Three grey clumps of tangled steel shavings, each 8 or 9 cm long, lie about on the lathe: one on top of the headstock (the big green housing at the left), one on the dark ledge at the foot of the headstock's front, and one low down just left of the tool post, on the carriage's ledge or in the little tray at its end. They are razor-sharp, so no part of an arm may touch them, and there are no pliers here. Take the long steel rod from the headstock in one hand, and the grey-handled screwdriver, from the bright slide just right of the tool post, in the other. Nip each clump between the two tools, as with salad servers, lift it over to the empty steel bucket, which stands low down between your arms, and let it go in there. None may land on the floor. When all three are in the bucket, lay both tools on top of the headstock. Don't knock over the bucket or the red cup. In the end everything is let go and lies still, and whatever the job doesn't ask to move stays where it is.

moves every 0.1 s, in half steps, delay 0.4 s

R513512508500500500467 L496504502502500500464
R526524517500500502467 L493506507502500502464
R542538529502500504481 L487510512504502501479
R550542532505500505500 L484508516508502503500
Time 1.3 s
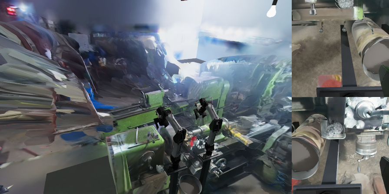C527 R653763634484589543594501534087 L535761586483588545594500535087

R552544530507498505500 L482510514508502503500
R552542528509496505500 L486508514510504503500
R552540526509494507500 L486506514510504503500
R552540526509494507500 L487504512512506502500
R533524518509494505500 L493496507510506503500
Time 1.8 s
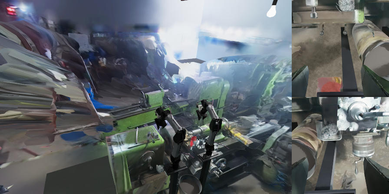C527 R660771639485589542595501531054 L533763588483587545593500536051

R533528518509494505500 L495496505510506503500
R539536523511494507500 L493494509513506504500
R552548526509496507500 L489498511513506504500
R535534518507496507500 L495494507511506505500
R533538520507494507500 L495494505513506504500
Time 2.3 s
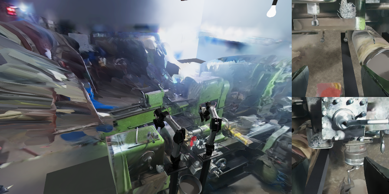C527 R671781644483588545595502531054 L530767591482586548593499536051

R539546523509496507500 L493494507513506506500
R552558526507496509500 L489496507515506506500
R534546516503496508500 L495492505513506504500
R534544516507496507500 L495492505511506505500
R539544521511496507500 L493492509513506504500
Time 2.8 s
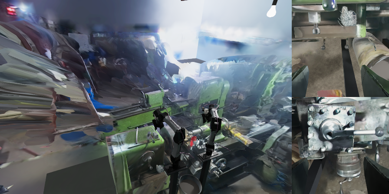C527 R681789649482584550595502530054 L527770593481584551593499536051

R551556522511498509500 L489496511515506506500
R534546514507496509500 L495494505511506505500
R532546512507496509500 L497492504511508505500
R539546517513496506500 L493492507513508506500
R551558520513496508500 L489496509515506506500
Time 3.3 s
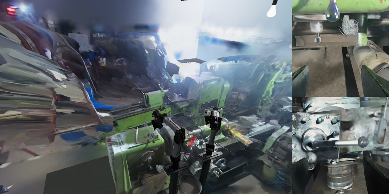C527 R691799653481582555596503529054 L524772596480582554594499535051

R534548510507496509500 L495492505513506504500
R532548510509496509500 L495490507513506504500
R536548516515496506500 L493490509513506506500
R546560514515498508500 L489494509513506506500
R531550504507498509500 L495492505511506505500
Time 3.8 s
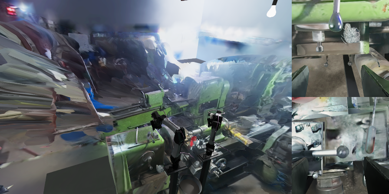C527 R701810655479578559596504528054 L522775598480579558594499535051

R527550505509496509500 L493492507513506506500
R534550512515496506500 L491494509515508506500
R544564511517498508500 L489496509515506506500
R528554500509498509500 L495492505511506507500
R522554499511496509500 L495490507513506506500
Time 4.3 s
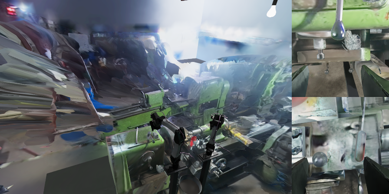C527 R710821657478574564596504528054 L519778600479577561594499534051

R527554507517496506500 L491492509513508506500
R535570506517498508500 L489494509515508506500
R520558497509498511500 L495492507513506506500
R512558496511496511500 L495494507511506507500
R514560502517496506500 L493494509513506506500
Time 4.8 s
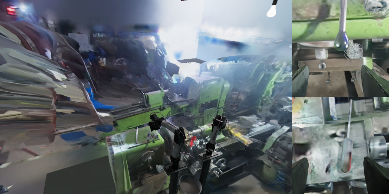C527 R718831660478568570596502528054 L517781602478573564594499534051

R518578500517496508500 L487494512515506508500
R505564491509498511500 L493494507511506507500
R495562491509496509500 L495494507511508507500
R494554499515496504500 L493494509513508506500
R494560497513496506500 L491496507513506506500
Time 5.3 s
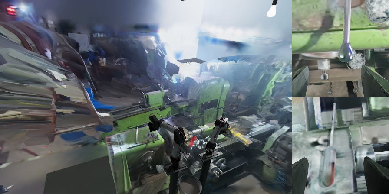C527 R725844661478561576596500527054 L514783605477569568594499533051

R488562487507498509500 L493496505511506505500
R491544491507498507500 L497492504509506505500
R491532495507498507500 L497490504509506505500
R489526495507498507500 L497492504509506505500
R489526495505498507500 L496492502507506505500
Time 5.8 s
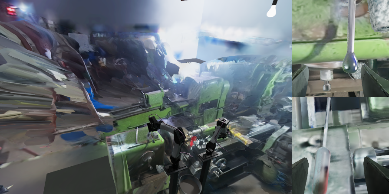C527 R726859660477555580596499528054 L511786606476565572595499532051

R489524493503498508500 L498492502506506503500
R489522493503500508500 L499490504507506505500
R491520495505500505500 L497492504507506505500
R489522495505500507500 L496494502506506503500
R489518493503500510500 L498492502504506503500
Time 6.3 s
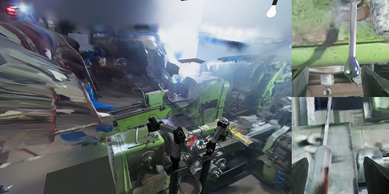C527 R725864660477553581596498529054 L510786607476563574595499532051

R489512493501500510500 L498492502504504503500
R491506495501500508500 L500492502504504503500
R494504497503500506500 L500492502504504503500
R496504497503500506500 L500492502504504503500
R494504497503500508500 L500492500502504504500
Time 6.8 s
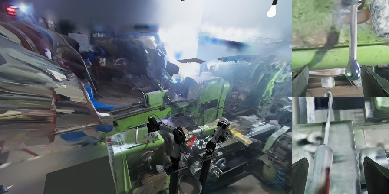C527 R725867660477552582596497529054 L510787607476562575595499532051

R496504497501500506500 L500492500
R498502498 L500492500
L500492500
L500492498
L500494498
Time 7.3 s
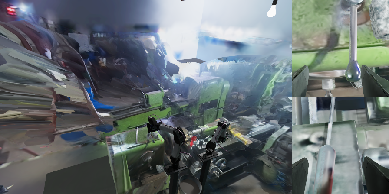C527 R724868659476551582596499529054 L510787608476561575595500530051

L500494500
L500494500
L500496500
L500496500
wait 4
R502502500 L482504518506504499500
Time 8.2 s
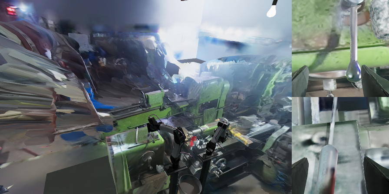C527 R724868659475551583596500529054 L510786608476561576596500530051

R500506502502502500500 L464508537510506499500
R500508502504504499500 L446522551512510498500
R498510502504506501500 L439536560512512496500
R492514497501506506500 L437536562514514496500
R490516497501506506500 L439534558516514498500
R492514497501506506500 L439536556516516498500
R492514497501506506500 L440540552516516498500
R490512497501506506500 L440548550516518498500
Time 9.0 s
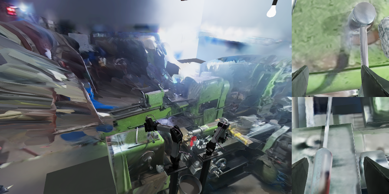C527 R725869660477548585596497527054 L501789615478554581596499527051

R490512497501506504500 L441554546516518500500
R490512497501506504500 L445556541514518500500
R488514500501506504500 L448562535514518500500
R488514500501506504500 L448566531514518500500
R488514498501506506500 L453566526514518500500
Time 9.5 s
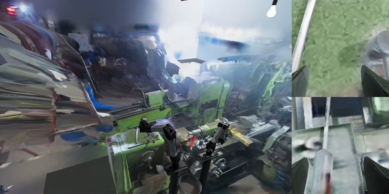C527 R724871661479545587597498524054 L487795625484543589598498519051

R486516498501506506500 L456576520512518500500
R486518498501506506500 L458580517512518500500
R484518498499506504500 L463578513510518501500
R481532494499504504500 L475580509508514499500
R481542494 L487576508506510499500
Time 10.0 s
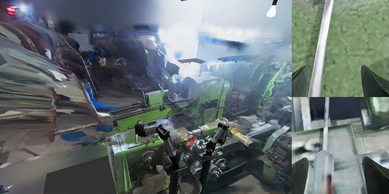C527 R724872661482542589598497521054 L476806630490533594599499511051

R479548495497502504500 L493570509504508499500
R484536500 L497560506500506498500
R493524509 L498558502499504496500
R500518514 L496552502
R502518516 L498552502
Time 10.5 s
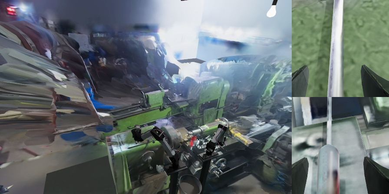C527 R722878659484540590598499518054 L469818632496526597600502504051

R502516514 L500554500497502494500
R502514514 L500554500495502495500
R502506516 L502548500497502494500
R502508516 L500546500
R502514514 L500546500
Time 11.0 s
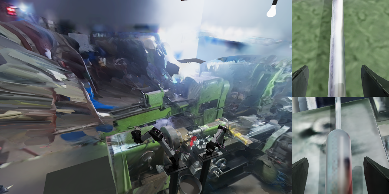C527 R720885657483541590598502518054 L469824632497524597600503502051

R500516512 L500548498497500494500
R497516508 L500544498495500495500
R495514505 L502540498495500495500
R495514505 L502538498497500494500
R495516505 L500538498497500494500
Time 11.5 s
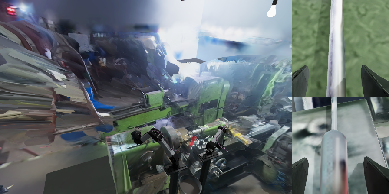C527 R721886658483540590598500518054 L469826632498524597600503501051

R495516505 L502538498497500492500
R496514502 L502532498497500494500
R496514499494502499500 L500514500
R496514497494502499500 L498506500
R496514497 L498506500
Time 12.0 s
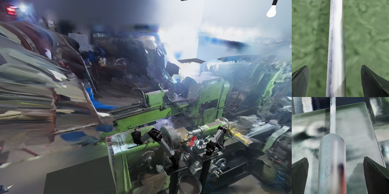C527 R721886659483539591598500519054 L469829632498525597600502501051

R496514497 L498506500
R496514497 L500506500
R496514497 L500506500
R496514497 L500506498
R496514497494502499460 L500506500498498498460
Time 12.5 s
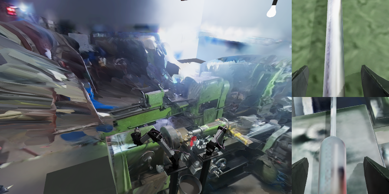C527 R721886660483538591598500519054 L469831632499525597600501501051

R496514497494502499460 L500506500498498498460
R498512496494502499463 L500506498498498498467
R499512494494504501476 L502506498498500498482
R499512494496504501476 L502506498498500498482
R499512494496504501476 L502506500498500498482
R499506494494504501490 L502498500502500498490
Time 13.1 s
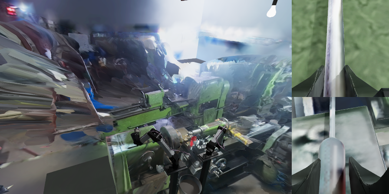C527 R721886660482538591598499519025 L469831632499525597600501501019

R499498492494504501490 L502490500504500499490
R499476494494504499490 L504468499510500499490
R499454494496504499490 L506446501514502500490
R501422496 L506416501516502500490
R506394501 L508386501518504502490
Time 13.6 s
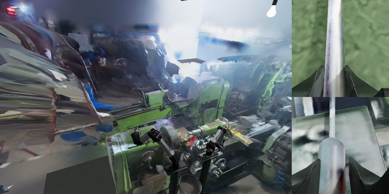C527 R721886660482538591598500519025 L469831632499525597600501501019

R520356530511494493490 L518362502514504502490
R531330552517490490490 L527340503511506505490
R528362549519490490490 L521338507513506510490
R516404534519490490490 L510342513519508522490
R503446520513492494490 L506356515521508524490
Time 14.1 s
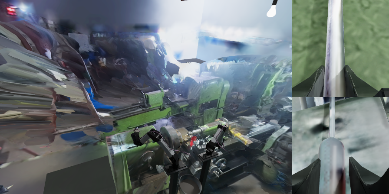C527 R718881656483546587599506516025 L469831632497523597600496504019

R498430529512488496490 L518362516516508518490
R495402541514484496490 L530358516510508515490
R502398546517484492490 L526356515512508519490
R516400548525486487490 L519350522519510526490
R517422536521490489490 L515356524522512527490
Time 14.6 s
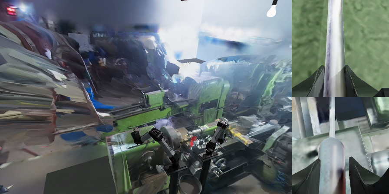C527 R721868660483545588599505516025 L470827630497527596599489506019

R507412537517488494490 L527358521517510522490
R509412535517488492490 L527362521517512522490
R513410539521488489490 L523358523519512526490
R515420536523490487490 L517358524524514527490
R510432529519490490490 L515360522524512527490
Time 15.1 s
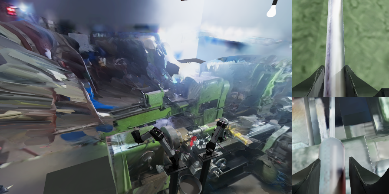C527 R719863662479545587598507520025 L472826629496532595599485509019

R508430529517490492490 L515360520521512525490
R493406537517486492490 L527354521517512524490
R494414535517488492490 L525358521517512522490
R483402539517488492490 L530372516512508517490
R472400536513488494490 L534396510505506511490
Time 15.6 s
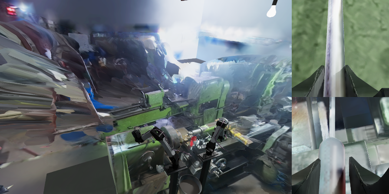C527 R719859664478544587597507521025 L474826629496534594598484510019

R476410531511488495490 L527414507503504510490
R463412529511490495490 L527412507503502510490
R452418522510492497490 L527408507504500512490
R438416520508492497490 L529402504501500510490
R449432511504494499490 L523404505504500512490
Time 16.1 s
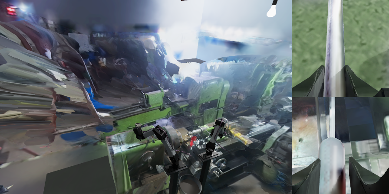C527 R715849668473542586596505528025 L478815632498533594599486507019

R446444503502496500490 L523404507506500513490
R439450498502498500490 L521404507506500513490
R425448496502496500490 L527404505504500512490
R443452497 L521406507505500511490
R445454495 L521404509508500513490
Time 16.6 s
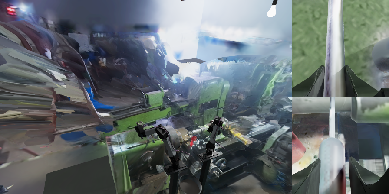C527 R705837673467540586594502535025 L484813632499540592598483508019

R438458490502500502490 L521404507506500513490
R424456490502498500490 L525400507505500511490
R443458495 L519400508508500513490
R444460491506500499490 L518396512510500513490
R440464486 L517396510510500513490
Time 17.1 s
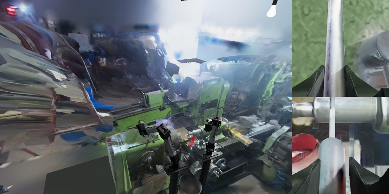C527 R690832672464542583592503539025 L489811631499547588598481511019

R425462483504500501490 L520392512509500511490
R444462489506500501490 L514392514512500513490
R448464488506502501490 L514386516514498514490
R441468483506502501490 L514382516512498515490
R425466479506500501490 L518382514512498513490
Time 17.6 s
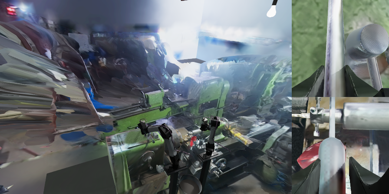C527 R676828670461542582591502542025 L494810630500552585597479513019

R446468485506502501490 L512386515514498512490
R450470484506504501490 L512386517514498512490
R445470481508504503490 L514388514513498510490
R430470475508502503490 L518386516513498510490
R449472480506502503490 L514388516516498512490
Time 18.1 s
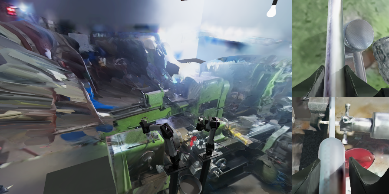C527 R661824667457542580588502547025 L499807630500557582597479514019

R453474478506504503490 L514388516516498512490
R447474477506504503490 L516388514513496510490
R431474468507502505490 L520388514511496511490
R451474478507502505490 L514390514514496512490
R457474477507504505490 L514390516516496512490
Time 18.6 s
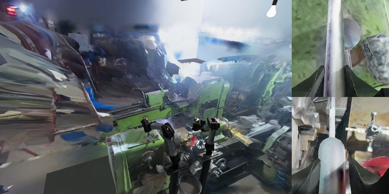C527 R648822662454540579587501550025 L502804631500560580596479516019

R450474474507504505490 L516390514515496510490
R435474466509502505490 L520392512513496510490
R455474476509504505490 L516394514515496510490
R458478475507506505490 L516394514515496510490
R454480472507506507490 L516394514515496510490
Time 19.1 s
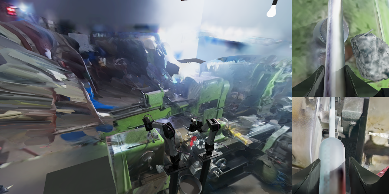C527 R634820656451540578585501553025 L507802631500564577596479518019

R441480463507502507490 L520394514513494510490
R460482473505504507490 L516396514515496510490
R462480473505506507490 L516394514517496510490
R456476469507506509490 L516396512517494508490
R442474459507502509490 L520396512515494508490
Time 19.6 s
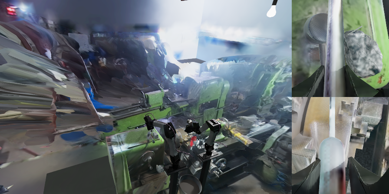C527 R620819649447538576582501558025 L511800632500567574596478520019

R462476473507506509490 L518398512515494508490
R464480474505506509490 L518398514515496510490
R460484469505506507490 L518398512515494510490
R446490458503504508490 L520398512515494508490
R462490473503506508490 L516400512517494508490
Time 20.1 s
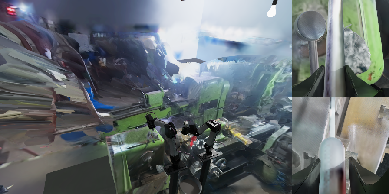C527 R607818640442537573578501562025 L515797632500570572595478522019

R463494477503506506490 L516400512517494508490
R456492473503506508490 L519400510515492508490
R439492463503504508490 L523402509515492508490
R453484480503506510490 L517402510517494508490
R449478482505508511490 L517402508515492508490
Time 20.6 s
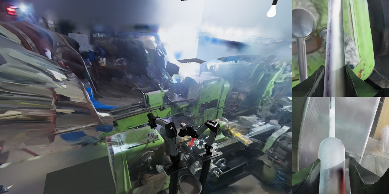C527 R596819631439535571576502565025 L519795634500572569595478524019

R443478479506508513490 L519402506513492508490
R431482466504506514490 L523404505513492508490
R451482480504508512490 L519408506515492508490
R451482482504510512490 L519408504515492506490
R447484483504510514490 L518408500513490506490
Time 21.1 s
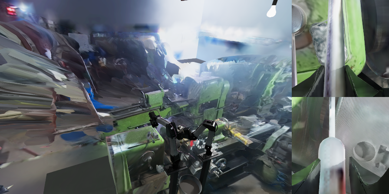C527 R586822622437537568574501568025 L523793634499575566594478526019

R443486477504508514490 L520406499513490506490
R451486482504508512490 L518408502513492508490
R465480492504508512490 L512412502515492508490
R469478498504510514490 L508414501515492508490
R472478500504510514490 L506418499515492508490
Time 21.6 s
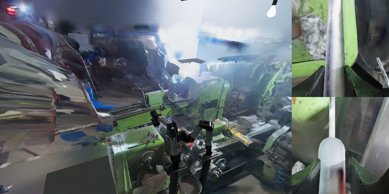C527 R575825613435536567572501569025 L528792634499578562593478529019

R473482497502508512490 L506418499515492508490
R476482499501508510490 L506418501517492508490
R476480501502508512490 L506418501517494508490
R476480501504506512490 L506420499515494506490
R480484501503506510490 L506418499515494508490
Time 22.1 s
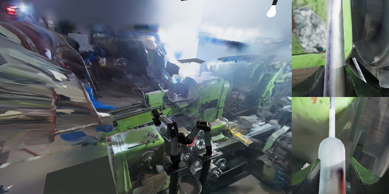C527 R569826609435535567572501569025 L531790633498580560592478532019

R480482501501506510490 L504420501517494508490
R482476504501506510490 L502424502517494508490
R487474508501506510490 L500426500517494508490
R491478509501508510490 L500426502517494508490
R491480509501506508490 L500426502517496508490
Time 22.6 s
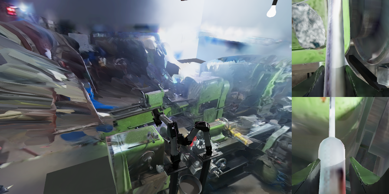C527 R566827607435534568572501569025 L533789633498581558592479533019

R491480509501506508490 L500426502519496508490
R491480507501506508490 L500432502517496508490
R493484507501506508490 L500452500513498504490
R497490504501504506490 L498478502506498503490
R498492502 L498504502
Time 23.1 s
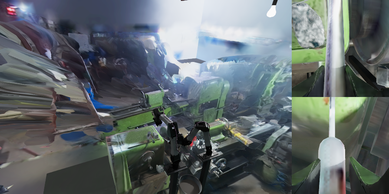C527 R565827606435534568573502569025 L533787633497581559592479534019

R498494500 L498516502
R498496500 L498516502
R498496500 L498514502
L498514502
L498514502
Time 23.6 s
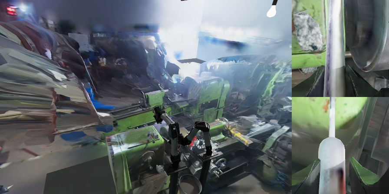C527 R564825607436532570574503567025 L533778633493576565592479534019

L500514502
L500514502
L500514500
L500514500
R485494496502502500490 L509514491490500497490
R473488491506504501490 L518514484483498494490
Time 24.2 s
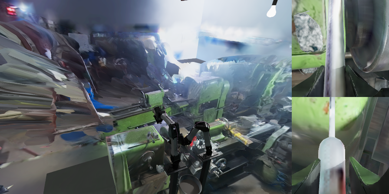C527 R564825608436531570574504567025 L533778633493575565592480534019

R448482487508506503490 L536510467475494491490
R440486488512510498490 L544492464473490493490
R451492492510512497490 L537476473481490496490
R450496500512514496490 L533476478482486498490
R442502505511516495490 L533486472475484497490
R448508507509514493490 L528498470473484497490
R447518513509510493490 L518514486475484497490
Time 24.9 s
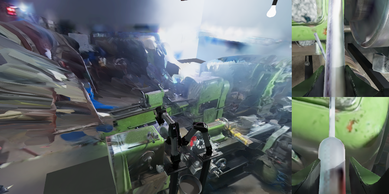C527 R553820604435525572575505566025 L540782626497586551590481538019

R446526523507510493490 L509526495478482499490
R455532524507508491490 L504526498480484501490
R469542526507506491490 L492532503484486500490
R479546529505506493490 L481528510492490501490
R485546528505506493490 L477526513494492503490
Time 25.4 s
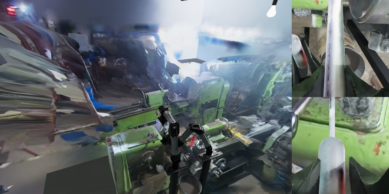C527 R539818604439519577579504561025 L548782622497593536587485546019

R492542531505510493490 L477522511496494502490
R496532535503512496490 L480522505496494501490
R500526534504512498490 L482518502496494501490
R504522532504512498490 L481518496496494501490
R506524530503510496490 L481522492494494499490
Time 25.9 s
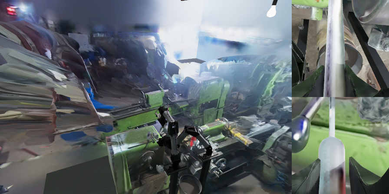C527 R531825606441518579580502560025 L548788624496596529585488552019

R504524530501510496490 L481526490492494499490
R504524530501512496490 L480528488490494499490
R504520530501512496490 L482528488490496499490
R509518525501510496490 L484526488492496499490
R511518521499506494490 L484520486492496499490
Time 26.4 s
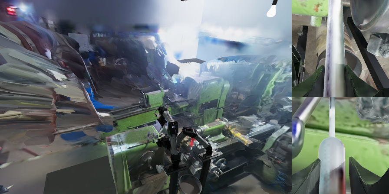C527 R529829609444516581583502556025 L547790627495595531585487552019

R512518519499506494490 L486516484492496499490
R510518519499504494490 L486514484492496499490
R510518519499504494490 L488514483492496499490
R510518519499504494490 L490514485492496499490
R508516515499504494490 L495510489494498501490
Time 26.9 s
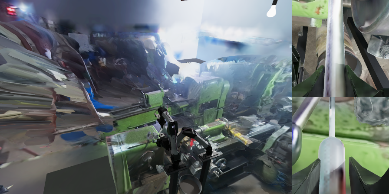C527 R528829610447515583584503554025 L546792628495595531584487552019

R505510507 L499506492
L499504494
hold
hold
hold
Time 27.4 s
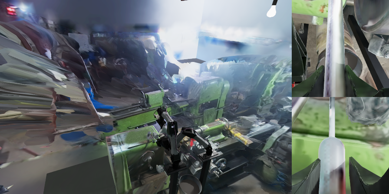C527 R529831613449517584585501552025 L545793626495596529583488554019

hold
R501500494502502500490 L494488499501498504490
R505500491 L486476500501498510490
R507500493502506498490 L480476501502496512490
R510502497502506498490 L477476507506496515490
R526502511503514496490 L458478501503492522490
R537504521505522495490 L438482492498488529490
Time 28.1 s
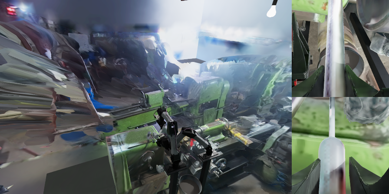C527 R530832613450517585586500551025 L544794625495596526583490555019

R548506530507528493490 L425480483494484535490
R561508537509534491490 L408478475491480543490
R568492542509536493490 L402476472490480546490
R574476545509538495490 L395476469490478548490
R574476543509538495490 L399476471490478546490
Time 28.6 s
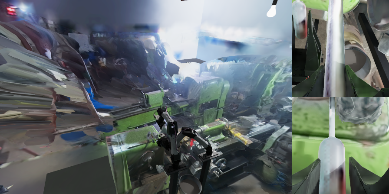C527 R531831614453516587588499548025 L542793623489597523583495556019

R574478545509538495490 L402476472492480545490
R574478545509538495490 L402476472492480545490
R574478545509538495490 L402476472492480545490
R574478545509538495490 L402476472492480545490
R574478545509538495490 L402476472492480545490
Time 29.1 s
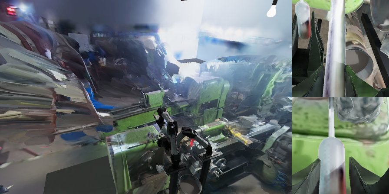C527 R531831613453516587588499547025 L541793623488597522582497557019

R574478545509538495490 L402476472491480543490
R574478545509538495490 L402476472491480543490
R584470560511538493490 L404466478494476547490
R596462574513538490490 L407458484496472551490
R600446574515534488490 L412420475507466552490
R602432574515530488490 L415388469513462553490
R600430572515532492490 L413390463513464553490
R595436568514534496490 L408398459511466553490
R593460567511538495490 L406422460505470552490
R591476565509540493490 L406436462500472550490
R589482567507542493490 L404442462500474550490
R589482567507542493490 L405444464501474552490
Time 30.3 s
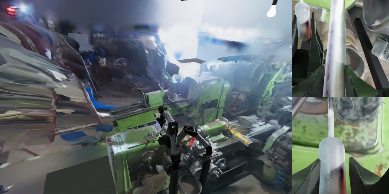C527 R534824615449513585585498552025 L543786623486596526579495561019

R589484567507542493490 L405446464500474550490
R589484567507542493490 L404446462500474550490
R591484567507542493490 L404446462500474550490
R591484567507542493490 L404446462498476551490
R589484567507542493490 L404446462498476551490
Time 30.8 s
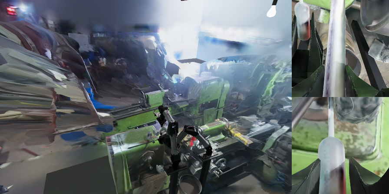C527 R534821614447512584585497553025 L544784623486595527578494563019

R589484567507544493490 L405446464500476550490
R589484567507544493490 L405446464500476550490
R595480548507536491490 L412442457498470551490
R601476529509528489490 L419440450500464548490
R627466514508524487490 L444438441500460544490
R644458506507522489490 L463436428499456540490
R657462498503524490490 L480446422497458539490
R661476496499526492490 L488462419493462537490
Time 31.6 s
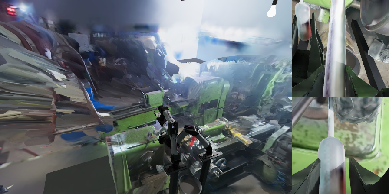C527 R536822613445513583583496556025 L545784622486596526576494564019

R662492491499530492490 L492482422490466536490
R664504489499532490490 L498496424486470532490
R662510491499532492490 L501504425486472530490
R660512492499534494490 L503510425486474530490
R656516492499534494490 L505516427485476528490
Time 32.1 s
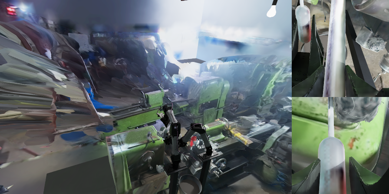C527 R551817604439518577577493563025 L557780615488597522570492571019

R654520492499534496490 L507522431487478526490
R651524495500534498490 L511530430487480524490
R647528495502534500490 L513536430485482524490
R636532495502532500490 L513542428485482524490
R630538495504530501490 L515548428483484522490
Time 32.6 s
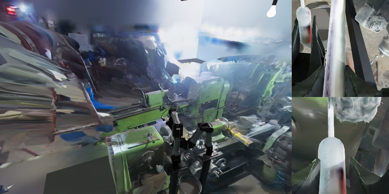C527 R570821589435529570572494569025 L572785604492599512565496576019

R625548496506526499490 L513552426483484522490
R623558498508522497490 L512554424480486521490
R612556492504518501490 L514562420480486521490
R601552485499514508490 L513568412478486519490
R588558479497510506490 L508572406476486519490
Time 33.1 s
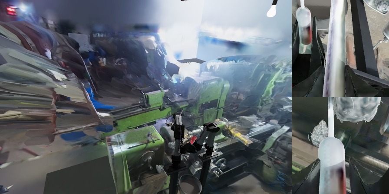C527 R587830574433539563569500573025 L587795593496600501561502580019

R580564478497508504490 L504574407474488519490
R572570479496506502490 L502582403469488522490
R565572474492504503490 L499590397465490523490
R568578477494502499490 L498592393465488523490
R572586483495502493490 L500594393465488523490
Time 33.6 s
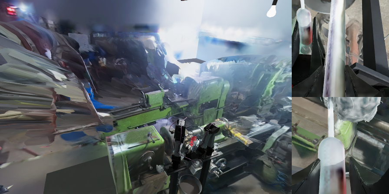C527 R600842557431548554564507576025 L598809580498599490556509582019

R578592494499498492490 L503596397463486523490
R581594504499496490490 L503596399463484523490
R580596514499494490490 L505598401463480523490
R577598520499492490490 L503598401461480523490
R576602525500490488490 L501600401459478523490
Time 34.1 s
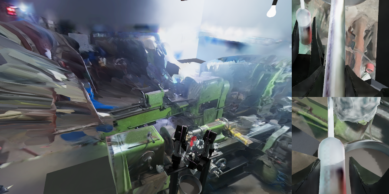C527 R608857541427552545560516579025 L604827567498598478550520584019

R574604529502488488490 L499600399458478521490
R571606537506486485490 L492600402458478519490
R566606540510486483490 L490600405458478517490
R558608543512484482490 L488600407460478515490
R554608543510484483490 L488598409459480513490
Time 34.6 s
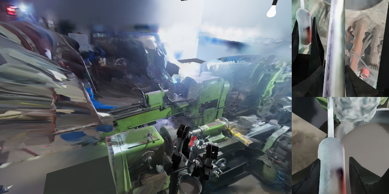C527 R617876532421552533551524583025 L612848560497595470540528587019

R547610548512484484490 L480596404459480511490
R543610555516484484490 L473594401459482511490
R538610562518484484490 L468592405461482509490
R535608566522482483490 L464590410461480509490
R529586569522484485490 L463568414463482507490
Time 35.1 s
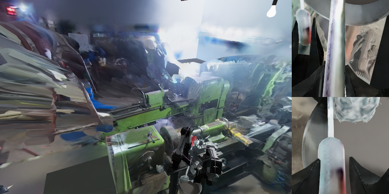C527 R624898528417553520540529587025 L616872557499593464529535589019

R527564569524486485490 L465546416465486507490
R519530554519490492490 L474522435472492504490
R511508537514494498490 L480512452482496502490
R504492518506496501490 L488506471490498501490
R498484500501496506490 L495508491498500498490
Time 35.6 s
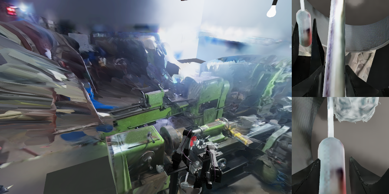C527 R626919528415553509531534589025 L615894556502592462520537591019

R495482495497496508490 L500510500502500498490
R492478487493496509490 L505510509505500495490
R492466487495500509490 L511488507505504493490
R493454493499502506490 L516468502503508492490
R489434495501506506490 L521446503503510492490
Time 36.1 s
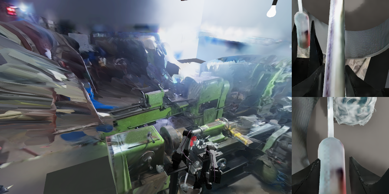C527 R626921527415552508530536588025 L615897557502593463519536591019

R488418498499510506490 L525426505503512490490
R488408504503512508490 L522414497501514490490
R488404514503512508490 L517412488499516492490
R490414517503510508490 L511424478497514494490
R491428521507508505490 L509440477497512494490
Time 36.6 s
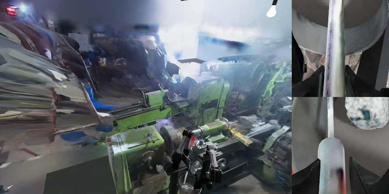C527 R625916523414552506530541586025 L616894561502595469521530593019

R495450523507504505490 L507462477497510494490
R494464519505502505490 L510476481497508494490
R496472519505502505490 L510484483495506495490
R499474520507502505490 L508484483495506495490
R498474518505500505490 L508484485495506493490
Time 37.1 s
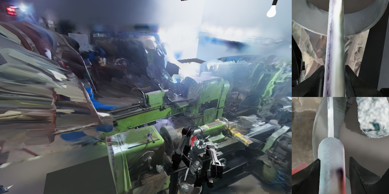C527 R624904522415551511535540585025 L617881561501595470525529592019

R496472515 L510486485495506493490
R497478510 L510488487497504492490
R496486502 L511490489497502494490
R498494500 L507492493
L506496499
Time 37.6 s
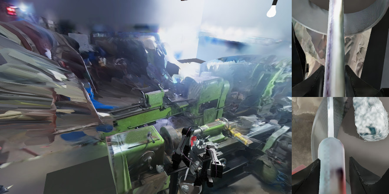C527 R624902524414550513536539585025 L616880560500595470527529592019

hold
hold
hold
hold
R499502504505500495490 L487484508504502499490
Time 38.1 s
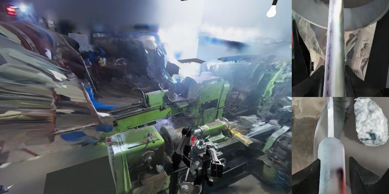C527 R623900525413548513535539585025 L618878559502595469529529591019

R497502508513500490490 L474466515506506499490
R496502513520498483490 L456450522512510496490
R495502511525496479490 L444446533518512496490
R498506516529494476490 L434448537522514497490
R499508520533490474490 L428454533522518497490
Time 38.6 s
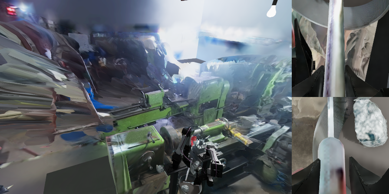C527 R623900525414548514535537586025 L617876558502595468530529591019

R499508522532490470490 L421460530524520499490
R501508520533490472490 L427470526522520499490
R499506520532488470490 L422474524524522499490
R496506519532486468490 L419474527524524499490
R496506517526488470490 L430482523522522501490
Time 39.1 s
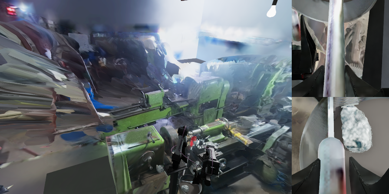C527 R620899529419555522537518591025 L606863564508598480537516592019

R499504520528484468490 L428486523524524501490
R497502527532482466490 L420488520526524501490
R499502522526486470490 L432492517520518501490
R497502523528484468490 L430494521526522501490
R495500525528482464490 L424494524532524500490
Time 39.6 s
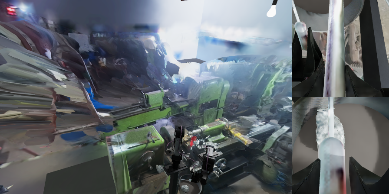C527 R618898533426561529535497594025 L595857568511599492545502589019

R494502515521484471490 L438496518524520501490
R492500515520482469490 L437498514526522501490
R495498523524478465490 L433500515530524498490
R490496534527476458490 L417498515536524499490
R488494536527472456490 L413498515540528501490
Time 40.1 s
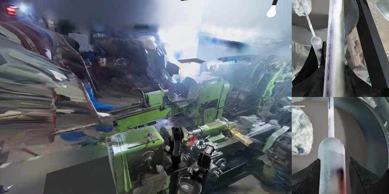C527 R616897540436567538526473593025 L581854571514599506552487584019

R493494539526468454490 L417500511545530502490
R497494543524466453490 L422502508545532502490
R504496546522464451490 L430504503545532504490
R508498549522462449490 L432506501547532504490
R508500549518460449490 L439512494547530502490
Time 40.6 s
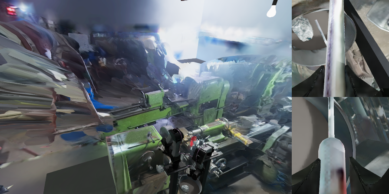C527 R614896549446572544509453588025 L566853572517595525559470575019

R508502547516460450490 L444514491547528502490
R502504546512458450490 L447514495551526506490
R491506543508456453490 L445512499555524507490
R484512544506454455490 L442514503558520511490
R480518547504452455490 L438514506560518514490
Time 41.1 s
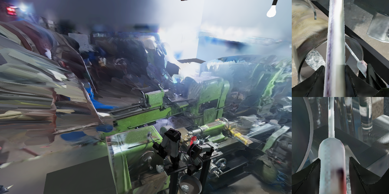C527 R615894561460578548480441578025 L551854570519586548567453557019

R472528548502448455490 L440516506563514518490
R466536549502446455490 L446520503563510518490
R473536526500458466490 L465512507548508514490
R470532516498460470490 L473510508542506515490
R465530513495464476490 L481508508537502509490
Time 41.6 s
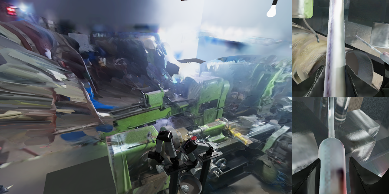C527 R614894574472583548449444566025 L541859566522570567572442537019

R466530516495470476490 L486514504535498504490
R473530513495474478490 L488512504531496502490
R480530505494476483490 L491508505529496502490
R484528502492480485490 L491506505526494501490
R488528500492482485490 L495504507522494499490
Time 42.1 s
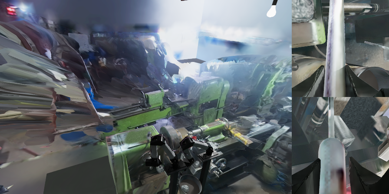C527 R607896582476586546428453551025 L535864564520556580579442521019

R488526500492486487490 L497504506522492497490
R488526498492486487490 L501504506520492495490
R488526500492488487490 L501506506519492493490
R488526498493488489490 L501504506519492493490
R491526495491490491490 L501502508517492494490
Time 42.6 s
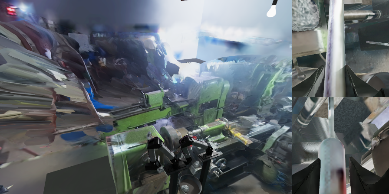C527 R602897586477587544420458542025 L533866562518550585582444516019

R497524490491494493490 L501498510515492494490
R503524490491496493490 L503496510515492492490
R502524488491498495490 L503496510513492492490
R500524488491498495490 L503496510513492490490
R500524488491498495490 L503494510511492493490
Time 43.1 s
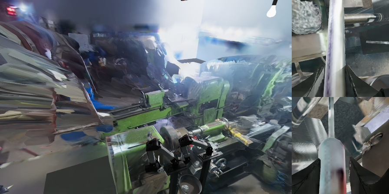C527 R600898588479588543416461537025 L533868561517547587582445514019

R501520490492498497490 L501494508509494495490
R503512494494498497490 L499496504506496497490
R501506496
hold
hold
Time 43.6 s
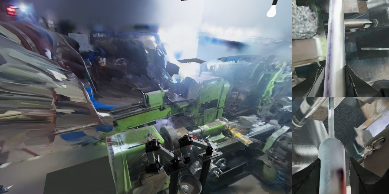C527 R600900587480589541415463537025 L533868562516542589581442513019

hold
hold
hold
R485496508502496498490 L499516494500498502490
R468494514501492494490 L496528488501498506490
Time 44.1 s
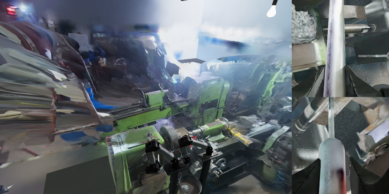C527 R600901586481590539414465538025 L533867563515540590580441513019

R441488524499486490490 L493548481504496512490
R419482529498480488490 L491560477507496519490
R407474528497478490490 L491564477507496523490
R395466528497474492490 L491564479506496528490
R389462528495472495490 L493564481508496529490
R383456531496470497490 L495566480508496527490
R381454531494470497490 L498568482506496530490
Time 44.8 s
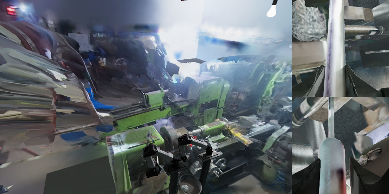C527 R595902590489592538409476533025 L531876560509539592581443516019

R381454531493468495490 L496570484506496533490
R385456531493468495490 L498568486506496531490
R391464528493466495490 L500572488505494536490
R401478527491466491490 L501576490503494538490
R420492520491468489490 L503566494502496534490
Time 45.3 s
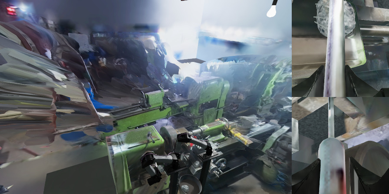C527 R579899597496594532403489520025 L530891555498536593587454519019

R435516510491468489490 L508564503502500534490
R444530501491468489490 L507562509501502538490
R459528495493474493490 L505544507502502532490
R469530492493478495490 L507532511501504526490
R473530491496480497490 L504530512500504528490
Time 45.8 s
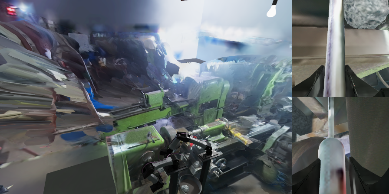C527 R560893603497596527400497502025 L530908552486532594592470524019

R477522493498486500490 L501522510499504522490
R483520492498488500490 L507518511500506518490
R481518490498488500490 L508518513500506518490
R479512491498490500490 L505514511498506518490
R478512489498490500490 L508510513500506514490
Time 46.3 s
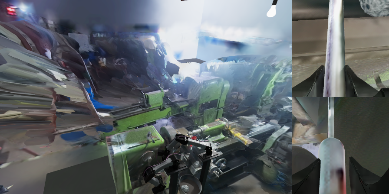C527 R554900603500597523401503488025 L530919553480529594596488524019

R478512489498492502490 L510506513500506512490
R478512487498492502490 L510508513502506512490
R480512484498492502490 L509506511501506510490
R480510484498492502490 L507506511501506510490
R478510485498492502490 L507504511502506512490
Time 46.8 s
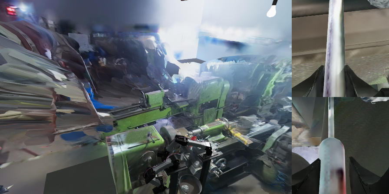C527 R553903603500597523402504483025 L530923554478529593597498523019

R480508484498492502490 L507504511502504512490
R484508484498494502490 L507500509501504510490
R492508483 L505496509501504508490
R492508483 L503494508501504506490
R494506483 L505492509502504504490
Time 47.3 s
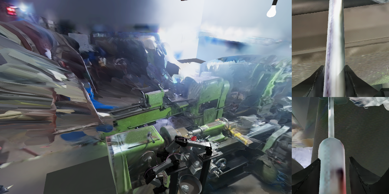C527 R550905603498597523402503480025 L531926555478528593597502522019

R494506483 L509492509
R494506485 L509492507
R495502491 L507494505
R496498499 L504496503
R494494503 L502496502
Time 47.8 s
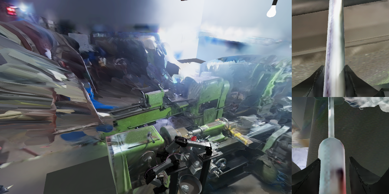C527 R549906603498597522402503479025 L531926555478528593597505522019

R494494503
R494494503 L504498501
R494494503 L504498501
R496494502
R498496502
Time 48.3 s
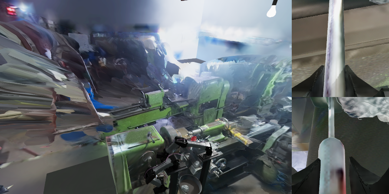C527 R550907601498598521403503478025 L532926556478527594598505521019

R498496502
R498496500
R498496500
R498496500
R498496500
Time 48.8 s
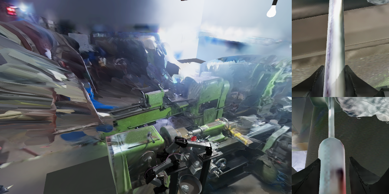C527 R549907601498598521403503478025 L532926556479527594598505521019

hold
hold
R498496500
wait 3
R487474508499500506490 L512502500499502490490
R474452515499502510490 L525504503498502482490
R473454513499500510490 L529504502497504480490
R471460512500500512490 L528506500497504480490
R464464505496500515490 L540510501493506477490
R449462498494498519490 L553516501489510477490
R429448493493496527490 L567520502487514473490
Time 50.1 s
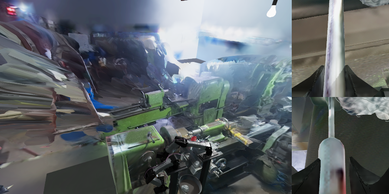C527 R548905601497598521403502477025 L534925557480527594598501520019

R414438491492496531490 L585520505484518468490
R394422493493496537490 L591516504484520466490
R372406492494494545490 L599510505481522464490
R374406492494494545490 L597510504482522466490
R376408492493496543490 L595512504482522468490
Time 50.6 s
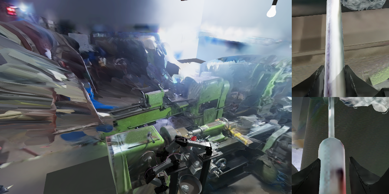C527 R548904602496598521403501478025 L538924558483526595598490520019

R378408491493496541490 L595516504482522468490
R378408491493496541490 L597518504482522468490
R378408491493494543490 L595518504480522468490
R376408492493494543490 L593518502480522470490
R378408491493494543490 L593518502480522470490
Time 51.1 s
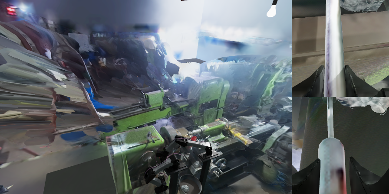C527 R548904602495598521403500478025 L539923558484526595597487520019

R378408491493496543490 L595520502480522470490
R378408489493496541490 L595520502480522470490
R415456481494500529490 L582516498478524473490
R452502470496504515490 L572514493476524473490
R428438477497510521490 L568494493476530471490
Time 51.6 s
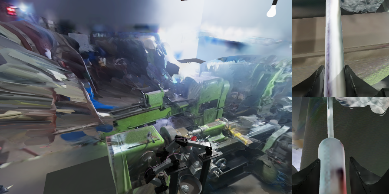C527 R548904602496598520403500478025 L539923558484526595597487520019

R405376484499514526490 L564474496478534471490
R405370486499512526490 L562470498480534470490
R400368491502508528490 L556476497483528476490
R398386493502504532490 L556494495483524480490
R402404494502502534490 L564506494483520480490
R407416496502502534490 L568512495481520480490
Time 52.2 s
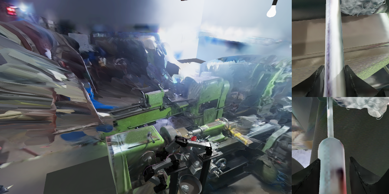C527 R550902601502598520402506482025 L540918558492529595597481514019

R407416496502500532490 L570514495481520480490
R407416496502500532490 L570514495481520480490
R407416496502500534490 L570514493481520480490
R405418496502500534490 L568516493481520480490
R409420496502500532490 L568516493481520480490
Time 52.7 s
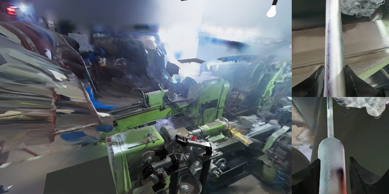C527 R549897600504598520401507485025 L538914558495528596597480511019

R411422495502498532490 L567518491481520480490
R411424495502498532490 L569518491481520480490
R411424495502498532490 L567520491479520480490
R411424495502498532490 L567522491479520480490
R411424495502498532490 L567522491479520480490
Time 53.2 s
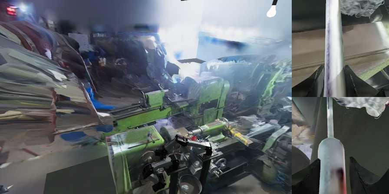C527 R549896601504598520401507486025 L538914559494527596597480511019

R444426505501506522490 L559510490478524483490
R476426517500514512490 L551498489476528483490
R498406518495526509490 L565470488471538476490
R516396518491534505490 L577452486466546470490
R537400518488540504490 L587446485464552468490
R549410518486542504490 L590450482462554471490
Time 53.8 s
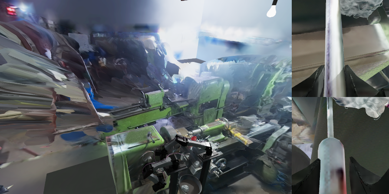C527 R549895601504598521401507487025 L538912559495527596597480510019

R561424516486544502490 L596456480460554471490
R569436515486544500490 L600460477458554471490
R570446511488544502490 L597466473456554473490
R572452511488544504490 L595468470457554475490
R572460509486544504490 L592470466455552476490
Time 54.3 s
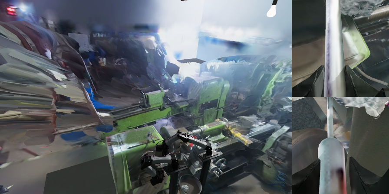C527 R560880602515598513401515505025 L543897562516532593596472493019

R570466509486544504490 L588472465453550480490
R569474505485542506490 L586474461451548482490
R569480501485542506490 L583476457451546482490
R570486497483540506490 L579480454450542486490
R570490493483540508490 L576480450448540490490
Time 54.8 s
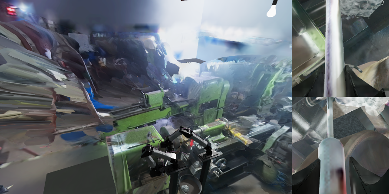C527 R579872600524597497407524528025 L553887564543539581588463471019

R571496487481538508490 L578478448447538493490
R572502483479536509490 L575478444447536493490
R572508479477534509490 L575482442445532493490
R571514475477534509490 L575482440445530495490
R569522471475530511490 L573484438445526495490
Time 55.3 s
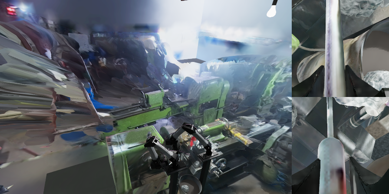C527 R597869596523594476417532545025 L563880565562548562578456456019

R566526467473528513490 L571484439445524497490
R573542456469526512490 L576492430441520495490
R580556445467524508490 L580498419439518494490
R577568440467522510490 L580504413439514496490
R574576432465520511490 L579508407439512496490
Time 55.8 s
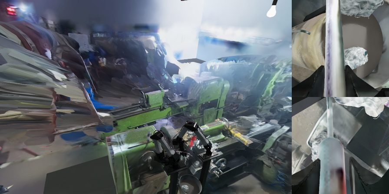C527 R616872586513587452428541556025 L575876563573559535568447449019

R564584433469516512490 L576518402441506495490
R551592439474512515490 L572526402445502495490
R538602451482508516490 L562542415455498496490
R533606457486506516490 L555550426461494495490
R521610475494504515490 L547560442469492492490
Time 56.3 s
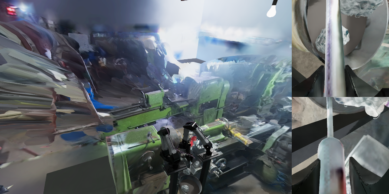C527 R629882575501577436433548557025 L585880558573567513563442449019

R509616495500504516490 L541568458477494493490
R495598511504504516490 L533560476487494492490
R494578515504504514490 L532542480491496489490
R506540499499504504490 L517526490493496495490
R518516484494504499490 L500522502498498502490
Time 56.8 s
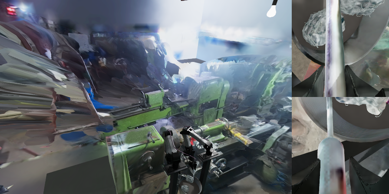C527 R637903565494569428432550554025 L592895550568573501565440453019

R531500472489504491490 L484524514502496512490
R543492458484502488490 L469534528507496521490
R551490457484502484490 L462538535509498525490
R560486452483500480490 L457540542511498527490
R553474457485500480490 L463520545515498520490
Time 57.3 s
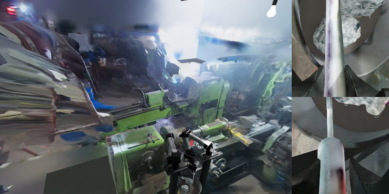C527 R638912565492569428430547554025 L593903550566575502567443452019

R547460458485502480490 L468500548516500514490
R540442463488502481490 L470482548515502508490
R534428467488504481490 L468466552517502506490
R532418468487504479490 L468454548515500504490
R534414465487504479490 L469448540512500502490
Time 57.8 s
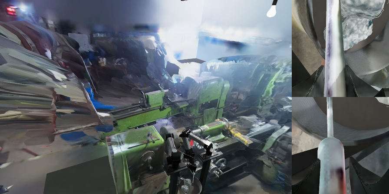C527 R638912565493569428431549553025 L591905550561580503570448451019

R539424461487504479490 L472456534510500503490
R541438458488502481490 L476468529508498503490
R545458458486502482490 L478486531509498505490
R547470458486502482490 L479496529509498507490
R545478460486502484490 L480502531509498507490
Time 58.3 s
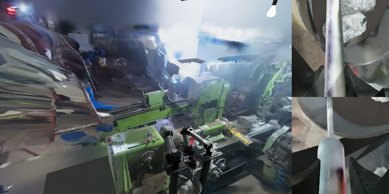C527 R636900567495569428433551554025 L588896552562579503569448450019

R545480460486502484490 L479502529509498507490
R543480460486502484490 L480502531509498507490
R543480460488502485490 L480502533509496507490
R536486467490502487490 L481504529509498507490
R525490477493502491490 L486506518505498505490
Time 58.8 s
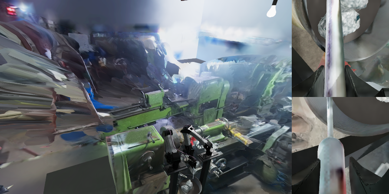C527 R636896567496569428433552554025 L588893552563578502568446450019

R513498488495502495490 L489506511503500506490
R509500491 L491506511
R509500491 L493506511
R507500493 L495504511
R505500495 L497504508
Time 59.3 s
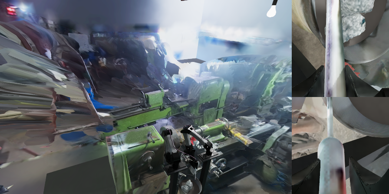C527 R640894563499566425437557552025 L586893555562578505569449449019

R501500496 L499502508
L499502506
L499502506
L499502506
R500486500 L500488500
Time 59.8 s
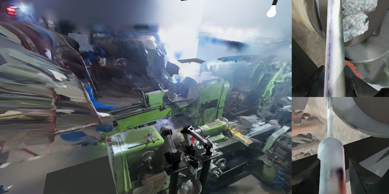C527 R641894562500566425438559551025 L586893555561579505570450449019

R500474502 L501474494
R492444513 L499432490
R474422532505498507490 L500396484
R470420552509508507490 L503402496504502498490
R481428559512518502490 L507428495506504497490
R501446556511528493490 L515462492503506496490
R513458553510534487490 L523476489501508496490
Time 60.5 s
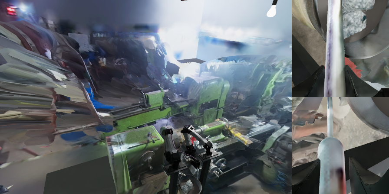C527 R644887559503562421441565548025 L585887556560580506571451449019

R519466552512538482490 L527484490501510494490
R520464550511540478490 L529486492501510494490
R522462550511540476490 L528486498501508494490
R523462552509540477490 L529488502501508494490
R525462551509542477490 L527488507503506496490
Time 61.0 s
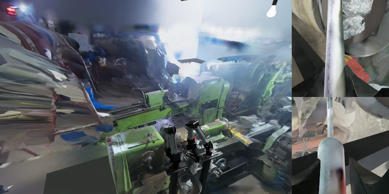C527 R644873567492563423454567559025 L584875561558581511570457443019

R527464551511542476490 L528490511503506496490
R529464551511542476490 L526492517505506495490
R532464546509542475490 L525494519506506497490
R534466544507542475490 L523494523508506499490
R538468542507542475490 L524494529510506499490
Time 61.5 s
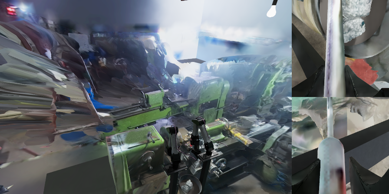C527 R648864573479565427485571568025 L588874563559581510566459437019

R538470542507542475490 L522496529508506501490
R540470541507542475490 L522498527508506503490
R540472541507542475490 L520498528508506503490
R542474543507544473490 L520500530510506503490
R542476545507544473490 L520500532511506505490
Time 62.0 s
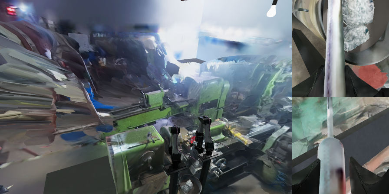C527 R654856578467568435517573567025 L591873566559580510563463431019

R545478549507544473490 L520500532511506505490
R547480550507544475490 L520500530511506505490
R549482548507544475490 L520500532511506505490
R548482546505544475490 L522502533513506506490
R550482544503544473490 L522502533513506506490
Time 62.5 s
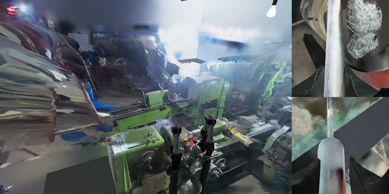C527 R660850581457571444546570554025 L595873571558581512559469426019

R550486544503544473490 L522502531513504506490
R552488544503546473490 L520504530511504507490
R552488542501546474490 L520504530511504507490
R553490540501546474490 L522506531513504508490
R551494540499546474490 L522506531513504508490
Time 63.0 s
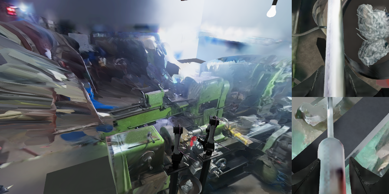C527 R667846585450574456568565532025 L599873576556582515556476421019

R551496538497546474490 L522508529511504509490
R551502536495548474490 L522510529511502509490
R551508534493548475490 L522512529513502510490
R548520532491548475490 L522514527513502510490
R546530530487546475490 L521516525514502512490
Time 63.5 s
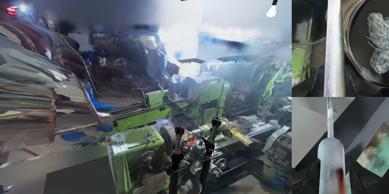C527 R673845589446578468581558504025 L603873580554583518553484416019

R539536523485542478490 L517516524511502511490
R535534520486534482490 L515514524511500511490
R531530518488528483490 L511514523511500509490
R529526521492522485490 L509512521509498509490
R529518521496514484490 L504512518507498507490
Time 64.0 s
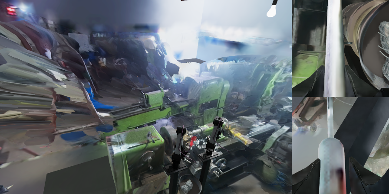C527 R678849592446581478583547470025 L608874585551583523549494413019

R529518521498512486490 L504510518507498507490
R529520521498512486490 L506512517507498507490
R529524519498512486490 L508512519509498507490
R528524517498512486490 L508510519509498505490
R528518517500508488490 L504510518507498505490
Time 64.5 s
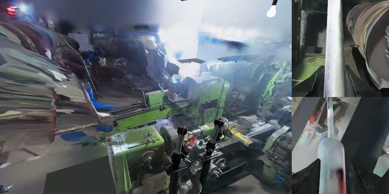C527 R678853591445581478579542456025 L610874586549583525548498412019

R526512517500504488490 L502510516507498505490
R526510517503502490490 L502510516507498505490
R526508517505500489490 L502510514505498505490
R529508519505500489490 L502508514505498505490
R529508519507500489490 L500506512504498503490
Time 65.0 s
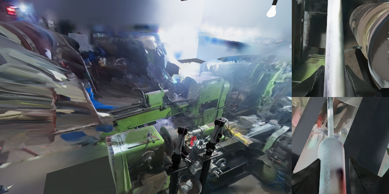C527 R678855592445581478577538449025 L611875587549583526548500412019

R524508515505500491490 L499504508
R515504508 L499502504
R506500503
hold
hold
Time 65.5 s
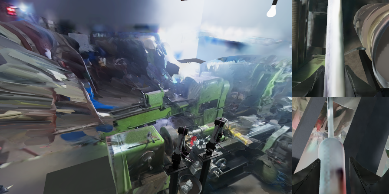C527 R680856593448583479578536449025 L611875589547584528548503412019

hold
R499510496496504499490 L504500501502500500490
R497522490492510497490 L507500505504500501490
R485546478479520495490 L514498512506500503490
R473562465467528494490 L517498520511500505490
R458568453459534497490 L521500524513498506490
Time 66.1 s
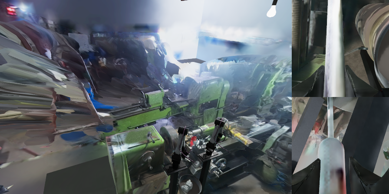C527 R682857594449584479578535449025 L611876589546584529548503412019

R449566448455536498490 L521502525513498506490
R456544459465528496490 L512502517509496507490
R455544465467530496490 L514506516511496507490
R454552470469530494490 L520510518511498507490
R454546470471526498490 L520512518511498507490
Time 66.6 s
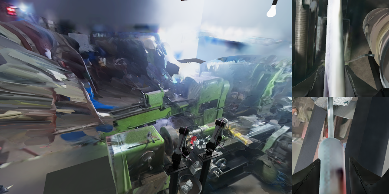C527 R681869592451584477572524435025 L615876592546583533547509412019

R453540476476526499490 L526520513509500507490
R458540489484526498490 L530526510509500507490
R461534491488522500490 L527526507507500507490
R459524493490518503490 L523522505507498505490
R464520499493512505490 L517518508507498505490
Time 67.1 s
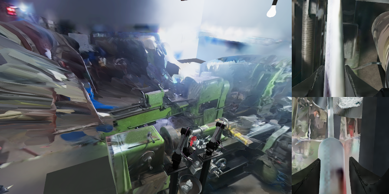C527 R675881587450582473558509419025 L621878594544582537545515412019

R466518498495510507490 L515516510507498505490
R470514500497508506490 L511514511507498505490
R474512501499506504490 L509510511507498505490
R478506499 L503506510506496503490
R478504499 L503504510506496503490
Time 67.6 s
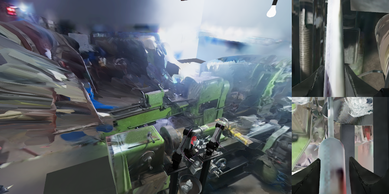C527 R671889587450583475548503413025 L627883593543582537542518411019

R477506497497498504490 L503506510506496503490
R476510499 L505508509506498503490
R476506499 L505506509504498503490
R479500497 L499502510504498503490
R481498494 L497498510504496503490
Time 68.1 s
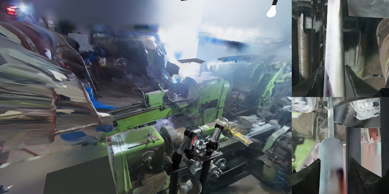C527 R669892588449583476546502411025 L630886593543582538541520411019

R483498494 L493500507504496503490
R483496492 L493500507504496503490
R483496492 L493500505504498503490
R487496494 L493500505
R492498497 L495498505
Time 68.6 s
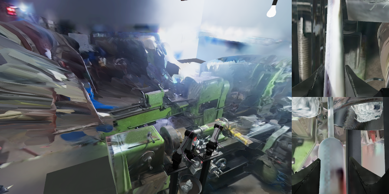C527 R668894589450583475546502411025 L632887594543582538540520411019

R494498497 L496500502
R496498497
R498498496
R498498496
R498498496
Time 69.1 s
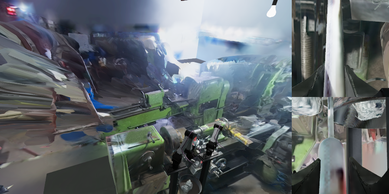C527 R667894589449582475547503412025 L631887594542581540541522412019

R498498496
R498498496
R498498496
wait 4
R506498517506502499490 L503488494498502498490
R510494533512504498490 L509476489495504495490
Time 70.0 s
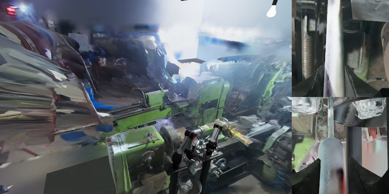C527 R667894589448582475547503412025 L631887594542581540541523412019

R507494537514504500490 L512478484493506493490
R505494538516506502490 L516478484493508491490
R502490548521508505490 L533478472486514486490
R499486559523510509490 L543480454480520482490
R500482564526512511490 L547482440475524479490
R503482568528512511490 L549484427473528477490
R503480568528514511490 L549486423471528478490
R501478570530516512490 L550486415467530478490
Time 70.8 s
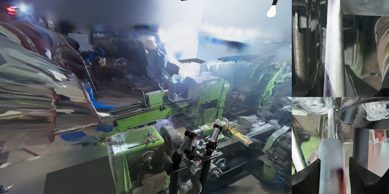C527 R665894592445582481544509410025 L631888591543583535539518410019

R501478570528516513490 L550486417469530478490
R503478572528516513490 L548486419469530478490
R503480574530514512490 L548484421471528478490
R503480574530514512490 L548484421471528478490
R503480574530514512490 L548486421471528478490
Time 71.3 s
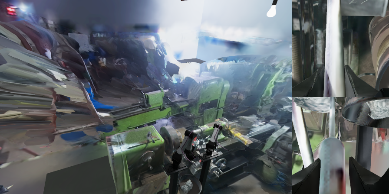C527 R664893592444581482543510410025 L632888589545583532537515408019

R503478572530514512490 L548486421471528478490
R503478572530514512490 L548486421471528478490
R503480574530514512490 L548486421471528478490
R505470574530514512490 L549472425471530476490
R504460566528514515490 L552460437473532475490
R502440566530516516490 L553438439473534475490
R502426564533520518490 L551424439475536475490
R500430563533520518490 L544430436475532477490
R500442563532520516490 L540446432475530479490
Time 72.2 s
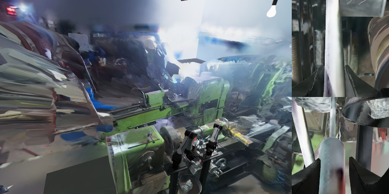C527 R665892592444581482543510410025 L632887589545583531537515408019

R500462563530516516490 L539468430473528479490
R498470561528516517490 L537484427471526479490
R498478561528514515490 L537492427471526479490
R498478561528514515490 L537492427471526479490
R498478561526514515490 L537492427471526479490
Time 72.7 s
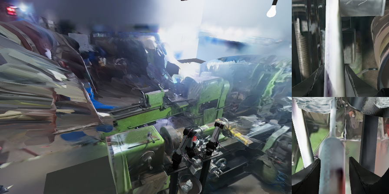C527 R665883593442580486539512409025 L633876590546583531533516407019

R498478561526514515490 L537492427471526479490
R500478561528514515490 L537492427471526479490
R498478561528514515490 L537492427471526479490
R496466551524514513490 L538476433471522478490
R493454543520514514490 L539462439473520475490
R482424549516516514490 L534428437468520474490
R471400554514516512490 L530404436466518470490
R455388558509512511490 L513390432463512466490
R439390560507506509490 L503392429461508465490
R425400546503502510490 L491402412455502465490
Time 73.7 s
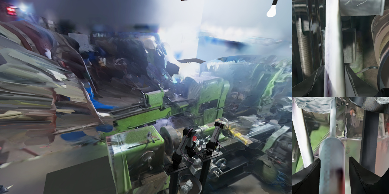C527 R665879592442580485539512409025 L633873590546584530533516407019

R417408531499500510490 L487408399451498466490
R413420513496498513490 L489418382449494466490
R412432503492494515490 L492426376447490464490
R415452499488490518490 L501440369446486469490
R417468500486488520490 L511450366444484471490
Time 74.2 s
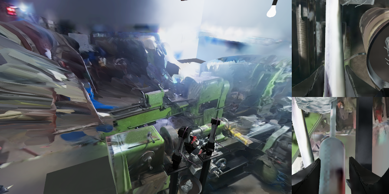C527 R656860591445580474547504412025 L624853587547584528541507409019

R426480501489488524490 L520458372446480473490
R430488501491486525490 L527464378446478475490
R436496504491484527490 L538468384449474476490
R439502510494482529490 L545470391449470478490
R443508511494482531490 L553474396451466480490
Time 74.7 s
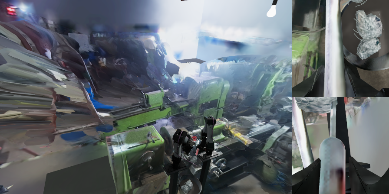C527 R643851581454574451564489424025 L613843572542588522557493418019

R447512511496482533490 L558476402453462482490
R451514508496482535490 L567476407457458481490
R454514504496482535490 L573474412459454481490
R456518500496482535490 L594472417463450481490
R457524495499484536490 L613468425467446480490
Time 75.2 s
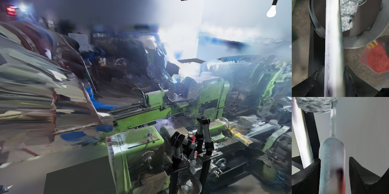C527 R637853571464563431580483443025 L611842558533593517575485435019

R458528487496486533490 L623478424471442479490
R457530479494486531490 L632482425477438479490
R454538474496488531490 L629498423483436478490
R452546468498490531490 L627510423489436477490
R445552465497494525490 L624524426495440474490
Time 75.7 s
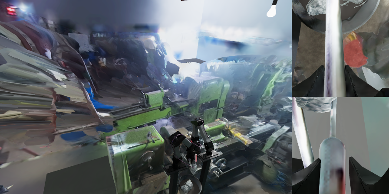C527 R637857563479555419593485466025 L616844544522596517590487458019

R439556461496498519490 L620534428500446472490
R439564463498504514490 L611546437506452471490
R443568463498506514490 L606556444511458472490
R448572468498510514490 L609564452512464470490
R452576472498510514490 L613568457514468470490
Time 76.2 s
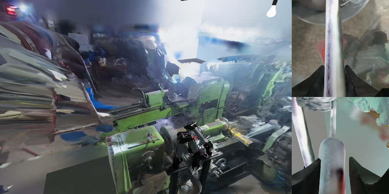C527 R639870551499555417599491493025 L624856527510597522598493484019

R457580477500510512490 L609572466516474470490
R459584479502510512490 L605576472521476471490
R454584486502510514490 L600578479522480471490
R452586490504510516490 L599578483522484469490
R451568496502510518490 L595560490520488469490
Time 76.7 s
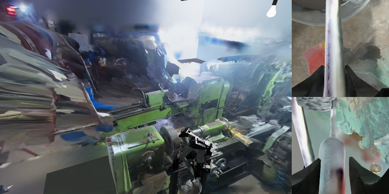C527 R639887543506560420600493502025 L628874516506595529600495494019

R448552501500510518490 L592540494518490469490
R466528502499508510490 L564518500514492480490
R484516502501504504490 L535508504509494491490
R502510502501500496490 L507504507504494499490
R516512502503496492490 L477506509503494510490
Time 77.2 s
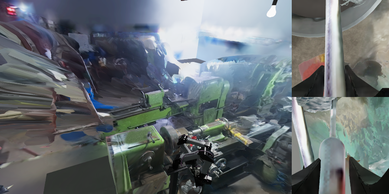C527 R640905539508567426600494505025 L630894511504593537600497498019

R521512503505494489490 L465508511502494516490
R529510502504494487490 L455506512502494518490
R525494505503494490490 L472488516502496512490
R515480508501494496490 L490468517501498506490
R510462513500494498490 L497444523500500502490
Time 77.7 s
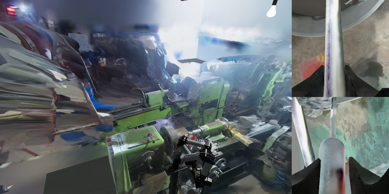C527 R640907539508568427600494505025 L630897509502593536600499499019

R504446518498496500490 L499424526498504500490
R503436520496498501490 L498414534496502499490
R506428517494498499490 L491414539496502499490
R512436513494498497490 L483428539498500500490
R513448510494498497490 L478444535500498502490
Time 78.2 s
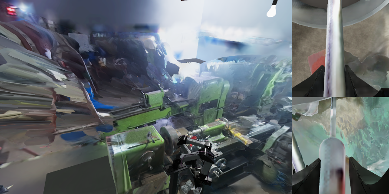C527 R642904539511567426599490507025 L627893508498595532600503498019

R513470506 L485468526
R515484504 L490480519
R514492502 L494490517
R514492502 L494490517504496501490
R514492502 L494490519504496501490
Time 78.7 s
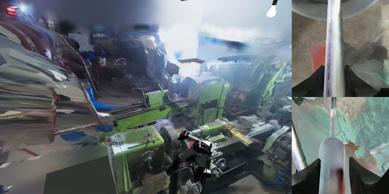C527 R640891542510562422599490505025 L625879512500596527600501496019

R514492502 L494490519504496501490
R510494503 L498492516504496501490
R506498503 L499496510
L501498508
L503498506
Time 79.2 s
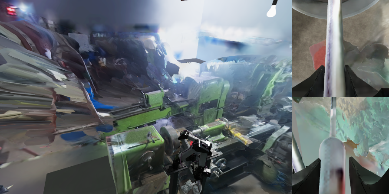C527 R641890542511562422599490505025 L624878513499596527600502497019

L503498506
hold
hold
hold
hold
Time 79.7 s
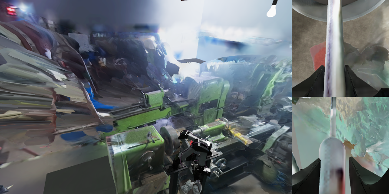C527 R642890543512562423599489507025 L624877514498596528600502498019

hold
R491494511499502504490 L504480503499500496490
R483490522499502508490 L507460509499500492490
R473490538498500516490 L512438517500500486490
R466492549499498522490 L513428523500502484490
R461498557501498526490 L510424527502502484490
R468506546503496524490 L507448519501502490490
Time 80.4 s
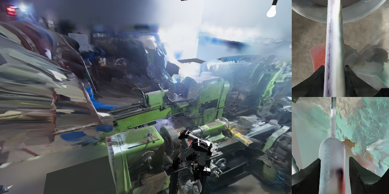C527 R642889543512561422599488506025 L624875515499596528600502498019

R471508544505496526490 L505448522503502490490
R473508544505496524490 L503442526502502488490
R470506552505498526490 L504428532502502486490
R472510546507496523490 L511444525502502486490
R475512542507496523490 L510448529504502487490
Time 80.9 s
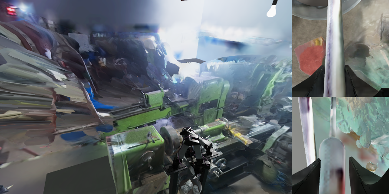C527 R637885550504559420600497503025 L627860519509596528600491500019

R479512537507496523490 L499446536507500491490
R477512539507500523490 L498434545509500489490
R478510535507500519490 L505448536507500489490
R480508531509500521490 L507450539509500489490
R479508527511500521490 L500448544511498493490
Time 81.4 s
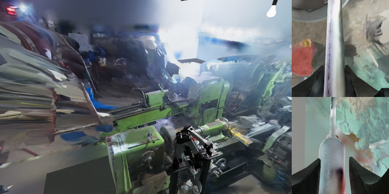C527 R634885557497560420600509503025 L627847525516594529598483501019

R477508527511500523490 L499434555513498490490
R480506521508502519490 L514442545511500489490
R484502514508502519490 L516438548513498488490
R484498514511504521490 L515432553515498488490
R482496514513504523490 L512420563516496486490
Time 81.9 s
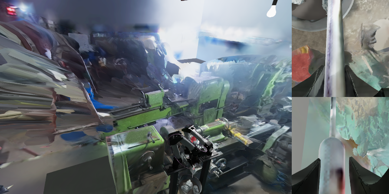C527 R632885562491562422598519503025 L622837534518592534598480504019

R482498514510504519490 L519430554514498486490
R482494514510502517490 L513430555517498488490
R480488517512502519490 L503430558517496492490
R478484521515504520490 L497424569519494492490
R478488519512504519490 L508430560517496490490
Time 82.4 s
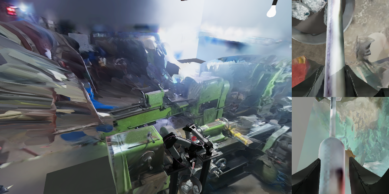C527 R631885564484566427596528504025 L617828543518590540597477507019

R476482521514504518490 L502432562519496493490
R473474524516502518490 L490436564520494495490
R468464530521502520490 L481432575522492497490
R469476528516502518490 L492438564520496495490
R469472528518502516490 L490438564520496497490
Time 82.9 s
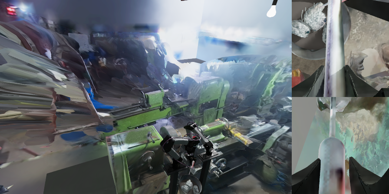C527 R630882566477570432593536506025 L613819553517586548596475512019

R468466530520502516490 L482440567520494499490
R460456537525504519490 L473436576522492499490
R464470535520504516490 L488440562520496497490
R464468533520502514490 L486440564520496499490
R464462531522502511490 L481436571522496499490
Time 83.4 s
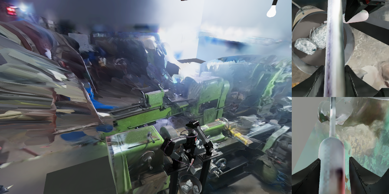C527 R627875570471575441590543510025 L605814563510583555596476518019

R457452540526502515490 L470432582524492501490
R462464533522502511490 L486440566520496499490
R462464531519502510490 L484442565520498501490
R460460531521502507490 L475442570520496501490
R449448541528502511490 L460438580523492505490
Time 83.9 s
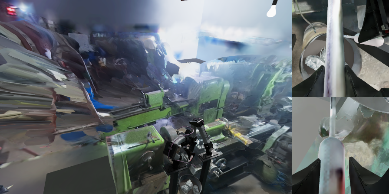C527 R622866575463580453586549516025 L595810573500579561595480526019

R458462534519502508490 L476444566519498504490
R458460532519502508490 L476444566519500504490
R454456536521502505490 L469444571519498504490
R440440550530500510490 L456438580523494507490
R444452550526502511490 L470442568521498505490
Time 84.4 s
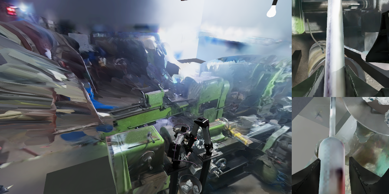C527 R615857582456583467582553524025 L585805582491574566593482533019

R438448552528502511490 L468442569519498506490
R436442553530504510490 L459442572519496506490
R425430560534502512490 L446438582523494507490
R435440557528504511490 L463440569521498507490
R436442555527504509490 L462442567521500507490
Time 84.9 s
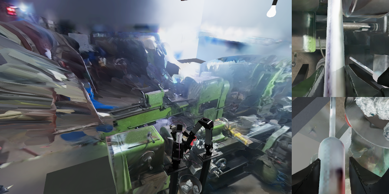C527 R610849587454586477580551530025 L575803590482570569591486539019

R434440553529504508490 L455442572521500507490
R425428560534504510490 L440438580523496509490
R432434555530504512490 L454440568519498510490
R433434557530506510490 L454442568519500510490
R429432558532506510490 L449440571521500509490
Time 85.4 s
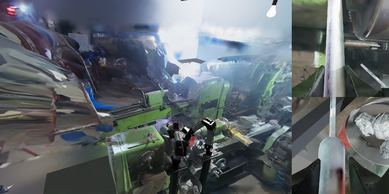C527 R602840594452587491579547539025 L562800598472565570588489545019

R418420565538506511490 L434438579524496511490
R430432555532506512490 L452440569523500509490
R432434555532506510490 L450442567521500509490
R427432558533508508490 L442442570522500511490
R412422566537508509490 L427442578524498513490
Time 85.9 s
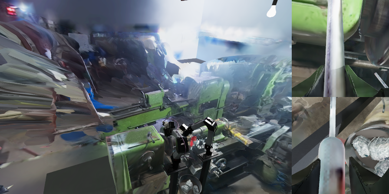C527 R594832601450586505578543545025 L550798605464561570586492551019

R428438556529508508490 L446442567522500511490
R430456555527508505490 L446444565522500511490
R425460556529508504490 L438446570522500511490
R407452560533508506490 L423444576524498513490
R422454550529506506490 L440444564522500513490
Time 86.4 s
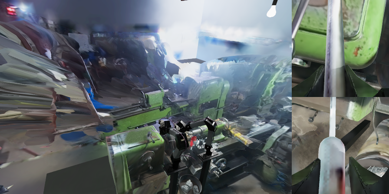C527 R584821609446582521577537552025 L537798611455556570582495557019

R416456555531506506490 L442448564522502513490
R411460558533506506490 L436452567522502513490
R397460562535506508490 L423454572522500515490
R418464549529506506490 L439452562520502514490
R418466549531506506490 L439454560520502514490
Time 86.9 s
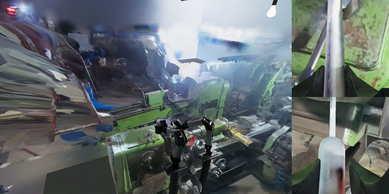C527 R574817617448578534579529554025 L525798617449551569579497561019

R408468550533506506490 L434454565522502513490
R392468554535506508490 L420456571524500515490
R415472543529506506490 L437456560520502514490
R417474543529506506490 L439460558520502514490
R409472548533508508490 L433460561522502515490
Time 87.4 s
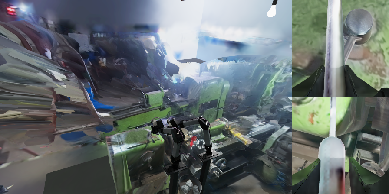C527 R561815625449572546580521556025 L513800621443547567576499565019

R393474550535506508490 L418460567524502517490
R418480535529506504490 L435458557520502516490
R420478536529506506490 L434460555520502516490
R411472542533508508490 L431458557520502518490
R397470547537508509490 L415456561523502519490
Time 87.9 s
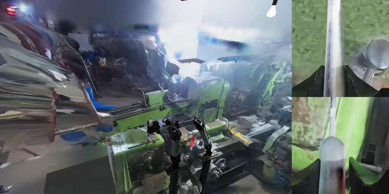C527 R547814633449564558581512558025 L500804626438542566573500569019

R416498533531506506490 L428480556521502520490
R438526522523506505490 L447506555520504518490
R460532515517506504490 L468512552516508512490
R469534510511506505490 L483528542511508509490
R474532503509504507490 L488526536513508508490
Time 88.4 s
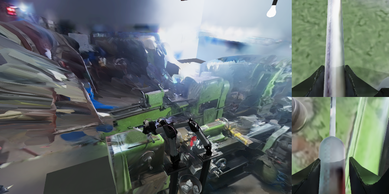C527 R532814640450553568582503557025 L486807630432536564569501572019

R476518501509502509490 L492506531515508510490
R481530496507502505490 L497518525511508507490
R487542494 L499530522509508505490
R487546494 L499530522507508505490
R489544493 L501528520506508503490
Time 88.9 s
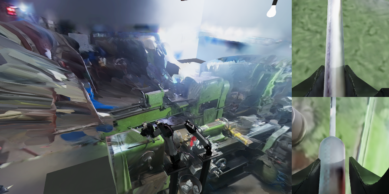C527 R528821642450548572583501556025 L481817633430531565568501573019

R487536494 L499518520507508505490
R487530494 L497508523509508507490
R487528494 L497504523509508507490
R487526494 L499502520509508505490
R487526494 L499504520509508505490
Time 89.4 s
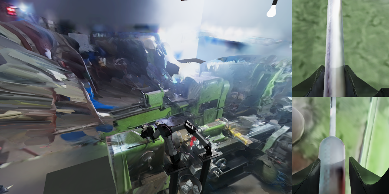C527 R528826643450547573583501556025 L481825633430531565568501573019

R487526494 L499504520509508505490
R487526492 L499508520509506505490
R487526492 L501506520509506505490
R487522492 L500504518506508503490
R487520492 L502502518506508503490
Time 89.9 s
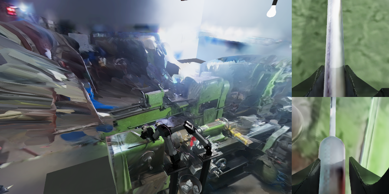C527 R528828643450547573583501556025 L481828633430531565568501573019

R487516492 L502500518506508503490
R487516494 L502500518506508503490
R487516494 L502502518506508503490
R489514493 L502500516504506501490
R491506495 L504496512502506502490
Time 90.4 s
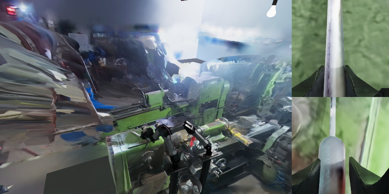C527 R528829643450547573583501556025 L481828634430529565568501573019

R492504497 L504494512
R492504497 L501496510
R492504497 L499494508
R496504499 L499494506
R498504498 L499494506
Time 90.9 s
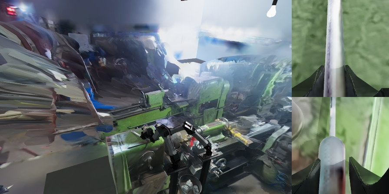C527 R527830642451545575583500555025 L481829635431528567570500572019

R498504498 L499494504
R498504498 L499494504
L499494504
L499494504
L498494502
L498494502
L498494502
L498498502
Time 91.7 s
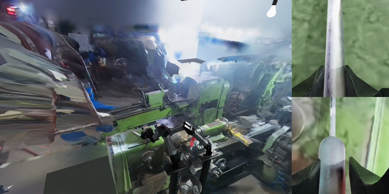C527 R526830642451544575584500555025 L481829636432527568571500571019

L498502500
R500502500498500498523 L498502500502498500530
R500502500498500498523 L498502500502498500530
R502502500500500500520 L499508496500498500524
R506502503 L510538483491498493500
R509502505 L513544478489498491500
R509502505 L513546478489498491500
R508502503 L514544480489498491500
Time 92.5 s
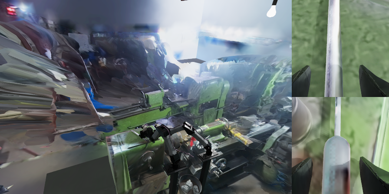C527 R525831641449545573582501557047 L479824638431521569571499571048

R508488503 L514524480489500491500
R508472503 L510496485493500493500
R508444501 L505448489
R508414497 L503402494
R505376491 L505370489509500505500
R500346486505502509500 L506360485509500505500
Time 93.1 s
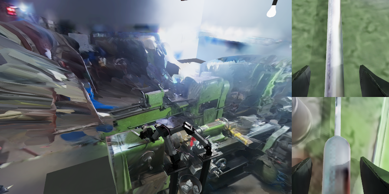C527 R525831641449545573582501557047 L480828637432527568571500571048

R489348491508502517500 L502400488509500505500
R477354497509500523500 L497436494509500505500
R481356494509502523500 L499452490
R491358489508502519500 L502444482
R489368491508502519500 L500440484
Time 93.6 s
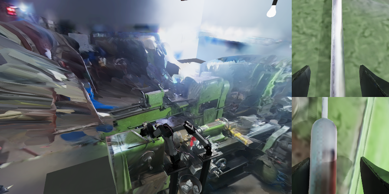C527 R530828639455553572582494556047 L482814634432529568571500571048

R485372496509502521500 L497444490509500505500
R486384502509502521500 L497468494
R488396504508502519500 L498482496
R488400504508502519500 L498484496
R488398504508502519500 L498482496
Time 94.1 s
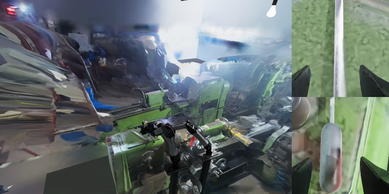C527 R529820637454553572582495556047 L483806632432528568570500571048

R490406501508500517500 L498482496
R492430501506500513500 L500484498
R496468499503500506500 L500490500
hold
R502522498
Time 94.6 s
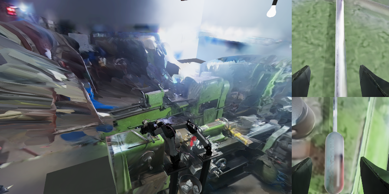C527 R528813637452549573583497556047 L482805632432527568571500571048

R502522500
R502522500
R502520500
R502520500
R502520500
R502520500
R502518500
R502518500
R502518500
R502518500
R502516500
R502512500
R502506500
hold
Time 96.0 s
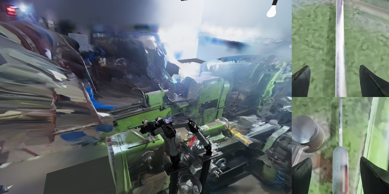C527 R527804637450544574583500556047 L482803632432526568571499571048

hold
hold
hold
hold
hold
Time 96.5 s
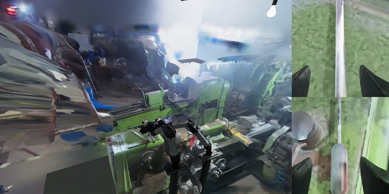C527 R527806637451545574583500556047 L482803632432526568571499571048

hold
hold
hold
hold
hold
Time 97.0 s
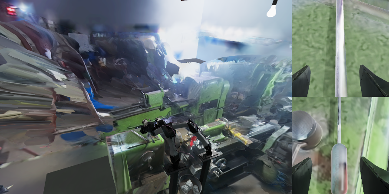C527 R527806637451545574583500556047 L482803632432526568571499571048

hold
hold
hold
hold
hold
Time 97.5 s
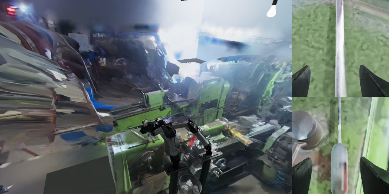C527 R527806637450545574583500556047 L482803632432526568571499571048

done
